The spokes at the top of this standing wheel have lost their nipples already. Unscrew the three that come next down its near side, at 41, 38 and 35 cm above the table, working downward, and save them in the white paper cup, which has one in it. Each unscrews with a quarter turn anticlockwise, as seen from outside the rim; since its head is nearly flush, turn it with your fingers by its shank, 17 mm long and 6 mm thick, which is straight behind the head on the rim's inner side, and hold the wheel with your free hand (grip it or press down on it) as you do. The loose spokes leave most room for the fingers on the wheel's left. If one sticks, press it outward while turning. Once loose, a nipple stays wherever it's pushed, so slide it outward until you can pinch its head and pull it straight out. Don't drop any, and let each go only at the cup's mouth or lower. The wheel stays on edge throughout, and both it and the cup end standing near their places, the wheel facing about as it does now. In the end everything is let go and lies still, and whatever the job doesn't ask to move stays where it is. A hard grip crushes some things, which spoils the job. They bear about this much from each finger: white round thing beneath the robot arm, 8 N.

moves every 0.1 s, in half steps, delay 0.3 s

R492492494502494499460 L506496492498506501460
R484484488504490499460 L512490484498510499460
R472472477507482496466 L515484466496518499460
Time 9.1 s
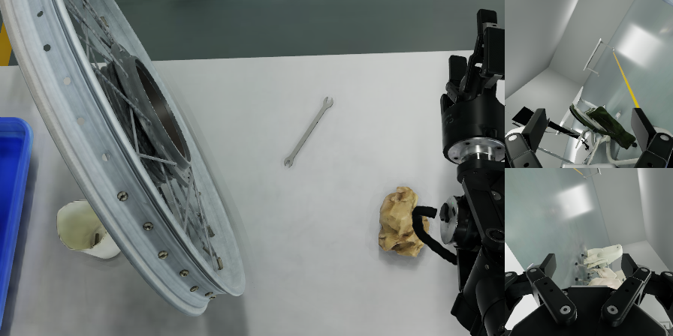C568 R522706364506517598533407514082e527659253 L352691371504495600451413497081e359655260

R462460469511474495486 L522478454494526500466
R450446458517466493495 L530470437490534501478
R440434451518460491500 L539464426487542500491
R430428447518456491500 L545458418487546500500e436444446
R429424448521454492500e544482473 L546456416487546500500e449442454
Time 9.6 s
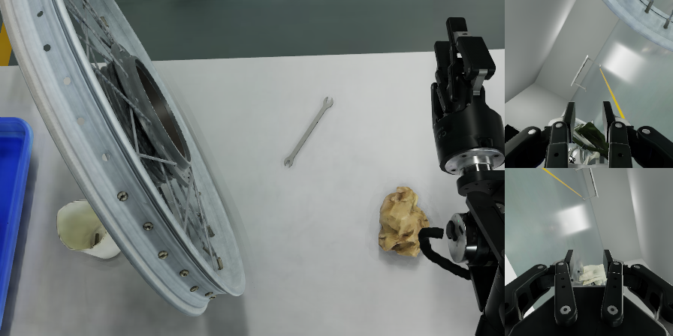C568 R511695357483506598526404511042e537658247 L362685360529500596450415515024e346648252

R426424447522454491500e535484477 L552460414487548500500
R428426446521456492500 L553458416488548501500
R422422446521454492500 L556454419489548499500
R420416448522454491500 L558452421489550499500
R416416449522454491500 L563450423489550499500
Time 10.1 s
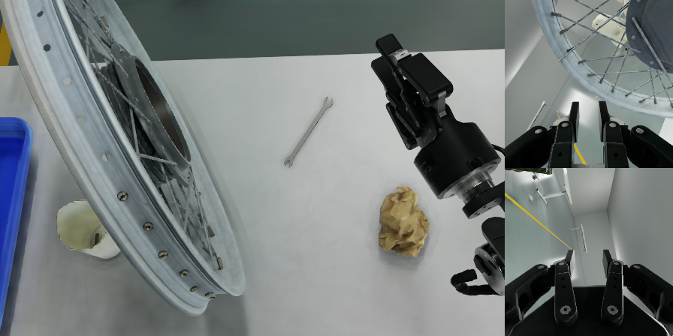C568 R490676343443492582515401501042e547652244 L378674338568508573461420545023e335635243

R415416450522454491500e499484519 L567448424491548498500
R411414453522454491500e489490526 L572456419489548497500
R407416454521454494500 L578470411484550496500
R409424460519460494500 L579466427489544497500
R416434470517466495500 L575464443493538498500
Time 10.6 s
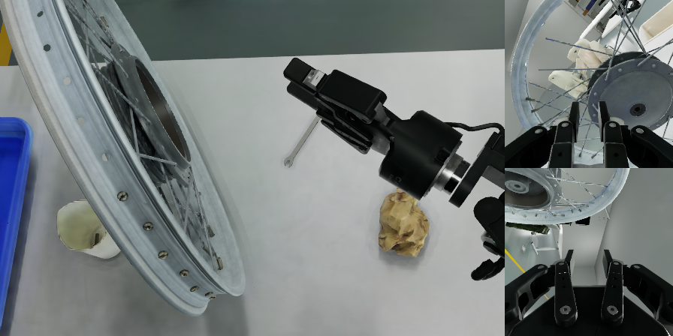C568 R470657330416486552510401488042e549646248 L394662319592512538483425564023e332627242

R429452479513476494500 L562464463499528498500
R440462488510484497500e467502528 L553472476501522498500
R457478494504490499500e472510517 L538486489501514498500
R469486501 L529488498501506498500
R485494500 L516496499
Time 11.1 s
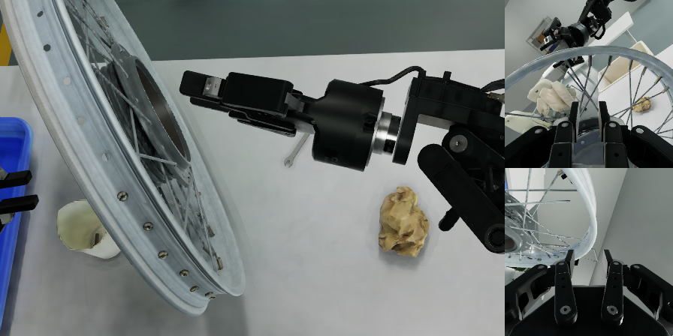C568 R450643323404486525509403478042e544643257 L411657305599513509502431573023e333623246

R494496500 L508500498
hold
hold
hold
hold
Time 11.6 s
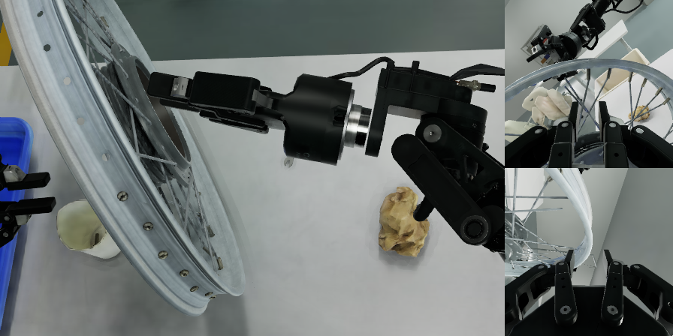C568 R446641323404485523510403478042e540644259 L415656304599512506504431572023e334623249

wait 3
R492498502 L504500501
R485498506 L511502501
R469496509 L523502502
R456496513500498500500 L534502503
R443494512 L542502502e510502520
R439494512 L549502502e511502524
R446492507 L545496504
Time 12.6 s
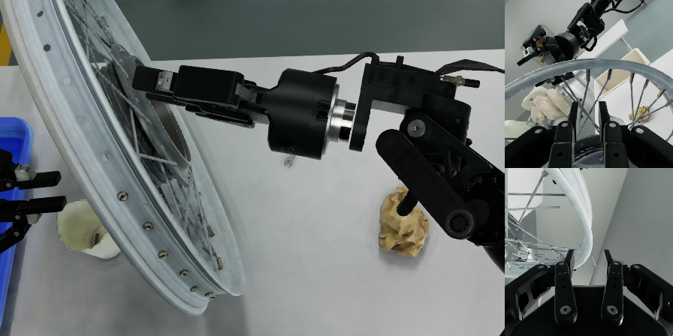C568 R439640325404485523510403478042e535644262 L420657305599512507503432573023e335624251

R456494507 L540498501
R470498505 L534502501
R480500504 L532500501
R490500503500500500460 L525498501
R496502499500500500460 L521498500
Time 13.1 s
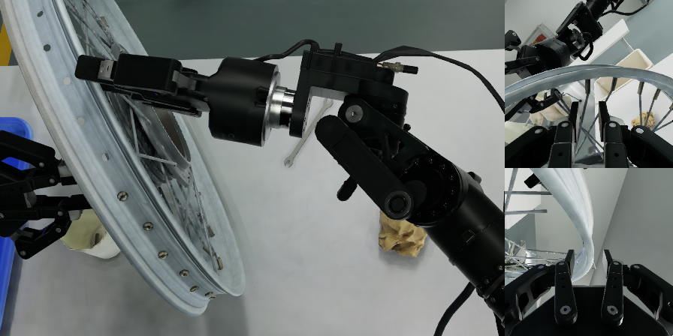C568 R429639327404485523510403478042e528644266 L430658305599512506504431573023e337626254

R499504498499500498472 L513498500
R500504500499500498487 L509498502
R499504498500500500487 L504498501
R499504498500500500487
hold
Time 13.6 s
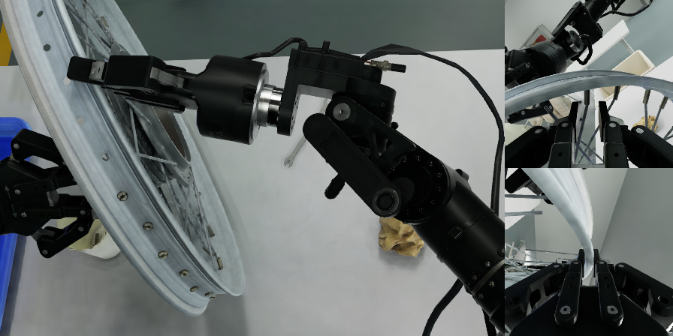C568 R428638328404485523510403478014e526643267 L434658305599512506504431573023e338628256

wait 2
R500502500 L502494499
R498500501 L504492499
L502492499502500499476
L499496502502500499476
L498500501500500500489
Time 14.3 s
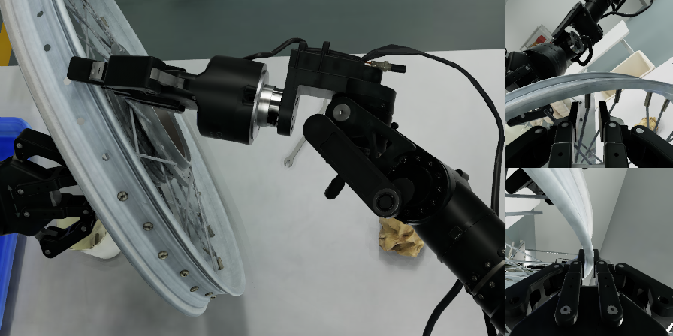C568 R428638328404484523510403478014e526644266 L435657305599512506504431572023e338628256

L498498501500500500494
L498500499503496495494
L497502497504490491494
L499504496506484484494
L499504496508478479494
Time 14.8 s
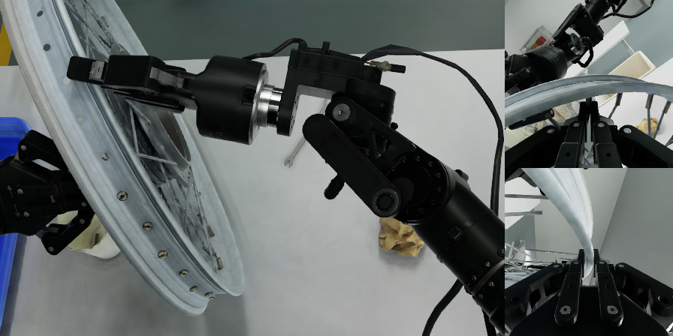C568 R428638328404484523510403478014e526644267 L435657305599510507502430571006e338629254

L499504496509474472494
L499504496510472470494
L501504498510472470494
L501504498508472469494
L501504498509470468494
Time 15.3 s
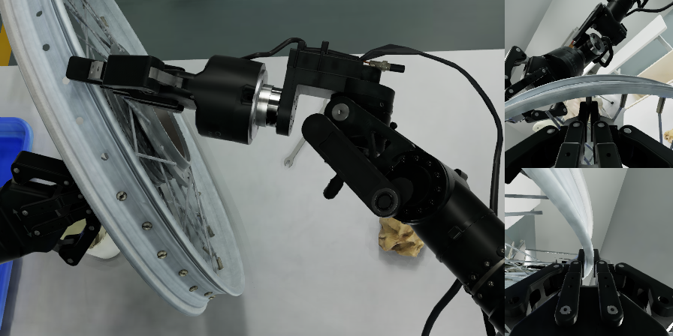C568 R427638328404485523510403478014e526643267 L435656305596489527474425560006e338639246

L501502498509470468494
L501502498508474471494
L500502500507478475494
L500502500505484482494
L500500500502490487494e541540461
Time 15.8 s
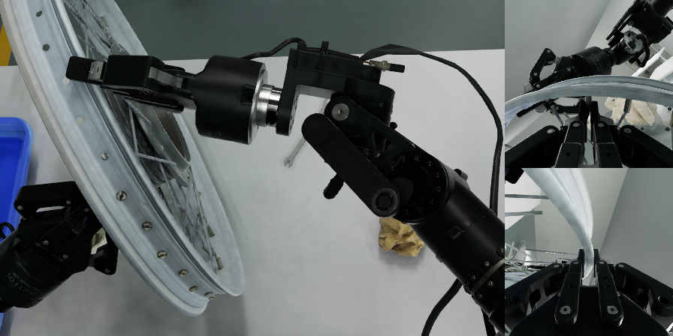C568 R427638328404485523510403478014e526643267 L434656306579461547442430541006e346656235

L500500500500496494517e532528466
L498500501496498495517
L498498501497502503513
L498498501496508507500
L496500501494514514500
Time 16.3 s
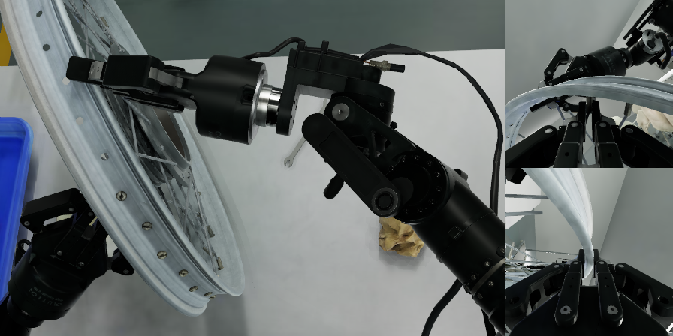C568 R427638328404485523510403478014e526643267 L434656306571453552432435534019e353664229

L500500500493520519500e458458527
L500500500492522523500
L500500500491524526500
L500500500491526528500
Re505492503 L501500502491526528500
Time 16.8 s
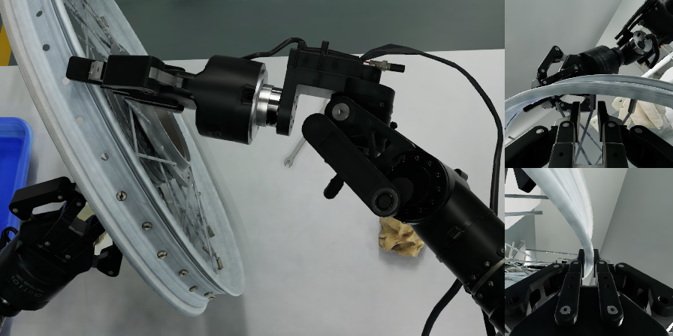C568 R427638328404485523510403478014e526643267 L434656306582465545445430547021e346657234

Re505492503 L499498502491524528500
L499496502493524527500
L499498502493526525500
L499498504493524525500
L499498504494520523500
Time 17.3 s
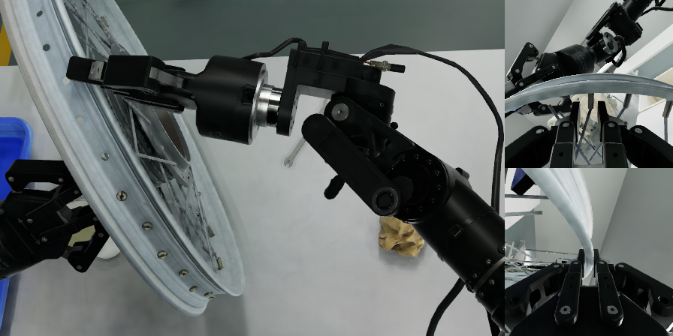C568 R428638328404484523510403478014e526643267 L435657306596490526475428564021e339642245

L499498504495520520500
L499500502496514516500
L499498502499508511500
L498502501499504504478
L499502502501500502478
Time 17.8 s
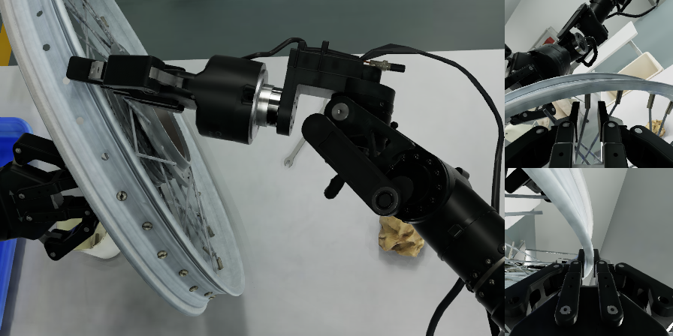C568 R428638328404485523510403478014e526642267 L435657306599509508501430572021e338632253

L498502501500500500489
L499500502500500500495e500484508
L500502500501496496495e498490499
L499504498507490494495
L499506496506482484495
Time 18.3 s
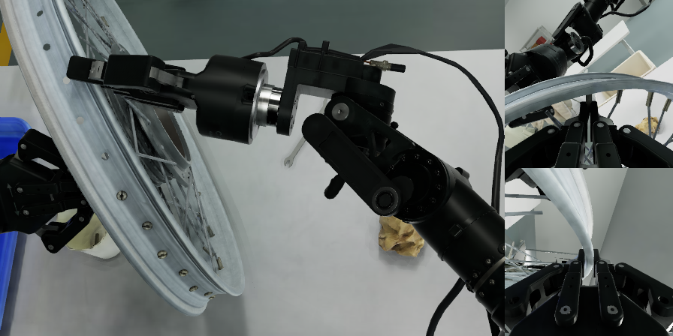C568 R428638328404485523510403478014e526642267 L435657305599510506503431572005e338631254

L499506496506478477495
L499506496509474472495
L499506496510472470495
L499506496508472469495
L499506498507470467495
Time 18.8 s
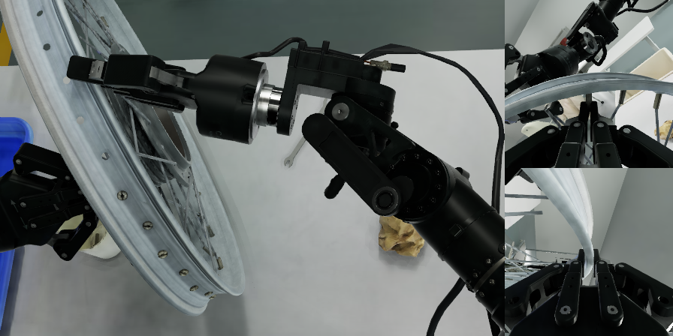C568 R428638328404485523510403478014e526642267 L435657306597495522482425563005e338637248

L499506498507470467495
L500506500507472467495
L500506500506474471495
L500504500505476474495
L498504501503482480495
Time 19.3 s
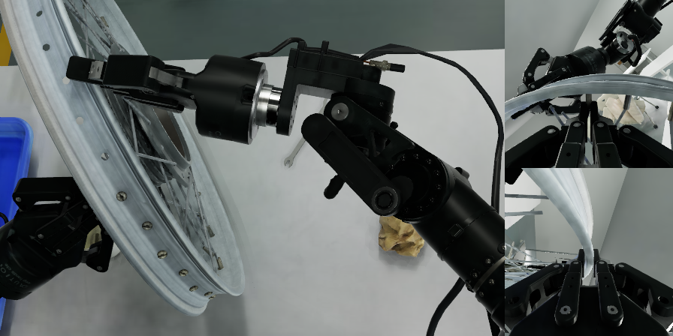C568 R428638328404485523510403478014e526642267 L434656306584466543448427544005e344654236

L499504502500490485495e542536467
L501500498500496494495e529524471
L504496493496496495495
L505492488
L506488486
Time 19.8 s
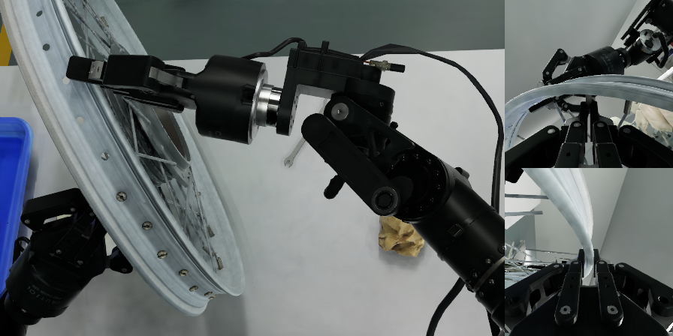C568 R428638328404485523510403478014e526642267 L434656306572453551433433533005e354665228

L507490488
L504494493e505504494
L503496495
L503496495
L503496495
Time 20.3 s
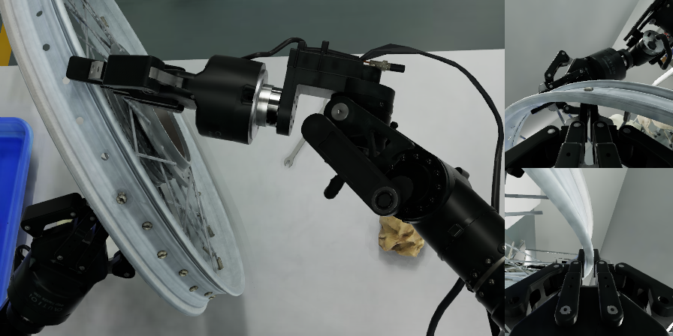C568 R428638328404485523510403478014e526642267 L435655305571454553433433533005e355666225

L503496495
L503498495
L503498495
L503498497
L503498497
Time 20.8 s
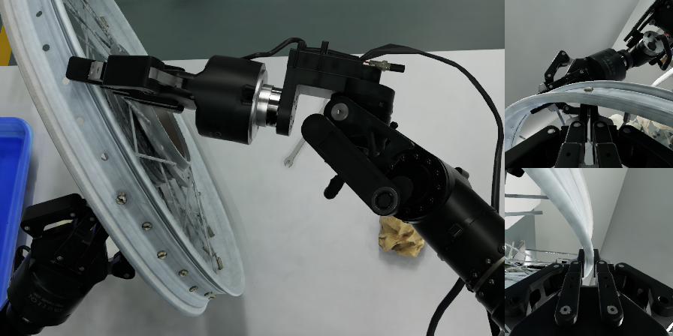C568 R427638328404485523510403478014e526642267 L435655305571453553432434533005e355666225

L503498497
L501498498
L501498498
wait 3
L499500498502502499518
R500500500 L498500501502502499518
L497502503500500500514
L495502506
L488504501
L479504500499500502500
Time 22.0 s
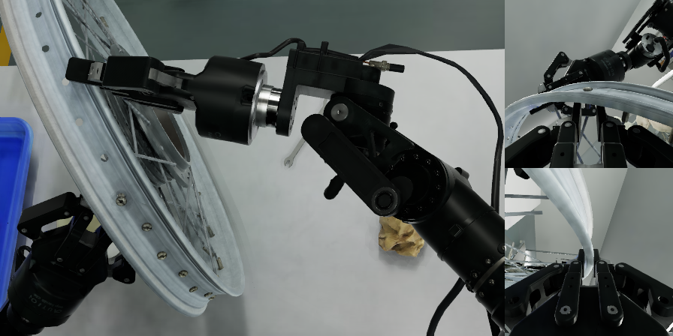C568 R427638328404485523510403478014e526642267 L435655304571453552432435534021e355666225

L467510495496506509500
L460514491497510518500e455462496
L462518492495514526500e441446513
L471518494494520531500
L480514497496524535500
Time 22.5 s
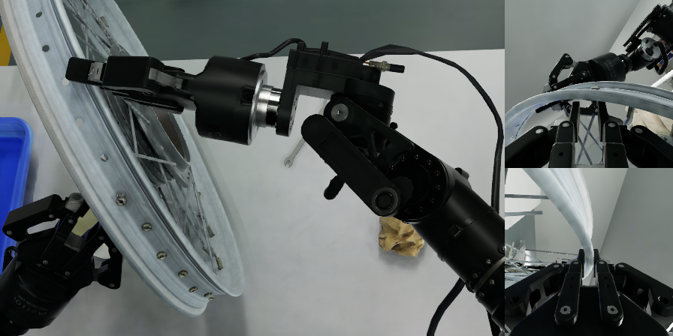C568 R427638328404485523510403478014e526642267 L430655302576456548437432538022e349661226

L486512502496524537500
L493512504497524538500
L496510507496524537500
L502508508498524536500
L505508511500524535500
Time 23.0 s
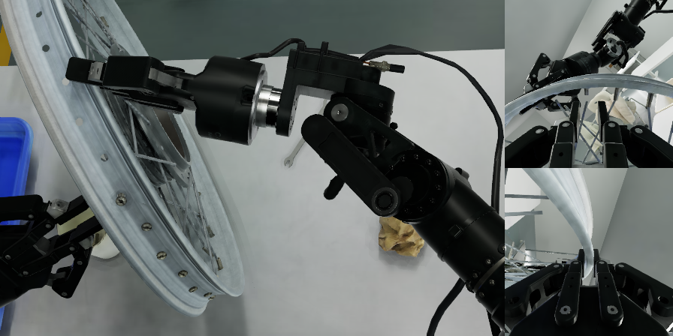C568 R427638328404485523510403478014e526642267 L427658299593481530467422554022e338645235

L510508514499520532500
L515506514500518529500
L520506511499516525500
L523504514500512521500
L528508511500508515500
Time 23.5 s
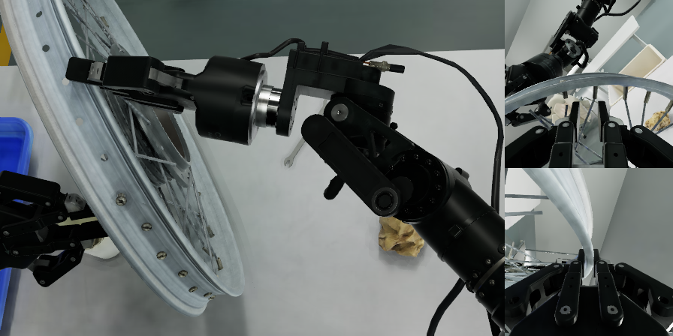C568 R427638328404485523510403478014e526642267 L431662298599511506505421561022e336632248

L531508508499506511500
L524508505498502507500
L517504508
L508506506
L502504506
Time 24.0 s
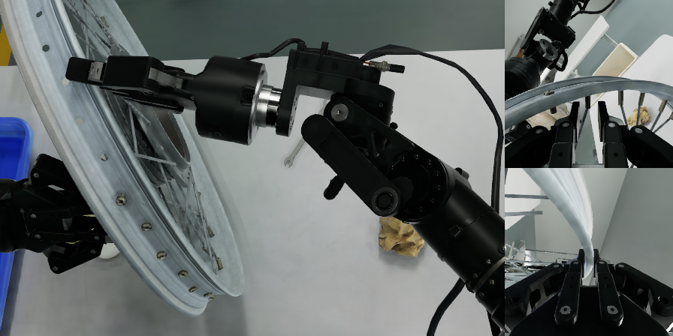C568 R427638328404485523510403478014e526642267 L438663299598521499518422560022e338630255

L498504507
L498504507
L498504507
L498504507
L497502505
L497502503
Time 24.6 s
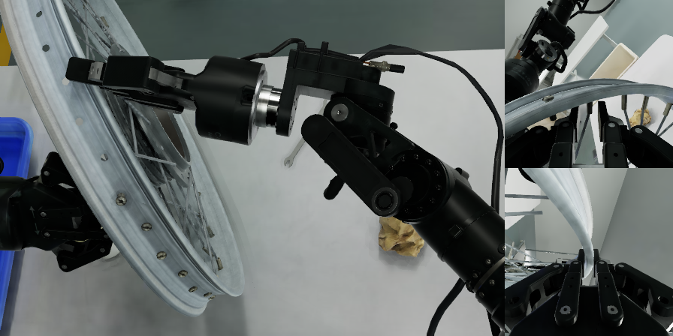C568 R427638328404485523510403478014e526642267 L439663299598521499518422560022e339631256

hold
L499502502500500500477
L498502501500500500477
L499500498500502500489
L500498500500502500495
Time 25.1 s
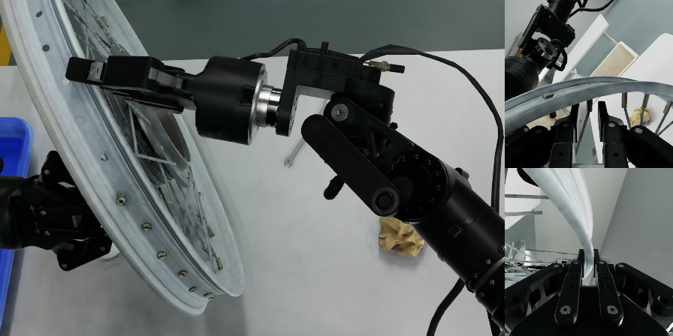C568 R427638328404485523510403478014e526642267 L438664300598522500518423561011e339631256

L499500498502498493495
L499504496505492488495
L499504496507486481495
L501504496507484475495
L501504496508480469495
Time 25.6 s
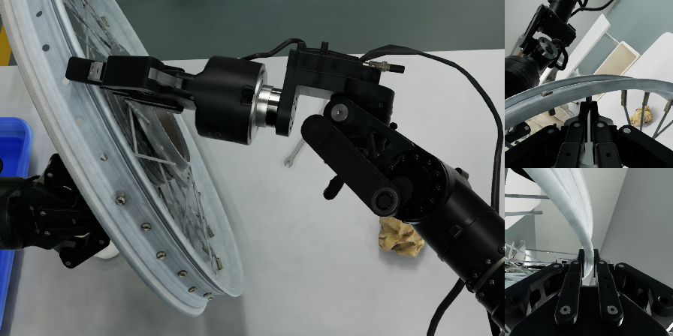C568 R427638328404485523510403478014e526642267 L438664300599516504511419558005e339635252

L501504496511478466495
L501504496508476464495
L501504496508476464495e528566454
L501504498508478464495e538566460
L501502498510478464495
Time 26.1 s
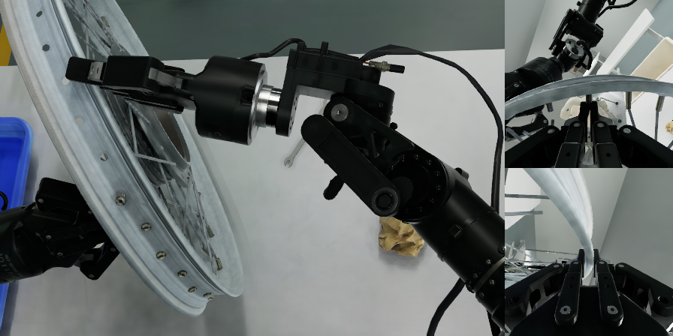C568 R427638328404485523510403478014e526642267 L438663300596486523477415547005e343649242

L502502499509480468495
L502500499506482471495
L502500499504488478495
L502500499502492485495
L500498500500496494518
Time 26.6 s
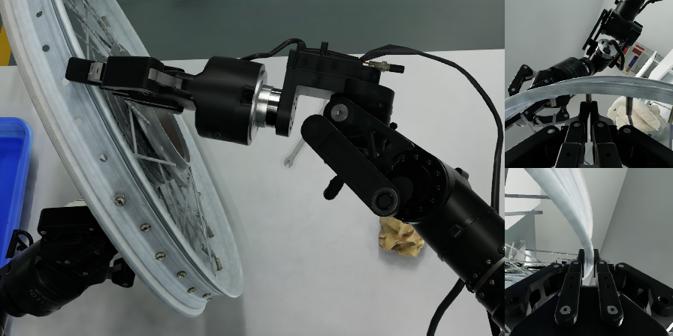C568 R427638328404485523510403478014e526642267 L438663300585460535449420532005e351662233

L500498500499498498518e518514482
L499498502497504505513e505504488
L502500499494508508500
L498498501494510516500
L500500500492514523500
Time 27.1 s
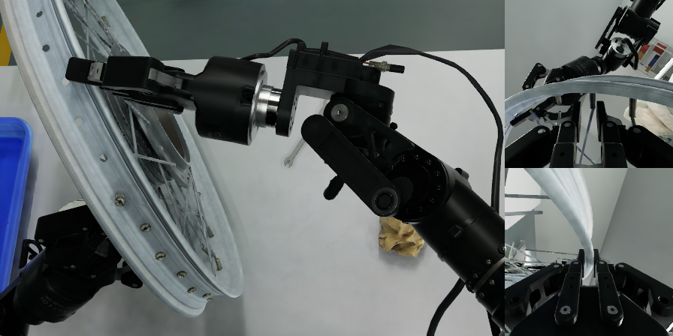C568 R427638328404485523510403478014e526642267 L438663300581456538444423531021e355666230

L498500501491518528500
L499502502492520529500
L499502502492522531500e449422561
L499500502492522531500e458420562
L496498507495520533500
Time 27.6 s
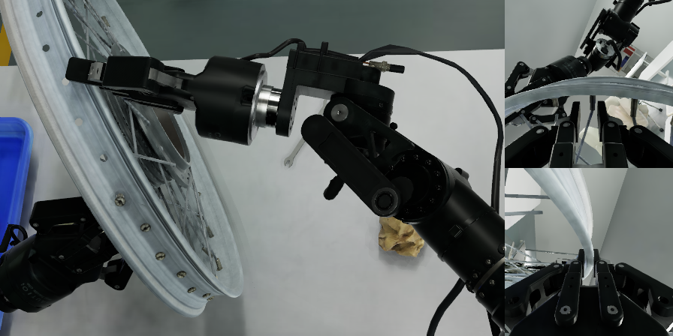C568 R427638328404485523510403478014e526642267 L438663300593477528466418546021e346654238

L500498506492520531500
L499498504492520531500
L499496504494520531500
L499498504495518526500
L498498507496516522500
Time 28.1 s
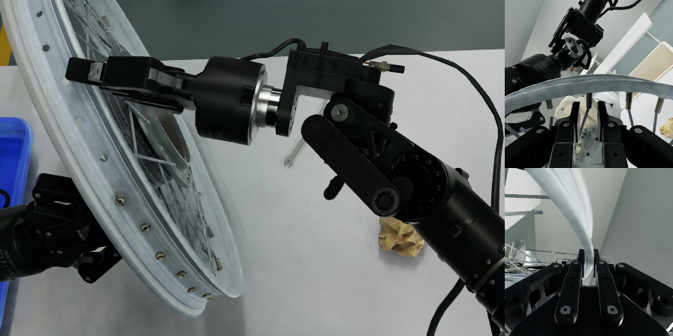C568 R427638328404485523510403478014e526642267 L438664300599503512495418557021e339640249

L497500505497510518500
L497500505499506511500
L498502501500504506478
L501502502501500502478
L500500500501500502490
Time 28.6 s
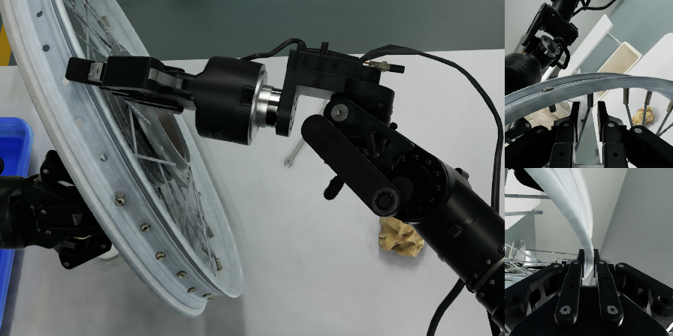C568 R427638328404485523510403478014e526642267 L438664300598520499517422561021e339631256

L498500501500500500495
L498502499501496496495
L499504496504494491495
L499504496507488481495
L499504498509482474495
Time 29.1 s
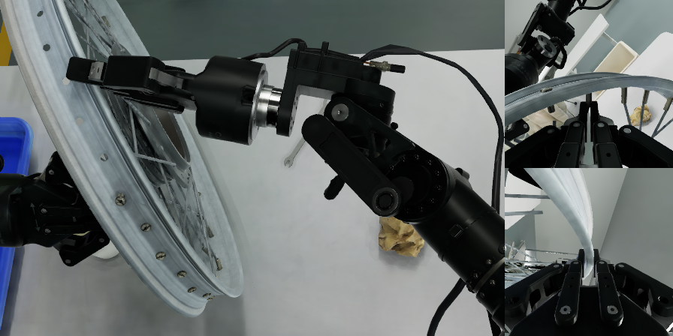C568 R428638328404485523510403478014e526642267 L438664300598520500516422560006e339632255

L499506498508478469495
L499506496509478466495
L499506498508476464495
L501506498508476464495
L502506499508476464495
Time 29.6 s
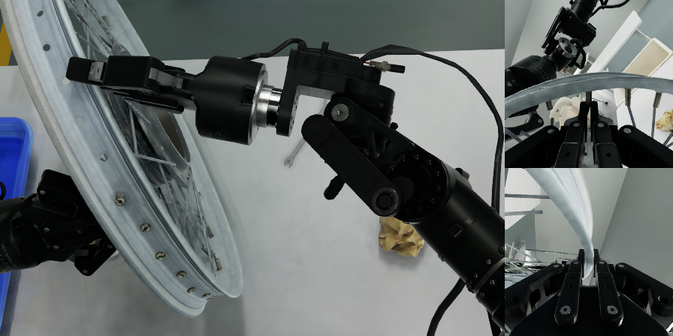C568 R427638328404485523510403478014e526642267 L438664301599496516488415551006e341643247

L502504499508476464495e548568457
L500504500508478469495e550560463
L501504502507482473495
L501504502505486480495
L499502502502490487495
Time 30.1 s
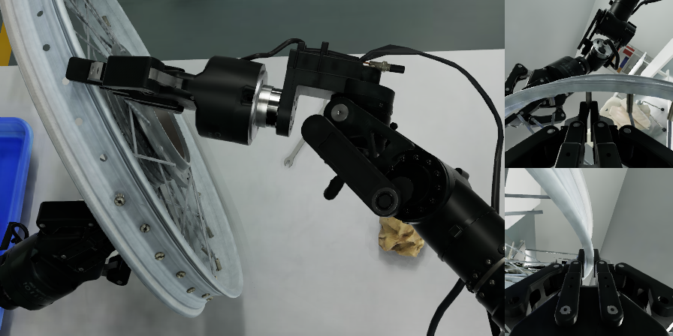C568 R427638328404485523510403478014e526642267 L438663301587464533453419535006e349660236

L501500498500496494495
L504496493e517514472
L507492488e514512469
L508490483
L504496491
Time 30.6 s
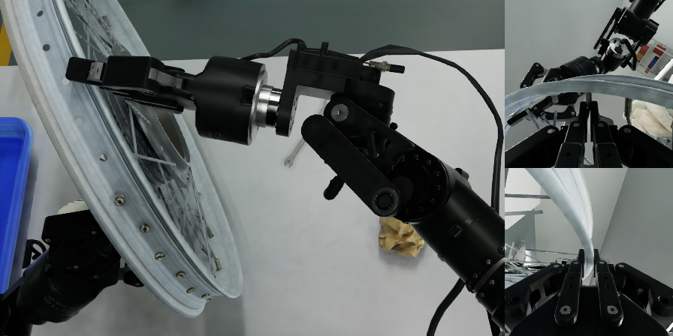C568 R427638328404485523510403478014e526642267 L438663300581455538443423529006e356667230

L503500497
L503498497
L503498497
L503500497
L501498498
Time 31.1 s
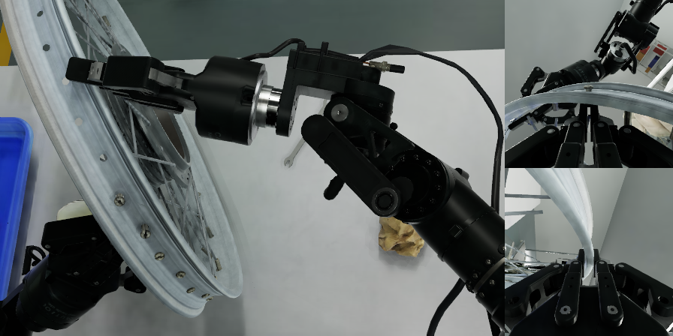C568 R427638328404485523510403478014e526642267 L438662299580454538443424529006e357667228

L501498498
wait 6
L499500498500502500517
L498502499500504500517
L496502501500502500513
L495500506
L487500504
L479502500
L466508497496504509500
L457514494492508517500
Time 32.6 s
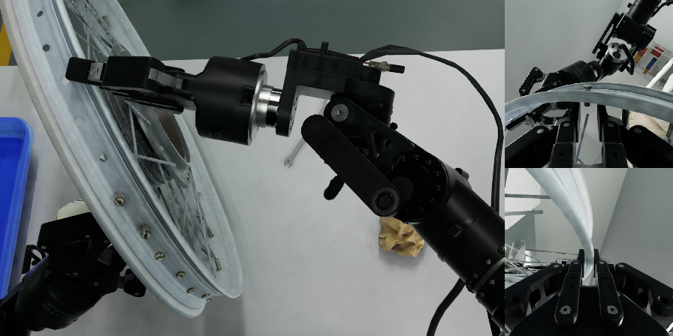C568 R427638328404484523510403478014e526642267 L438662298581454537443424530021e356666228

L459516495491512526500e436444510
L466516497489516532500
L473514502490518536500
L480512504490518538500
L487510506490520538500
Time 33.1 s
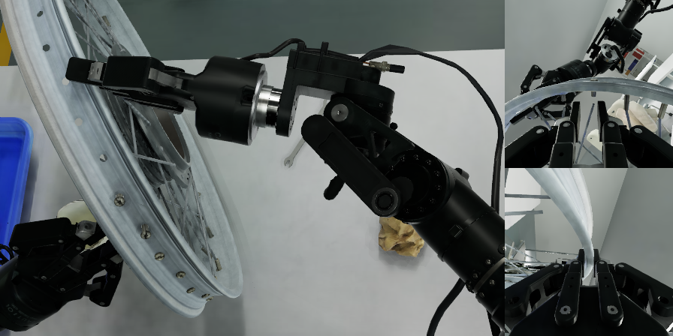C568 R427638328404484523510403478014e526642267 L430664296590469530458419542021e346657231

L490510507490520538500
L495508512492518536500
L501506512492518536500
L508506512492516531500e499440552
L512504511496514528500
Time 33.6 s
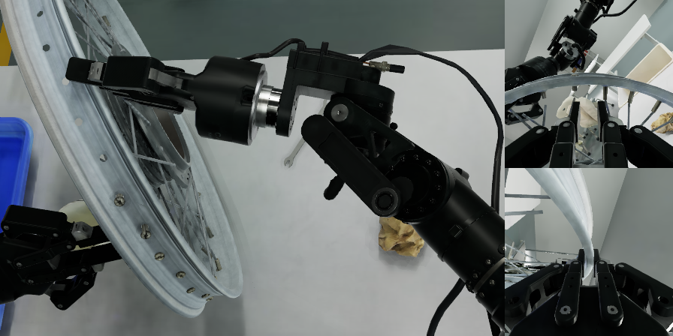C568 R427638328404484523510403478014e526642267 L429668294599505510498419558021e336637244

L518504513497512524500
L522506510495512520500
L528508509496508516500
L532508509499504511500
L526508505
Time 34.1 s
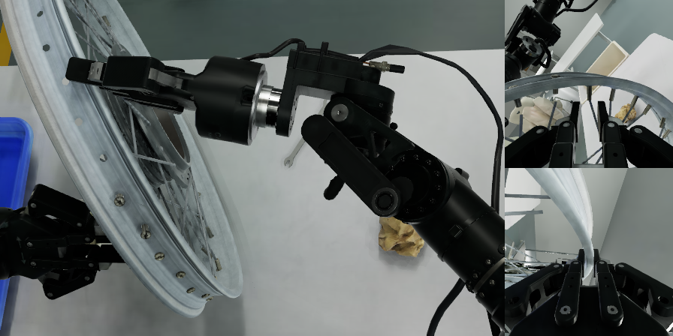C568 R427638328404484523510403478014e526642267 L433671293596526496523425562021e337628253

L518506505
L506504507
L500502506
L498502507
L498502507
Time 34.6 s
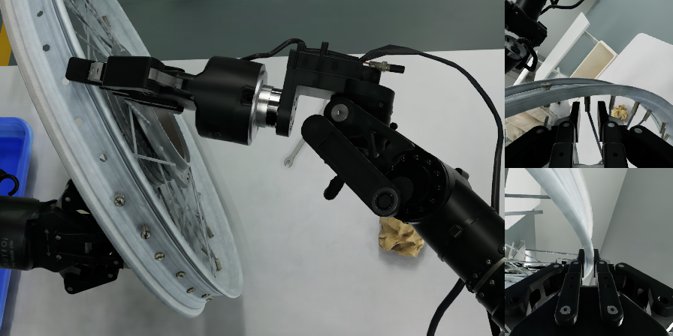C568 R427638328404484523510403478014e526642267 L439672293595531493528426562021e339628257

L498502509
L498502509
L498502507
L499500504
hold
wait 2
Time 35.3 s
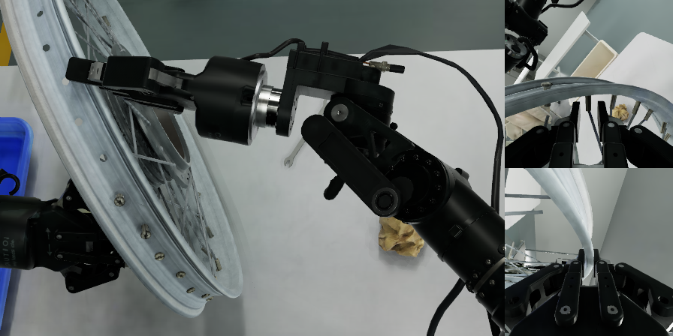C568 R427638328404484523510403478014e526642267 L439672294595531494528427562021e339629258

hold
L500500500500500500478
L500500500500500500478
L500500500500500500490
L500500500500500500495
L499502498503496495495
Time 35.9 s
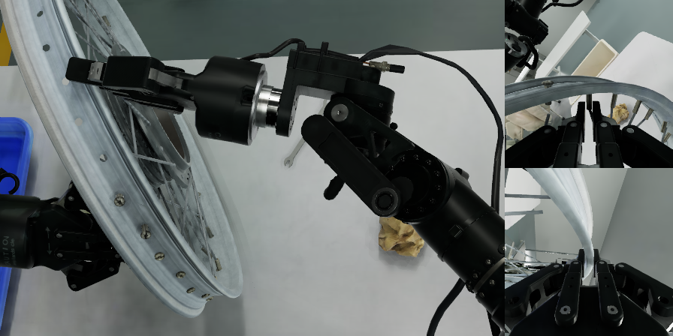C568 R427638328404484523510403478014e526642267 L439672294595531494528427562005e339629257

L499504496504494491495
L496506495507488481495
L496506495510482476495
L498506494508478471495
L499506496509478468495
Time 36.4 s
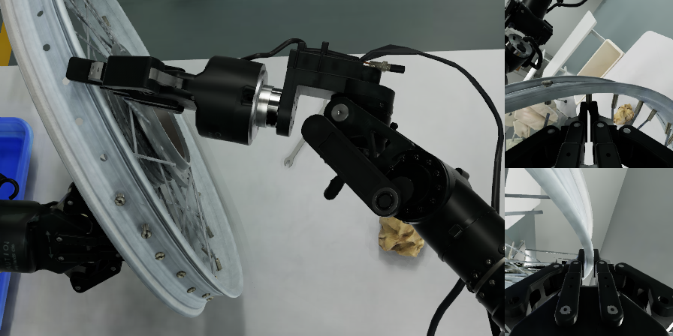C568 R427638328404484523510403478014e526642267 L439672294597523500519422559005e339632254

L499506496511478466495
L499506496511476466495
L501504498508476464495
L501504498508476464495e538570453
L499504498509480468495e543564456
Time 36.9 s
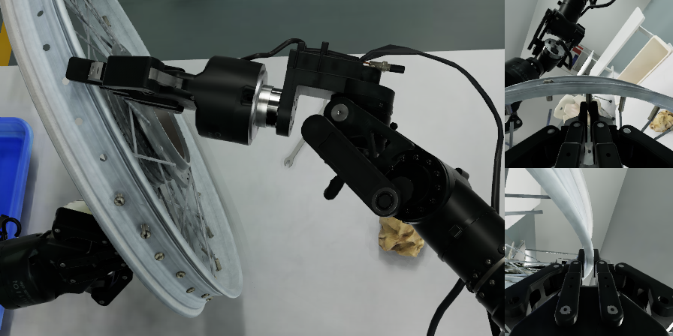C568 R427638328404485523510403478014e526642267 L439672294598493520484414549005e341646243

L499502498509482472495
L500502500505486480495
L500500500502490487495
L500500500500496494518e525524470
L500500500499500498518e521520471
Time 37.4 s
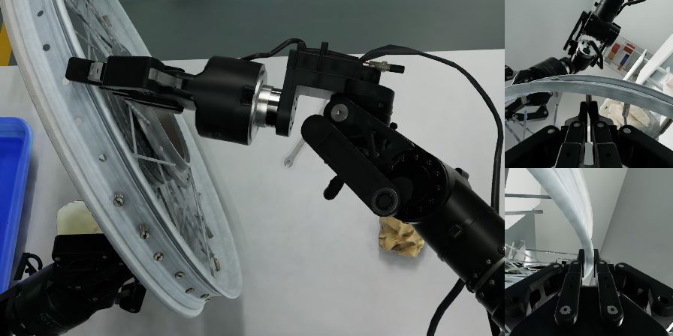C568 R427638328404485523510403478014e526642267 L438671294588466534455418535005e349660233

L500498500497502503513
L499498498495506510500
L496496501494510516500
L498500501492516523500
L498500501491518528500
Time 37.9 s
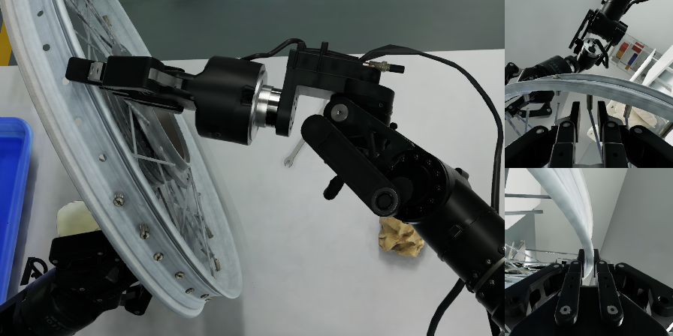C568 R427638328404485523510403478014e526642267 L438671295589469534456418538021e350661232

L496498501492520529500
L496498501492520529500
L497498503492520529500
L499500502492520529500
L499498504492520531500
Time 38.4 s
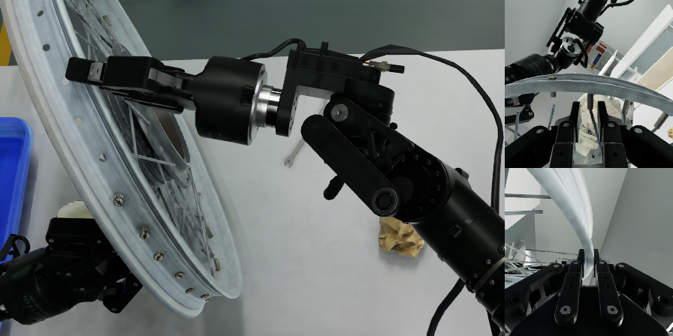C568 R427638328404485523510403478014e526642267 L438672295597491522480416551021e342650239

L499496504492520529500e490436553
L497494505494520529500
L497494505495518526500
L499496504496516522500
L499500502496512516500
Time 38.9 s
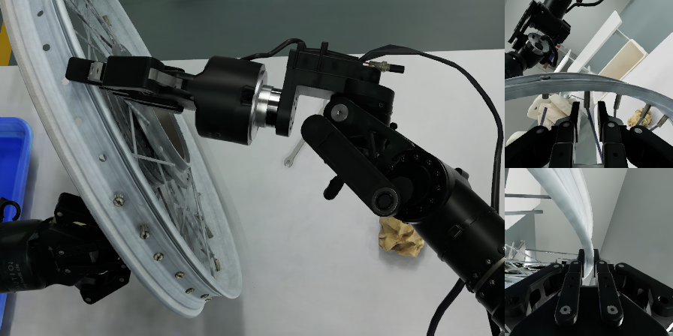C568 R427638328404485523510403478014e526642267 L439673295598521502515423562021e339636252

L499498502499508511500
L498500501500504506478
L499500502501500502478
L496502501500500500490
L496500501500500500495
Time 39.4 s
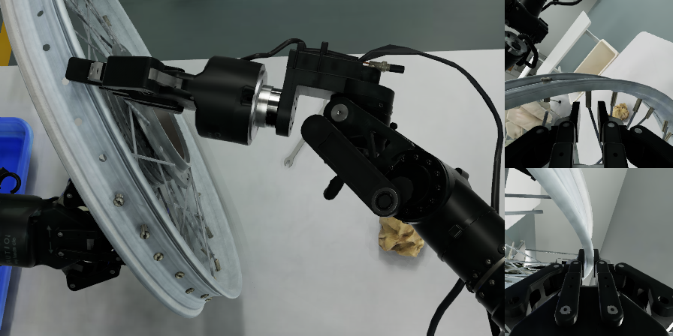C568 R427638328404485523510403478014e526642267 L439673295595531494528427562010e340630257

L496504501503496495495e497494497
L498506499504492491495e494504487
L498506499508486483495
L497506497510482476495
L497506497510478470495
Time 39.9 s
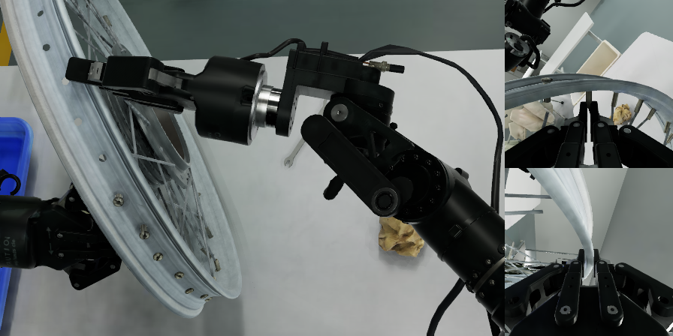C568 R427638328404485523510403478014e526642267 L439673295596527496524424561006e339632255

L498506499509478468495
L498508499509476466495
L499508498511476466495
L499506498509476466495
L498506501509476466495
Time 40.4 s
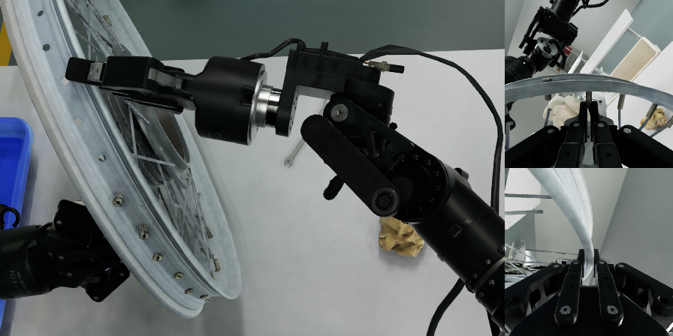C568 R427638328404485523510403478014e526642267 L438672295599500516492415551006e340644246

L498506501508478469495
L499506502506480471495
L499506502505486480495
L499504502500490487495
L501502498499494496495e522522467
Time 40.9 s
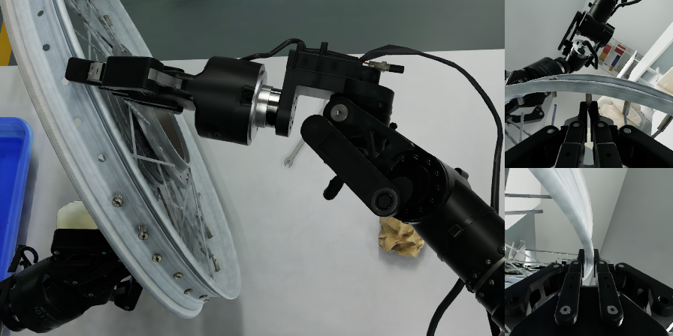C568 R427638328404485523510403478014e526642267 L438671295590469532458417537006e348659234

L502498493e517518464
L505496488
L508492483
L505494488
L502498493
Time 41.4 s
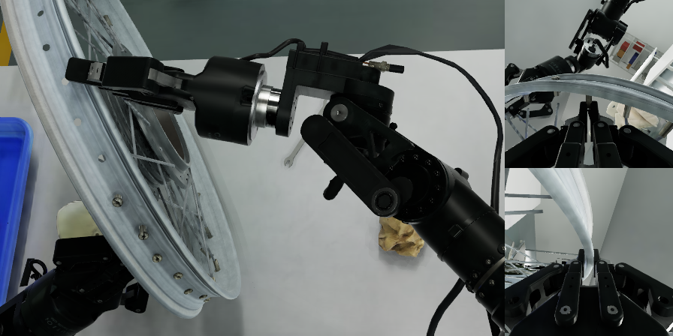C568 R427638328404485523510403478014e526642267 L438671294586465536452419534006e353664228

L501500496
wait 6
L501500498500500500517
L502502499500500500517
L501502502500502500513
L501502504
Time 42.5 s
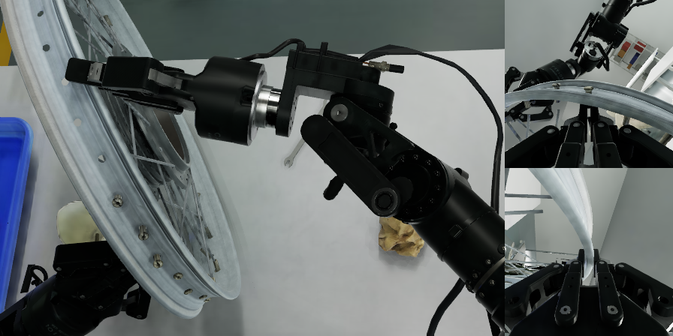C568 R427638328404485523510403478014e526642267 L439670293586464536452419534008e353665227

L492502502e509508489
L485504498e508506483
L471506494497500503500
L457504494496502509500
L446500493494508521500
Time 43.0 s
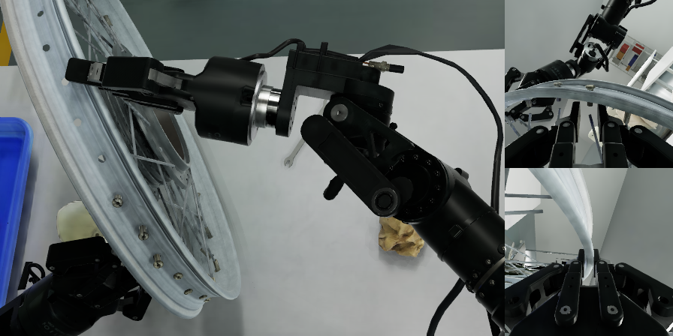C568 R427638328404485523510403478014e526642267 L437671292587464535453419535021e352663226

L443498492491510528500
L448492492492512536500
L455486494489514541500
L460480497491512542500
L463478500492512544500
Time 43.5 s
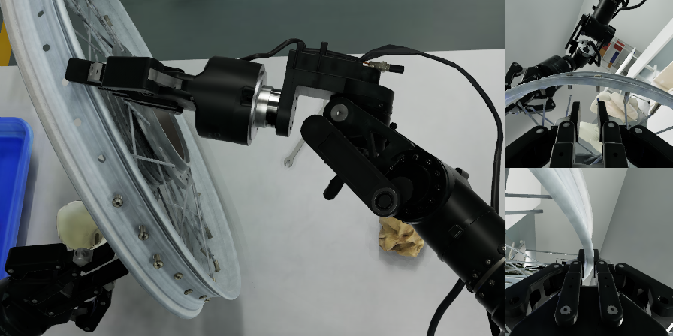C568 R427638328404485523510403478014e526642267 L426670290594483530470415544021e341649227

L471476500492510544500e470364532
L474472503494508545500e484370523
L477466507496508545500
L481466506494506543500
L487464506496504543500
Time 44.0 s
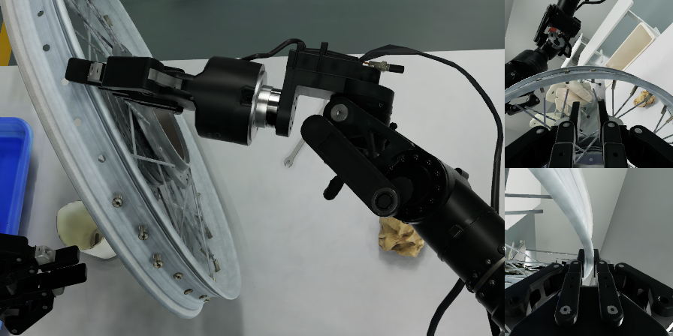C568 R427638328404485523510403478014e526642267 L418665288596521520507417555021e330620233

L492460507498502542500
L498458507498500542500
L502458506498500542500
L512458505504494536500
L515466508504498522500
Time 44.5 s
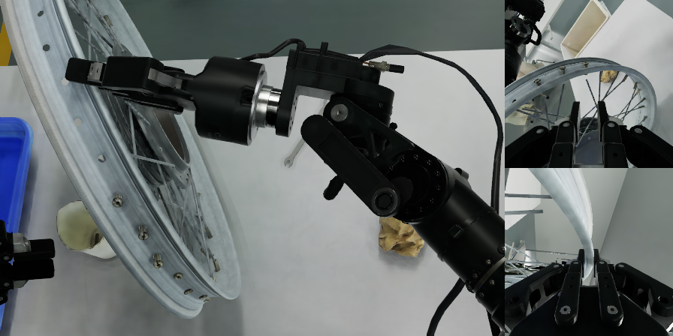C568 R427638328404485523510403478014e526642267 L415658289580558514540431561021e330601233

L519458515511498522500
L512452519507502523500e541406526
L526442517506498536500e568364534
L530430525509490552500e602326537
L538426537514476563500e631304535
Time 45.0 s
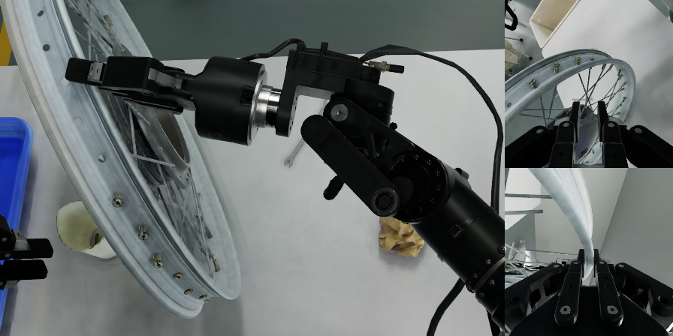C568 R427638328404485523510403478014e526642267 L417655287568572514549442565021e333595237

L539424547523464572500e659290524
L541438555531456570500e671302515
L543454556537454562500e673334508
L539480541535468542500e635394506
L534510517520492517500
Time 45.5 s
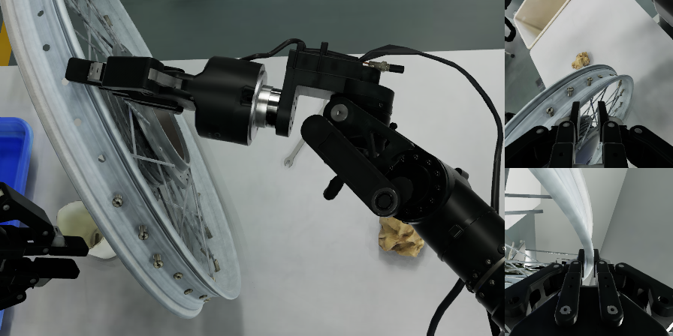C568 R427638328404485523510403478014e526642267 L429649289551585516554454571021e346579247

L519520507504496505500
L510518505
L506508505
L502502501
hold
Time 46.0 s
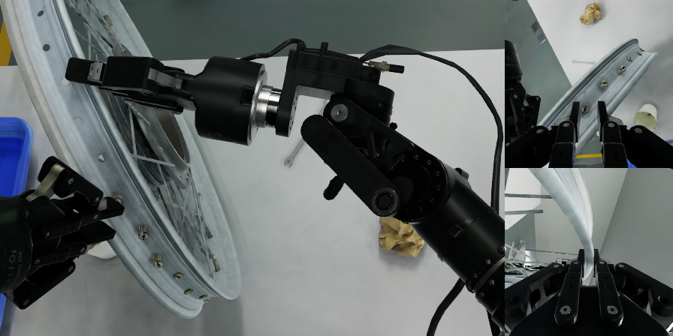C568 R427638328404485523510403478014e526642267 L436648295531588536551453572021e367562251

hold
L501502504
L502504506
L502510506
L501512510
L499514511
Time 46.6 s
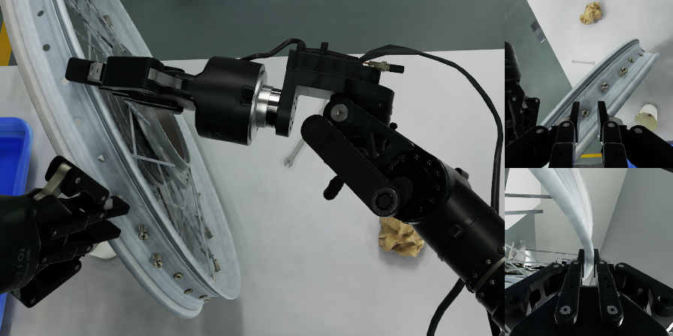C568 R427638328404485523510403478014e526642267 L436649295531588536551453572021e368562252

L499514511
L498512509
L498510509
L498506507
L495504506
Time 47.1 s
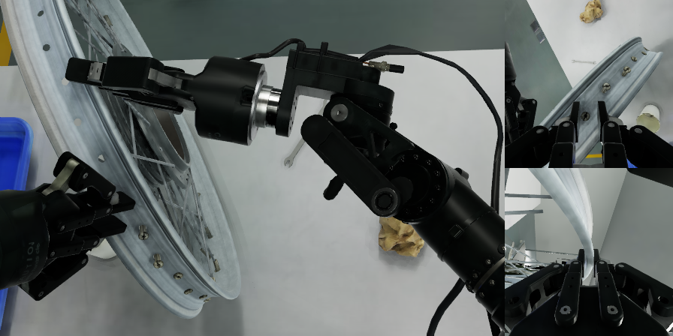C568 R427638328404485523510403478014e526642267 L436652297531588536551453572021e369563254

L495504506500498500478
L495504506500498500478
L494502502501498502490
L494502500501498502492
L494502500501498502492
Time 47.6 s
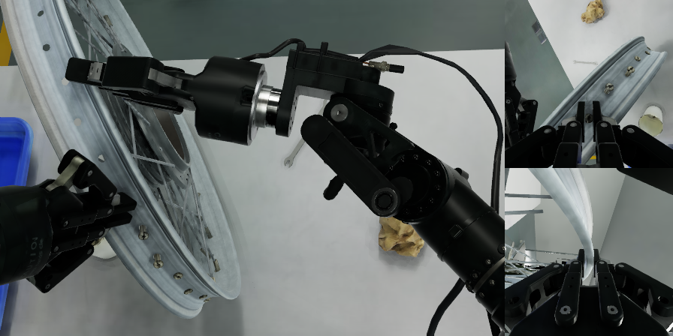C568 R427638328404485523510403478014e526642267 L437653298532587537551452571009e369563255

L496502499501500502492
L496502499
L496502499
L496502499
L496502499
L496502499
L496502499
L496502499
L496502499
L496502499
L496502499
L496502501
L497500497
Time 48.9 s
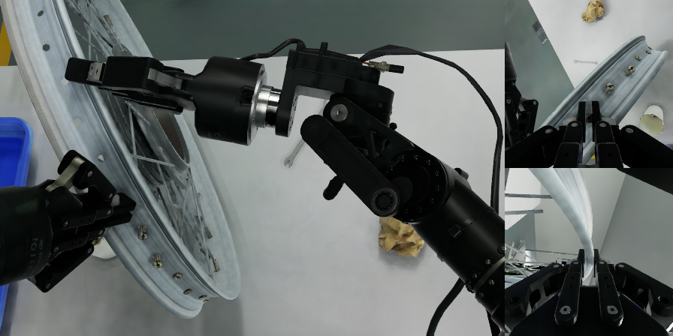C568 R427638328404485523510403478014e526642267 L436653298532587537552451570009e369563255

L498498494
L500494492
L501492489
L502488487
L504486484
L504484486
L505480490
L493468492498500501492
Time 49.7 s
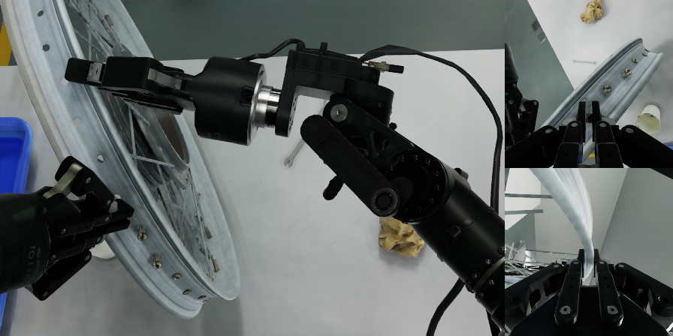C568 R427638328404485523510403478014e526642267 L437650295530588537552453571009e368562252

L479460494497500503492
L454462513497502505492
L434472523496502509492
L416494535495500510492
L406516542495502510492
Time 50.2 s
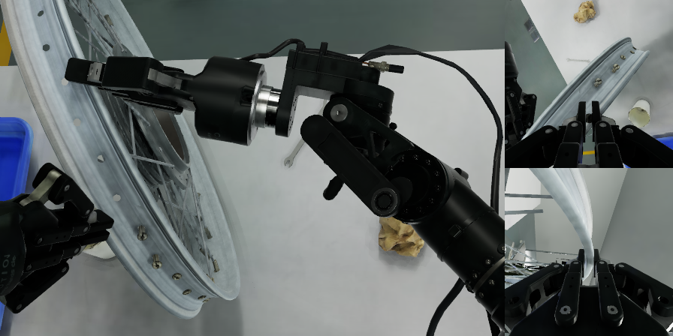C568 R427638328404485523510403478014e526642267 L430645293526591533555458572009e366561248

L411536545498504509492
L417556545498504509492
L424584539493500506492
L433598536495500504492
L444610529495500504492
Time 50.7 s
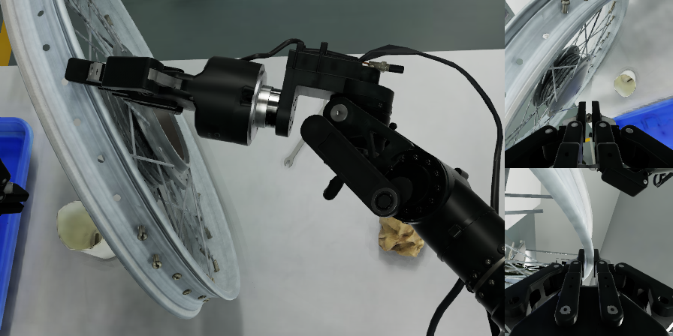C568 R427638328404485523510403478014e526642267 L404655304516595528560468573009e362563247

L451616525494498502492e520536575
L460624520494500502492e524546583
L468626518495502504492
L478630511
L483632507
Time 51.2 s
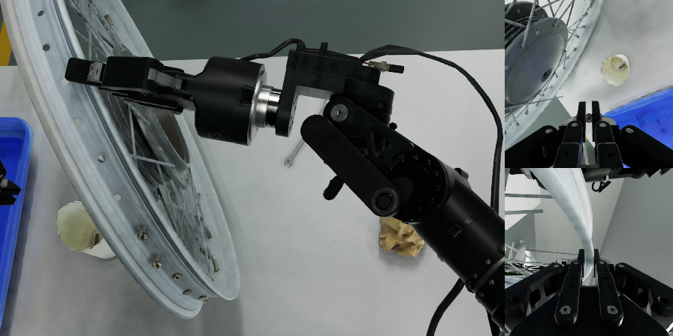C568 R427638328404485523510403478014e526642267 L392679313514595526561470574009e363573261

L490622503
L494610500
L499590498
L501574496
L503552497
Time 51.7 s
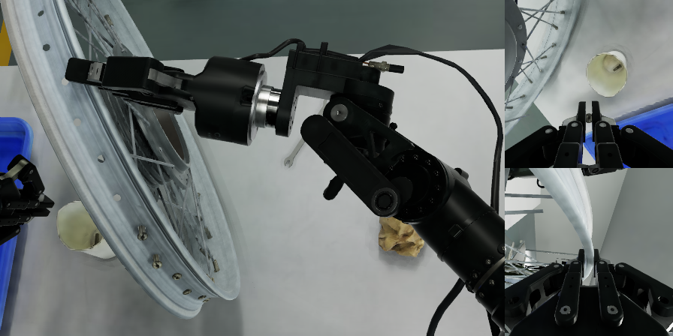C568 R427638328404485523510403478014e526642267 L388711316514596525561472574009e367592278

L504536499
L507518502
L507506502
L506500505
L506498505
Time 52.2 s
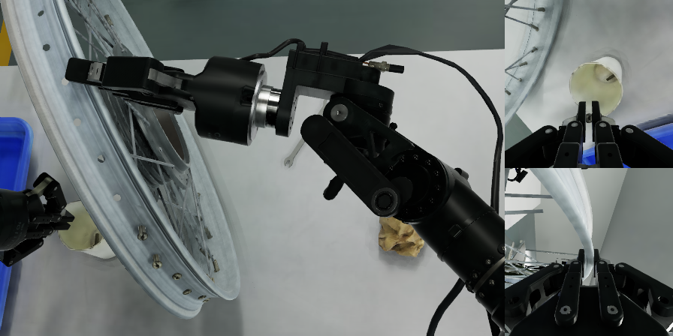C568 R427638328404485523510403478014e526642267 L387721315513596524561474574009e369601283

L506498505
L503498503
hold
hold
hold
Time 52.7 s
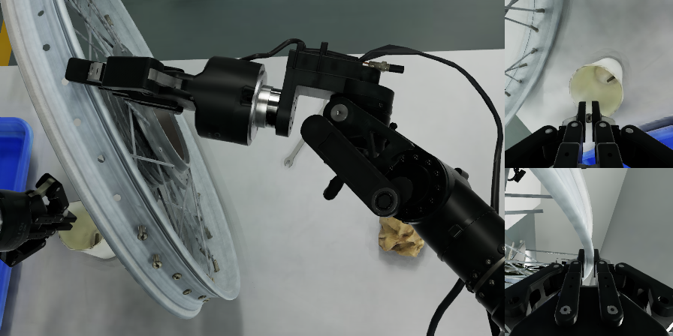C568 R427638328404485523510403478014e526642267 L388721316514596524561473574009e369603283

L502508501
L501516502
L499536496
L498550494
L500554492
L500550492
L500536494
L500524492
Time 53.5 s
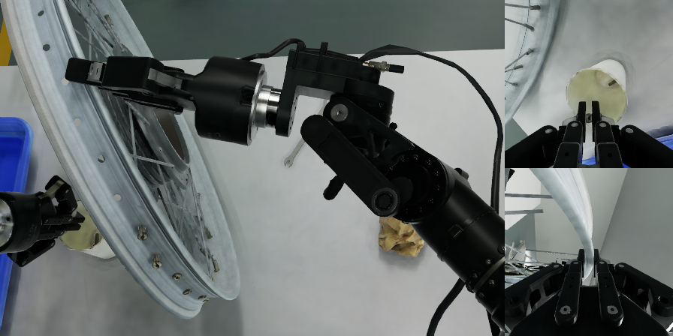C568 R427638328404485523510403478014e526642267 L388731317514596525561472574009e371610284

L501512496499500502514
L499506496499500502510
L499502498500500500507
hold
hold
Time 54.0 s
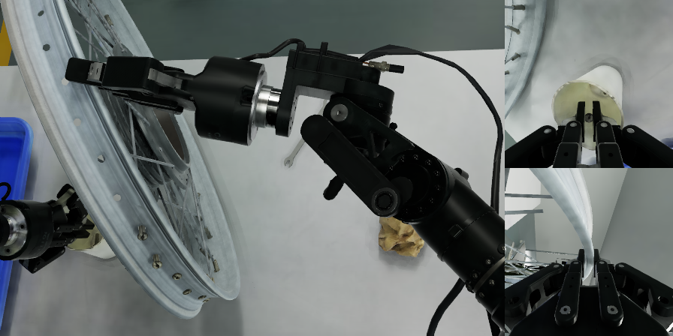C568 R427638328404485523510403478014e526642267 L388735316513596524562473574017e372614285

hold
hold
L498486499
L498474499
L497450505
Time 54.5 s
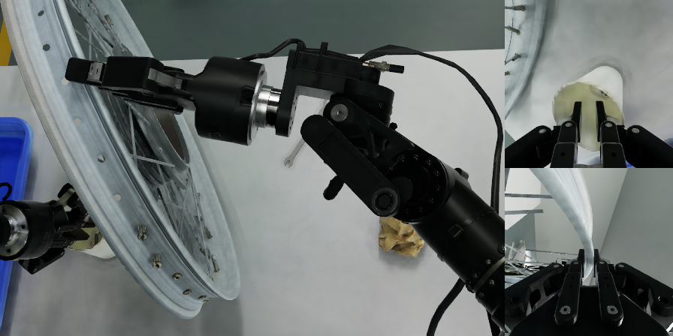C568 R427638328404485523510403478014e526642267 L388735316513596524562473574017e371613285

L499432502
L500406506
L502390506
L506372505
L509362502
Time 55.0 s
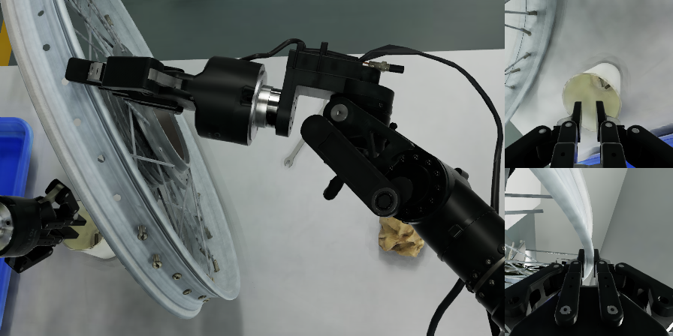C568 R427638328404485523510403478014e526642267 L388722314513597523562474574017e369601282

L514356498
L519356494506500498500e465412414
L529362485506502498500e469424409
L536366479508502498500
L545378470508504498500
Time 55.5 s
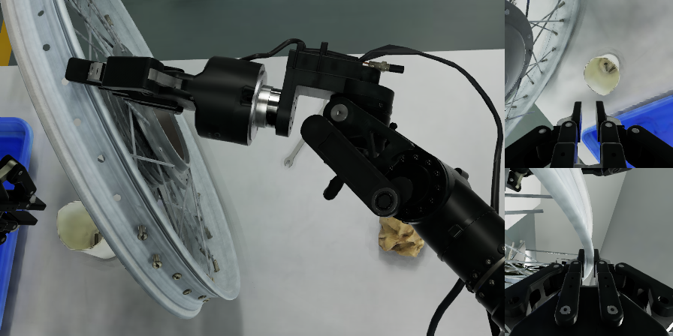C568 R427638328404485523510403478014e526642267 L390689311512597522562475574017e364578268

L553388466508506498500
L562404461508506498500
L565416460510506497500e521460436
L566432456508508498500e526466445
L567440458509510502500
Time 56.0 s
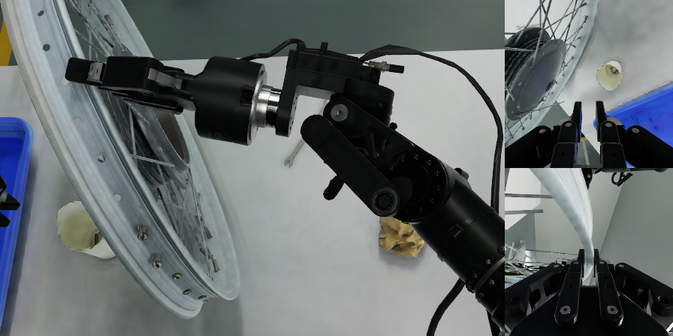C568 R427638328404485523510403478014e526642267 L402661301514596525563472572017e361564249

L567456460509510502500
L565468460508510500500
L565486464506510500500
L564500471506510500500
L560516483507510502500e534498538
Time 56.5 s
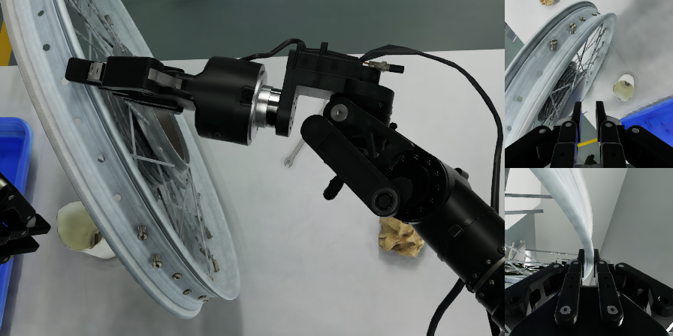C568 R427638328404485523510403478014e526642267 L420647290518594530568466565017e366559241

L553528489507508502500e534504553
L541542492500506500500
L534544496501506502500
L524542505
L515540508501504502500e531514541
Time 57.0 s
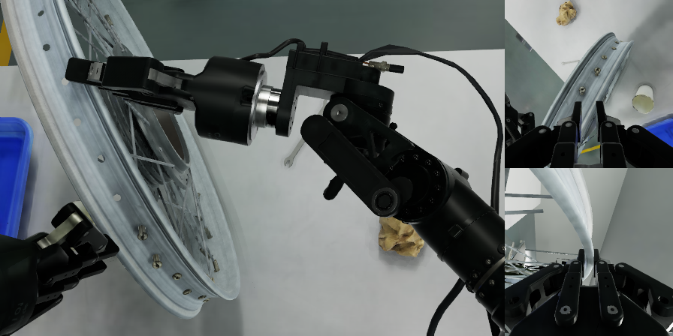C568 R427638328404485523510403478014e526642267 L437651286523591535573460556017e374558248

L508532512e516514535
L500528513
L496520516
L496514514
L497510511
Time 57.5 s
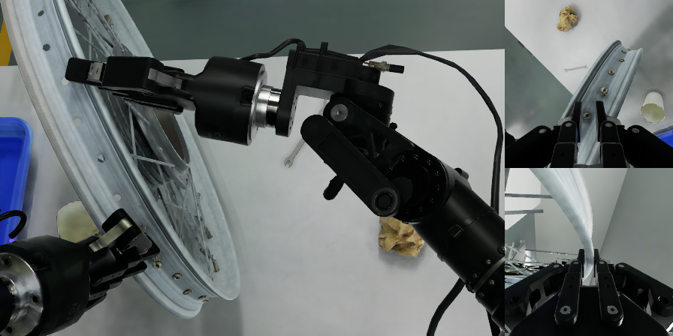C568 R427638328404485523510403478014e526642267 L440659289523591535574460554017e381560256

L496508509
L498506507
L499504504
L499502502500500500482
L498502501500500500482
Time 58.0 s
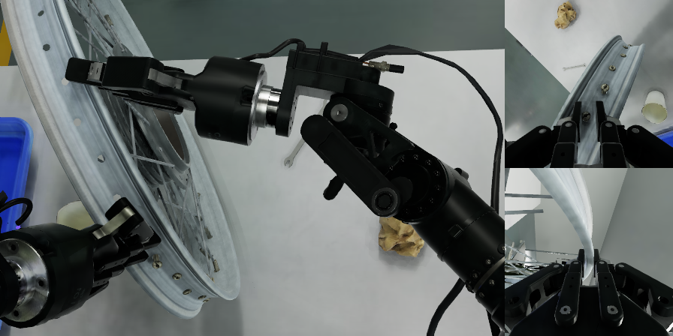C568 R427638328404485523510403478014e526642267 L439661291523591535574461554017e381561258

L498502501500500500492
L498500501500500500492
L498500501500500500492
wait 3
L499498496
L500496494
L502494491
L503492489
L506490484
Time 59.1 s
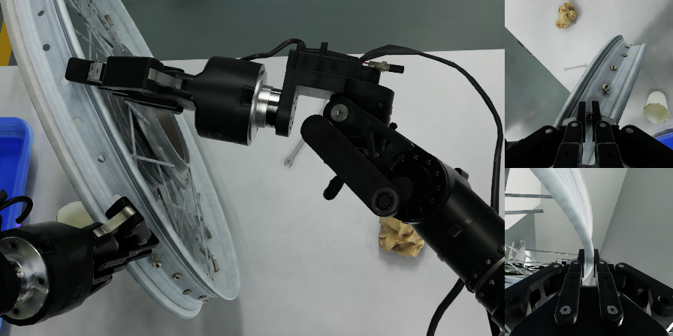C568 R427638328404485523510403478014e526642267 L439661291523591535574460554009e381561258

L507488481
L508484485
L506484486
L501474483500500500492
L494462479
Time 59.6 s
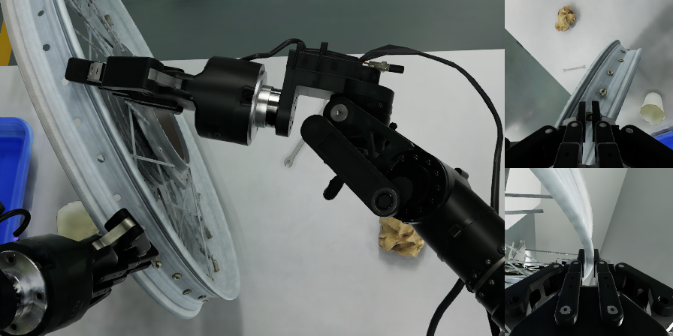C568 R427638328404485523510403478014e526642267 L440658288523591535574461555009e380560255

L475450486498496499492
L458444493496492499492
L437452512496488499492
L420462525495488497492e438506439
L412494542493488496492e459504452
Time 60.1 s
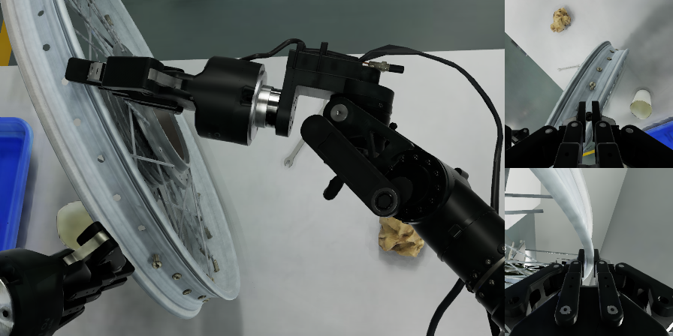C568 R427638328404485523510403478014e526642267 L433650283519593532573465559009e373558248

L415512558498490499492
L416542562496490499492
L422560560493490498492
L429578556491490498492
L437588554494492500492
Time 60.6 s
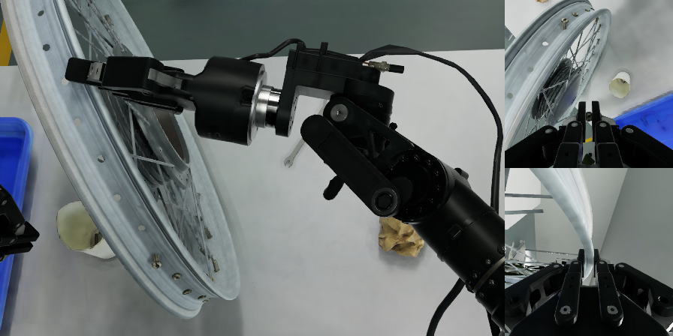C568 R427638328404485523510403478014e526642267 L410652295515595529567469568009e362561242

L445602547494494500492
L452610541494496502492e526536582
L461620530494496502492e529546585
L472624525
L480628516
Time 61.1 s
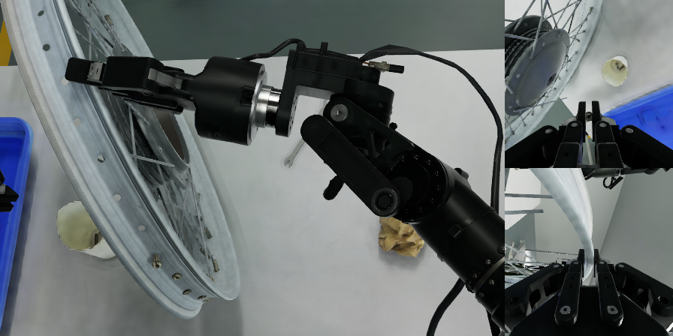C568 R427638328404485523510403478014e526642267 L394674310514595526562471573009e360571257

L482630511
L490620503
L495608497
L499588498
L501572498
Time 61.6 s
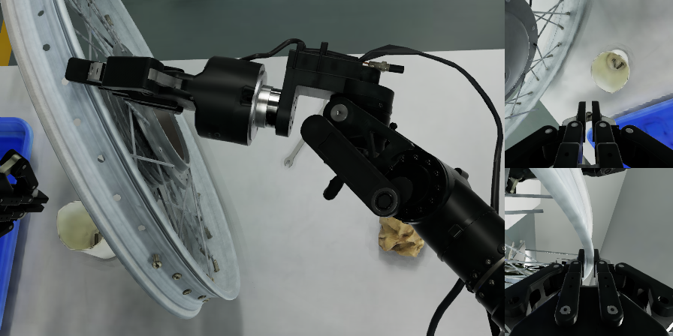C568 R427638328404485523510403478014e526642267 L388707316513596526561472574009e366589276

L503550497
L505536496
L506516500
L507504502
L506500505
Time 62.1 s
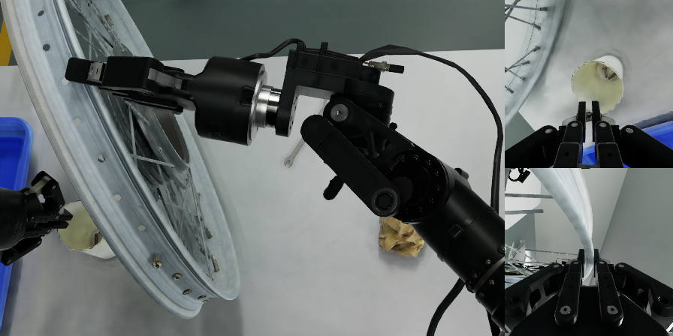C568 R427638328404485523510403478014e526642267 L387721316513596525561473574009e368601282

L506500505
L507500504
L507498504
L503498503
hold
hold
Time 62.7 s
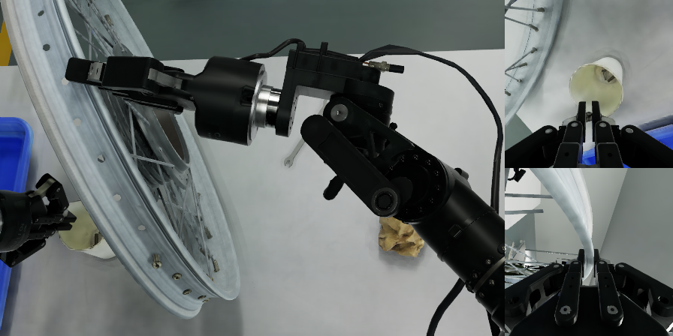C568 R427638328404485523510403478014e526642267 L388721316513596524562473574009e368603283

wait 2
L500508500
L500516500
L501536496
L501552496
L498554492
L498550492
L500536494
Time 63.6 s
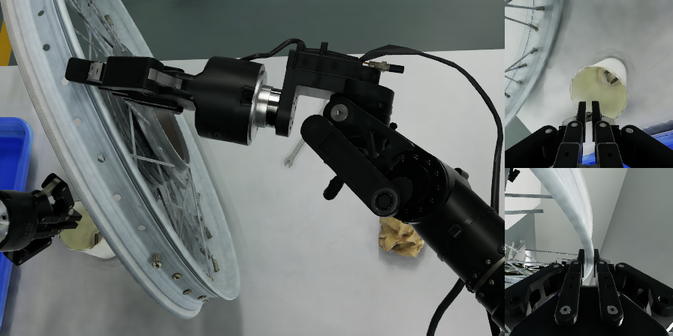C568 R427638328404485523510403478014e526642267 L388728317513596526562472574009e370608284

L502524491
L501512496498500501514
L499506496498500501510
L499504496498500501507
L499504496
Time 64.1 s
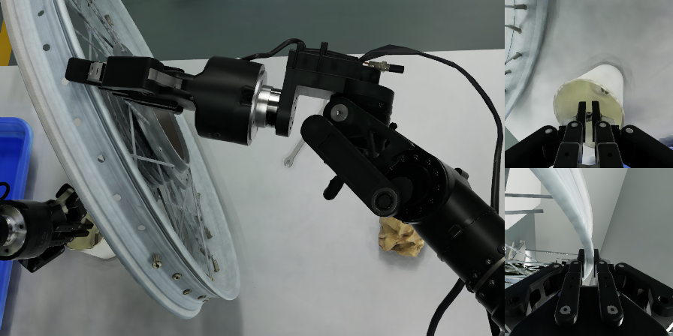C568 R427638328404485523510403478014e526642267 L388734316513596525562472574014e371614285

hold
L501502496
hold
hold
hold
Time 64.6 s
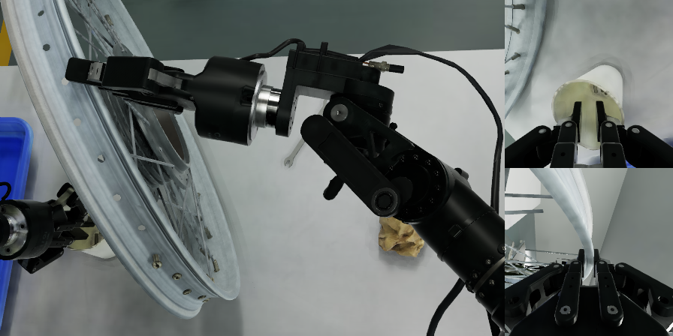C568 R427638328404485523510403478014e526642267 L388735316513596524562473574018e371613285

hold
L500486500
L500474500
L495450506
L495432506
L498408509
L500392506
L502374506
L505364503
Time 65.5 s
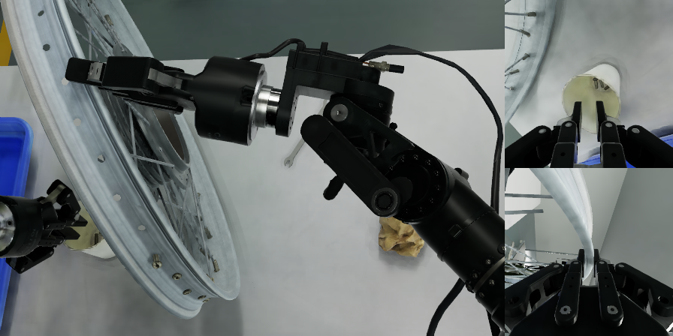C568 R427638328404485523510403478014e526642267 L389722314513597522562475574018e369602282

L515360496506500498500
L522360489506500498500e465414416
L535370477506502498500e469426415
L543378469507502496500
L554394457506506498500
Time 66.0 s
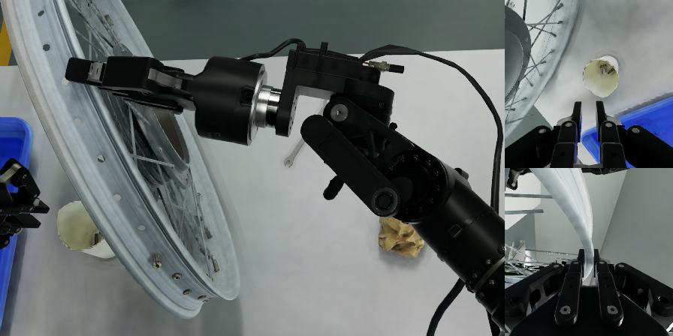C568 R427638328404485523510403478014e526642267 L391691310512597522563476574018e364579269

L560404455508508498500
L566420449506510498500
L566432449506508498500e527458448
L566446449506510500500e534462459
L566452454507512502500
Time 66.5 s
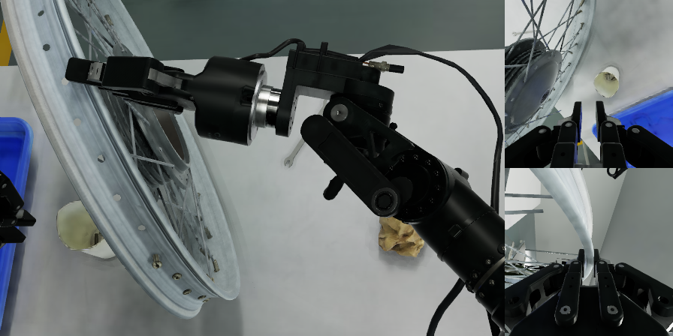C568 R427638328404485523510403478014e526642267 L404666297514596523565473571018e362565251

L564464454505512503500
L563474459505512503500
L563490467503512503500e532494516
L564500475505512503500e535500534
L553520482501510502500
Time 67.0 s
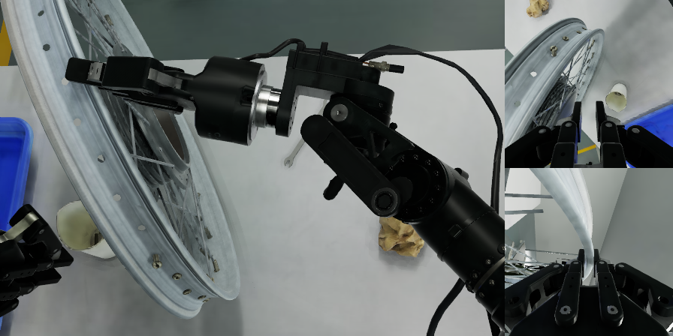C568 R427638328404485523510403478014e526642267 L422655284517595525571471564018e370558245

L550530492501510502500
L544536500501508502500
L537538504501508502500e546516549
L523538508501506502500e532520547
L514538513
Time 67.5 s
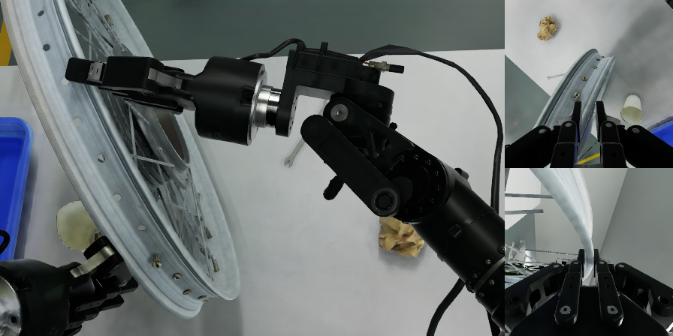C568 R427638328404485523510403478014e526642267 L437659280518595526577470556018e381558252

L506530515
L501524516
L496516516
L496510514
L498506513
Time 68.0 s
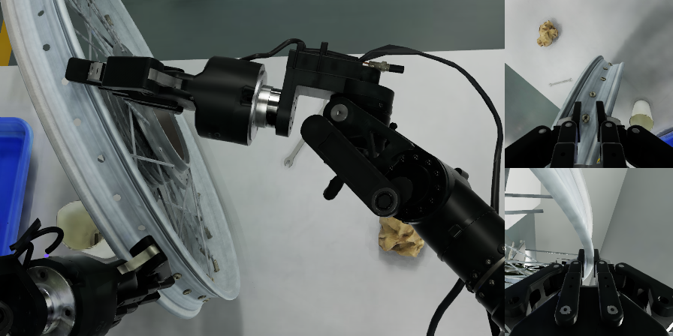C568 R427638328404485523510403478014e526642267 L440667284518595526579471554018e388561260

L498506513
L498504509
L498502507
L498502507502500499482
L498502507502500499482
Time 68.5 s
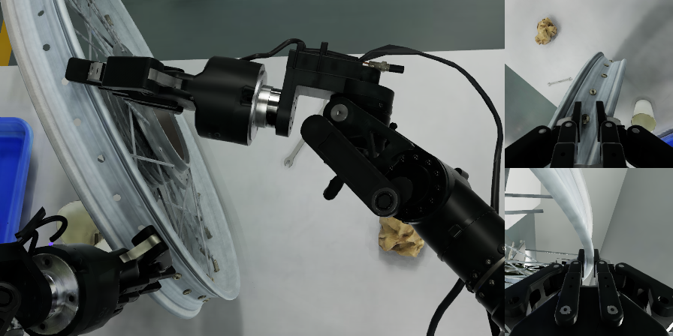C568 R427638328404485523510403478014e526642267 L440669285519595525579470553018e388563262

L494502502501500502492
L494502502501500502492
L494502502501500502492
L494502502
L494502502
L494502502
L494500502
L494500502
L494502502
L496502501
L496500501
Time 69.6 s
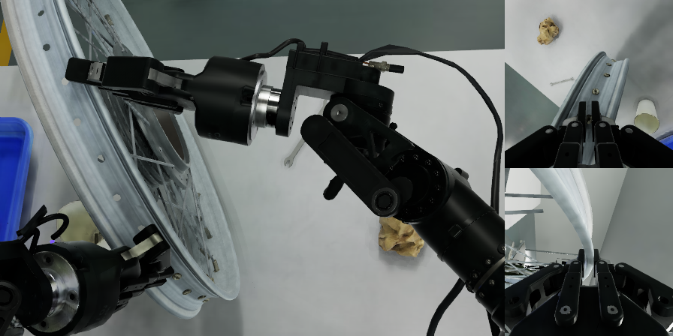C568 R427638328404485523510403478014e526642267 L440669286519595526580470552008e388563262

L496500501
L496502501
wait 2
L498498499
L499496496
L502494491
L505492488
L508488485
L510488483
L508486483
L508484485
L501468483499498498492
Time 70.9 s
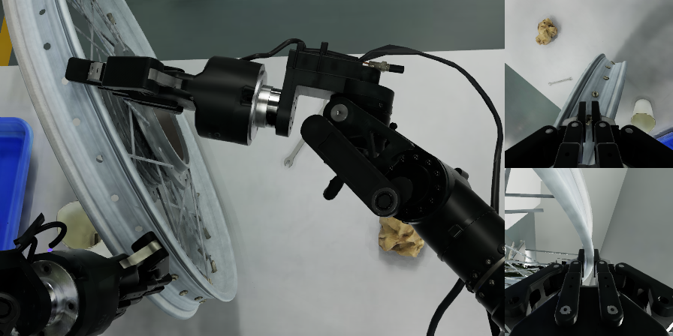C568 R427638328404485523510403478014e526642267 L440667283518595526579471553008e388561260

L494456479
L474444489501494496492
L453438497501488496492
L429454521500484494492
L414472540500484492492e386532473
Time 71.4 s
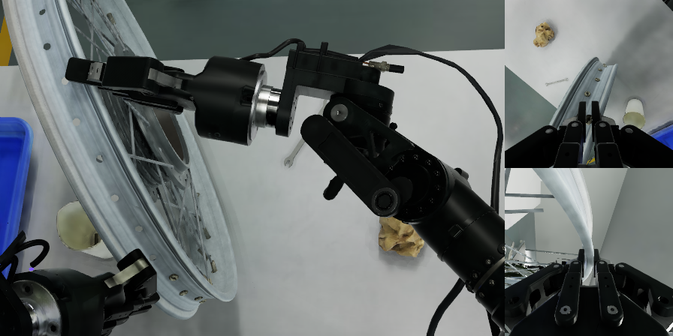C568 R427638328404485523510403478014e526642267 L435659278515596524578473557008e379560253

L410504555498484492492e400544494
L412532569496484493492
L419552574496486495492
L424562574496488495492
L429576571496490495492
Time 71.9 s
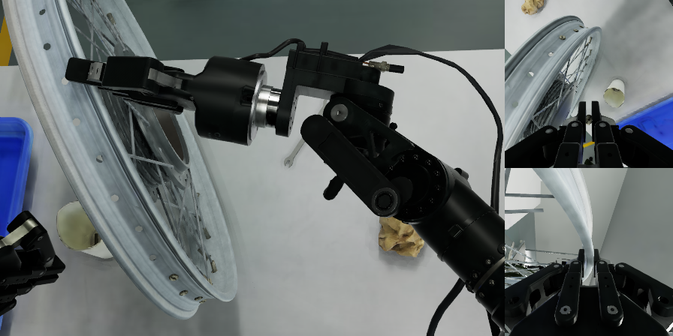C568 R427638328404485523510403478014e526642267 L410660291513596525569473567008e361565250

L432586568497490497492e513524552
L443602556497492497492e528530567
L456608555500496500492
L465624537
L474632526
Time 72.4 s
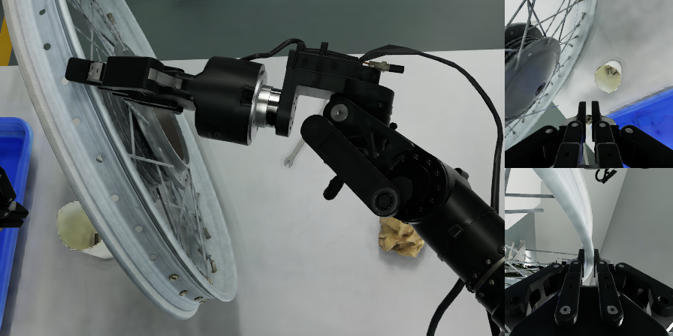C568 R427638328404485523510403478014e526642267 L394678308514596526563471572008e358575260

L487626512
L493618504
L500596500
L501580498
L504554499
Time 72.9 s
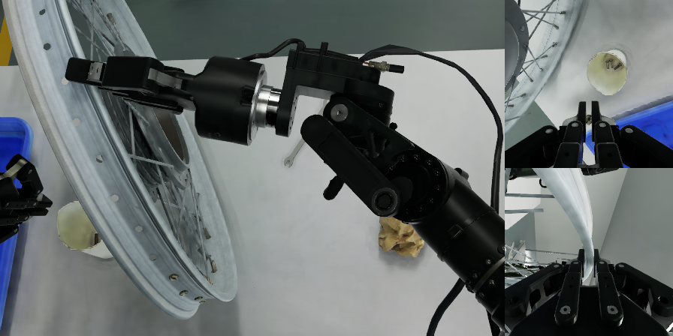C568 R427638328404485523510403478014e526642267 L388708316513596526562472574008e363591276

L506538498
L507518502
L505504503
L506498507
L506496507
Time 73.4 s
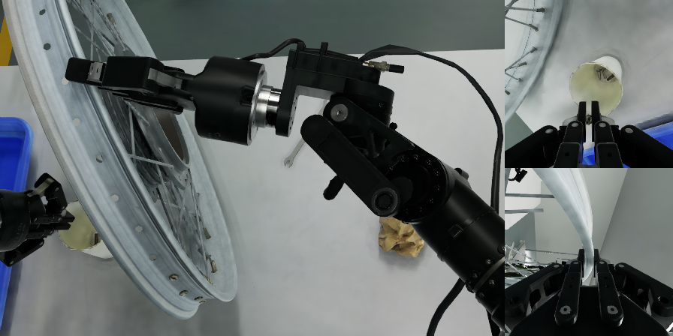C568 R427638328404485523510403478014e526642267 L387722315512596524562474574008e366603282

L506496507
L506498507
L504498505
hold
hold
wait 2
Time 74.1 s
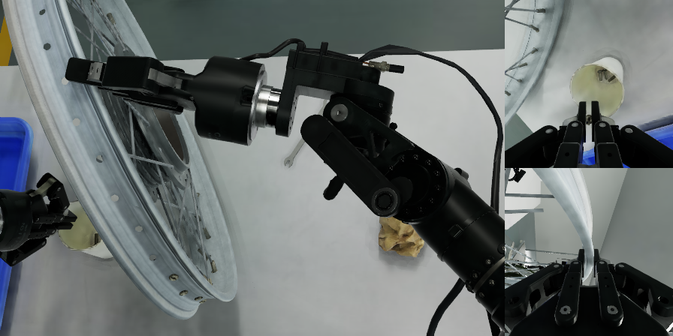C568 R427638328404485523510403478014e526642267 L388721316513596525562473574008e366604282

hold
L500508500
L500516500
L501536498
L501550498
L502554491
L502548491
L502534493
L501524496
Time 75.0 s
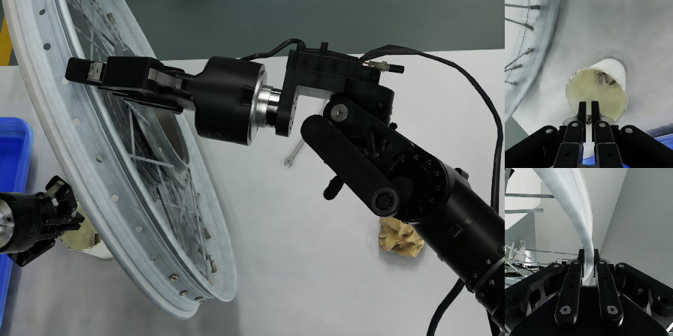C568 R427638328404485523510403478014e526642267 L388731317513596525562472573008e367610283

L501512498498498501514
L501506498498498501511
L501502498498500501508
hold
hold
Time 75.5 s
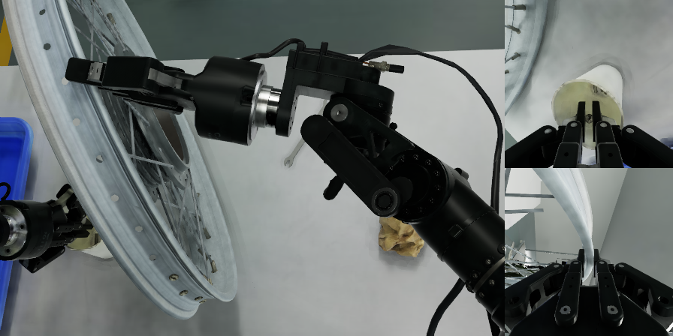C568 R427638328404485523510403478014e526642267 L388735316513596525561473574017e369615284

hold
hold
R500500500500500500516 L500494500
R498500501500500500516 L500486500
R508500498500500500514 L498468501
R515496494 L492456500
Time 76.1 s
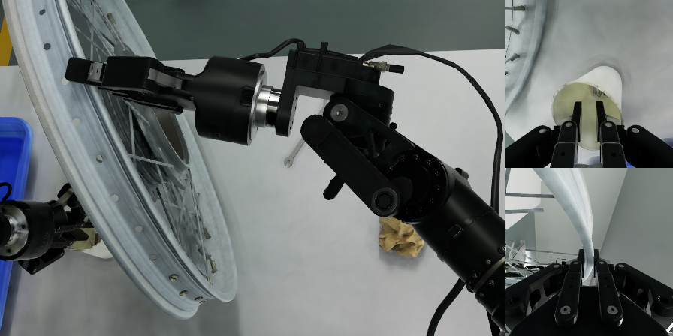C568 R427638328404485523510403478015e527642267 L388735316513596524562473574017e368614284

R533500490 L488440503
R544502487 L486428502
R564506485 L478420502
R578506481 L472416498
R575508486501500502505 L468432497
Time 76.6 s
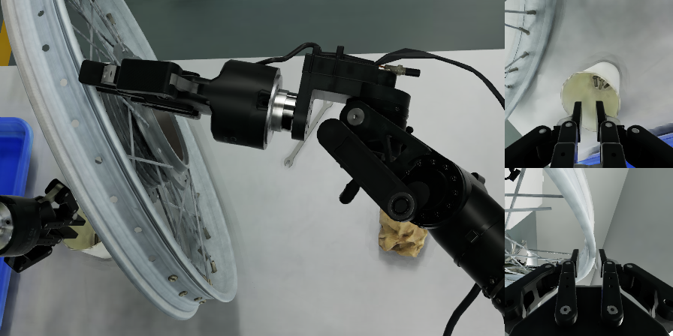C568 R433640326404485523510403478029e531643264 L387723315513597523562474574017e366605281

R565506487501500502505 L470446498
R545502491 L476466497
R529500494 L483478499
R511496495e504510491 L491490498
R503494497e498510494 L496496499
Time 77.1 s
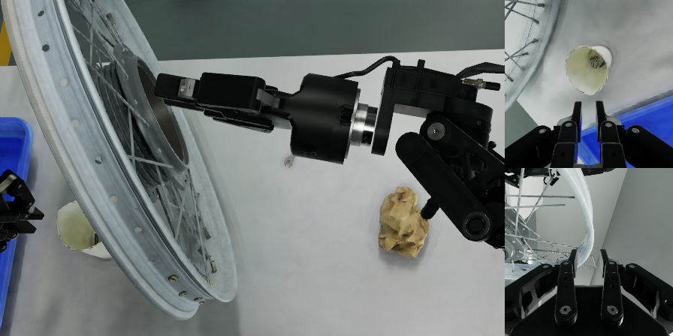C568 R450643323404485523510403478034e541643258 L380708313513596524562474574017e360592275

R497494497
R497494497
R497492497
R498492499
R498496499
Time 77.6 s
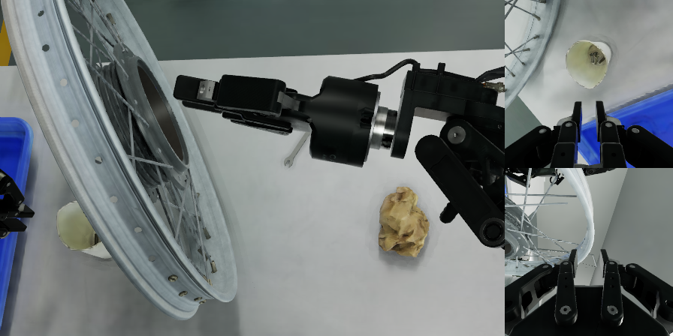C568 R452643322404485523510403478034e543644257 L379707313513596524562473574017e358591274

hold
hold
hold
hold
hold
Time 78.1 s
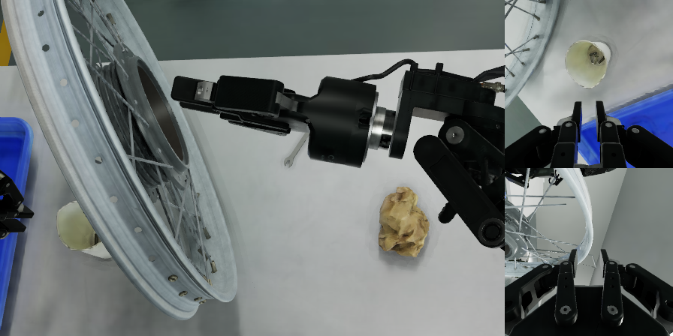C568 R451643322404485523510403478034e543644257 L379707313513596524562473574017e358591273

hold
hold
hold
hold
hold
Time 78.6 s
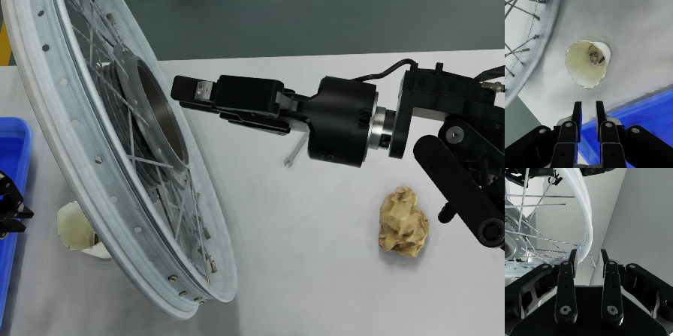C568 R451642322404484523511403478034e543644257 L379707313513596524562473574017e358591273

hold
hold
hold
hold
hold
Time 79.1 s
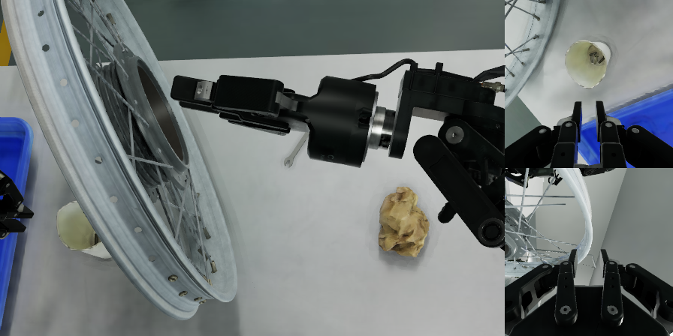C568 R451642322404484523511403478034e543644257 L379707313513596524562473574017e358591273

done
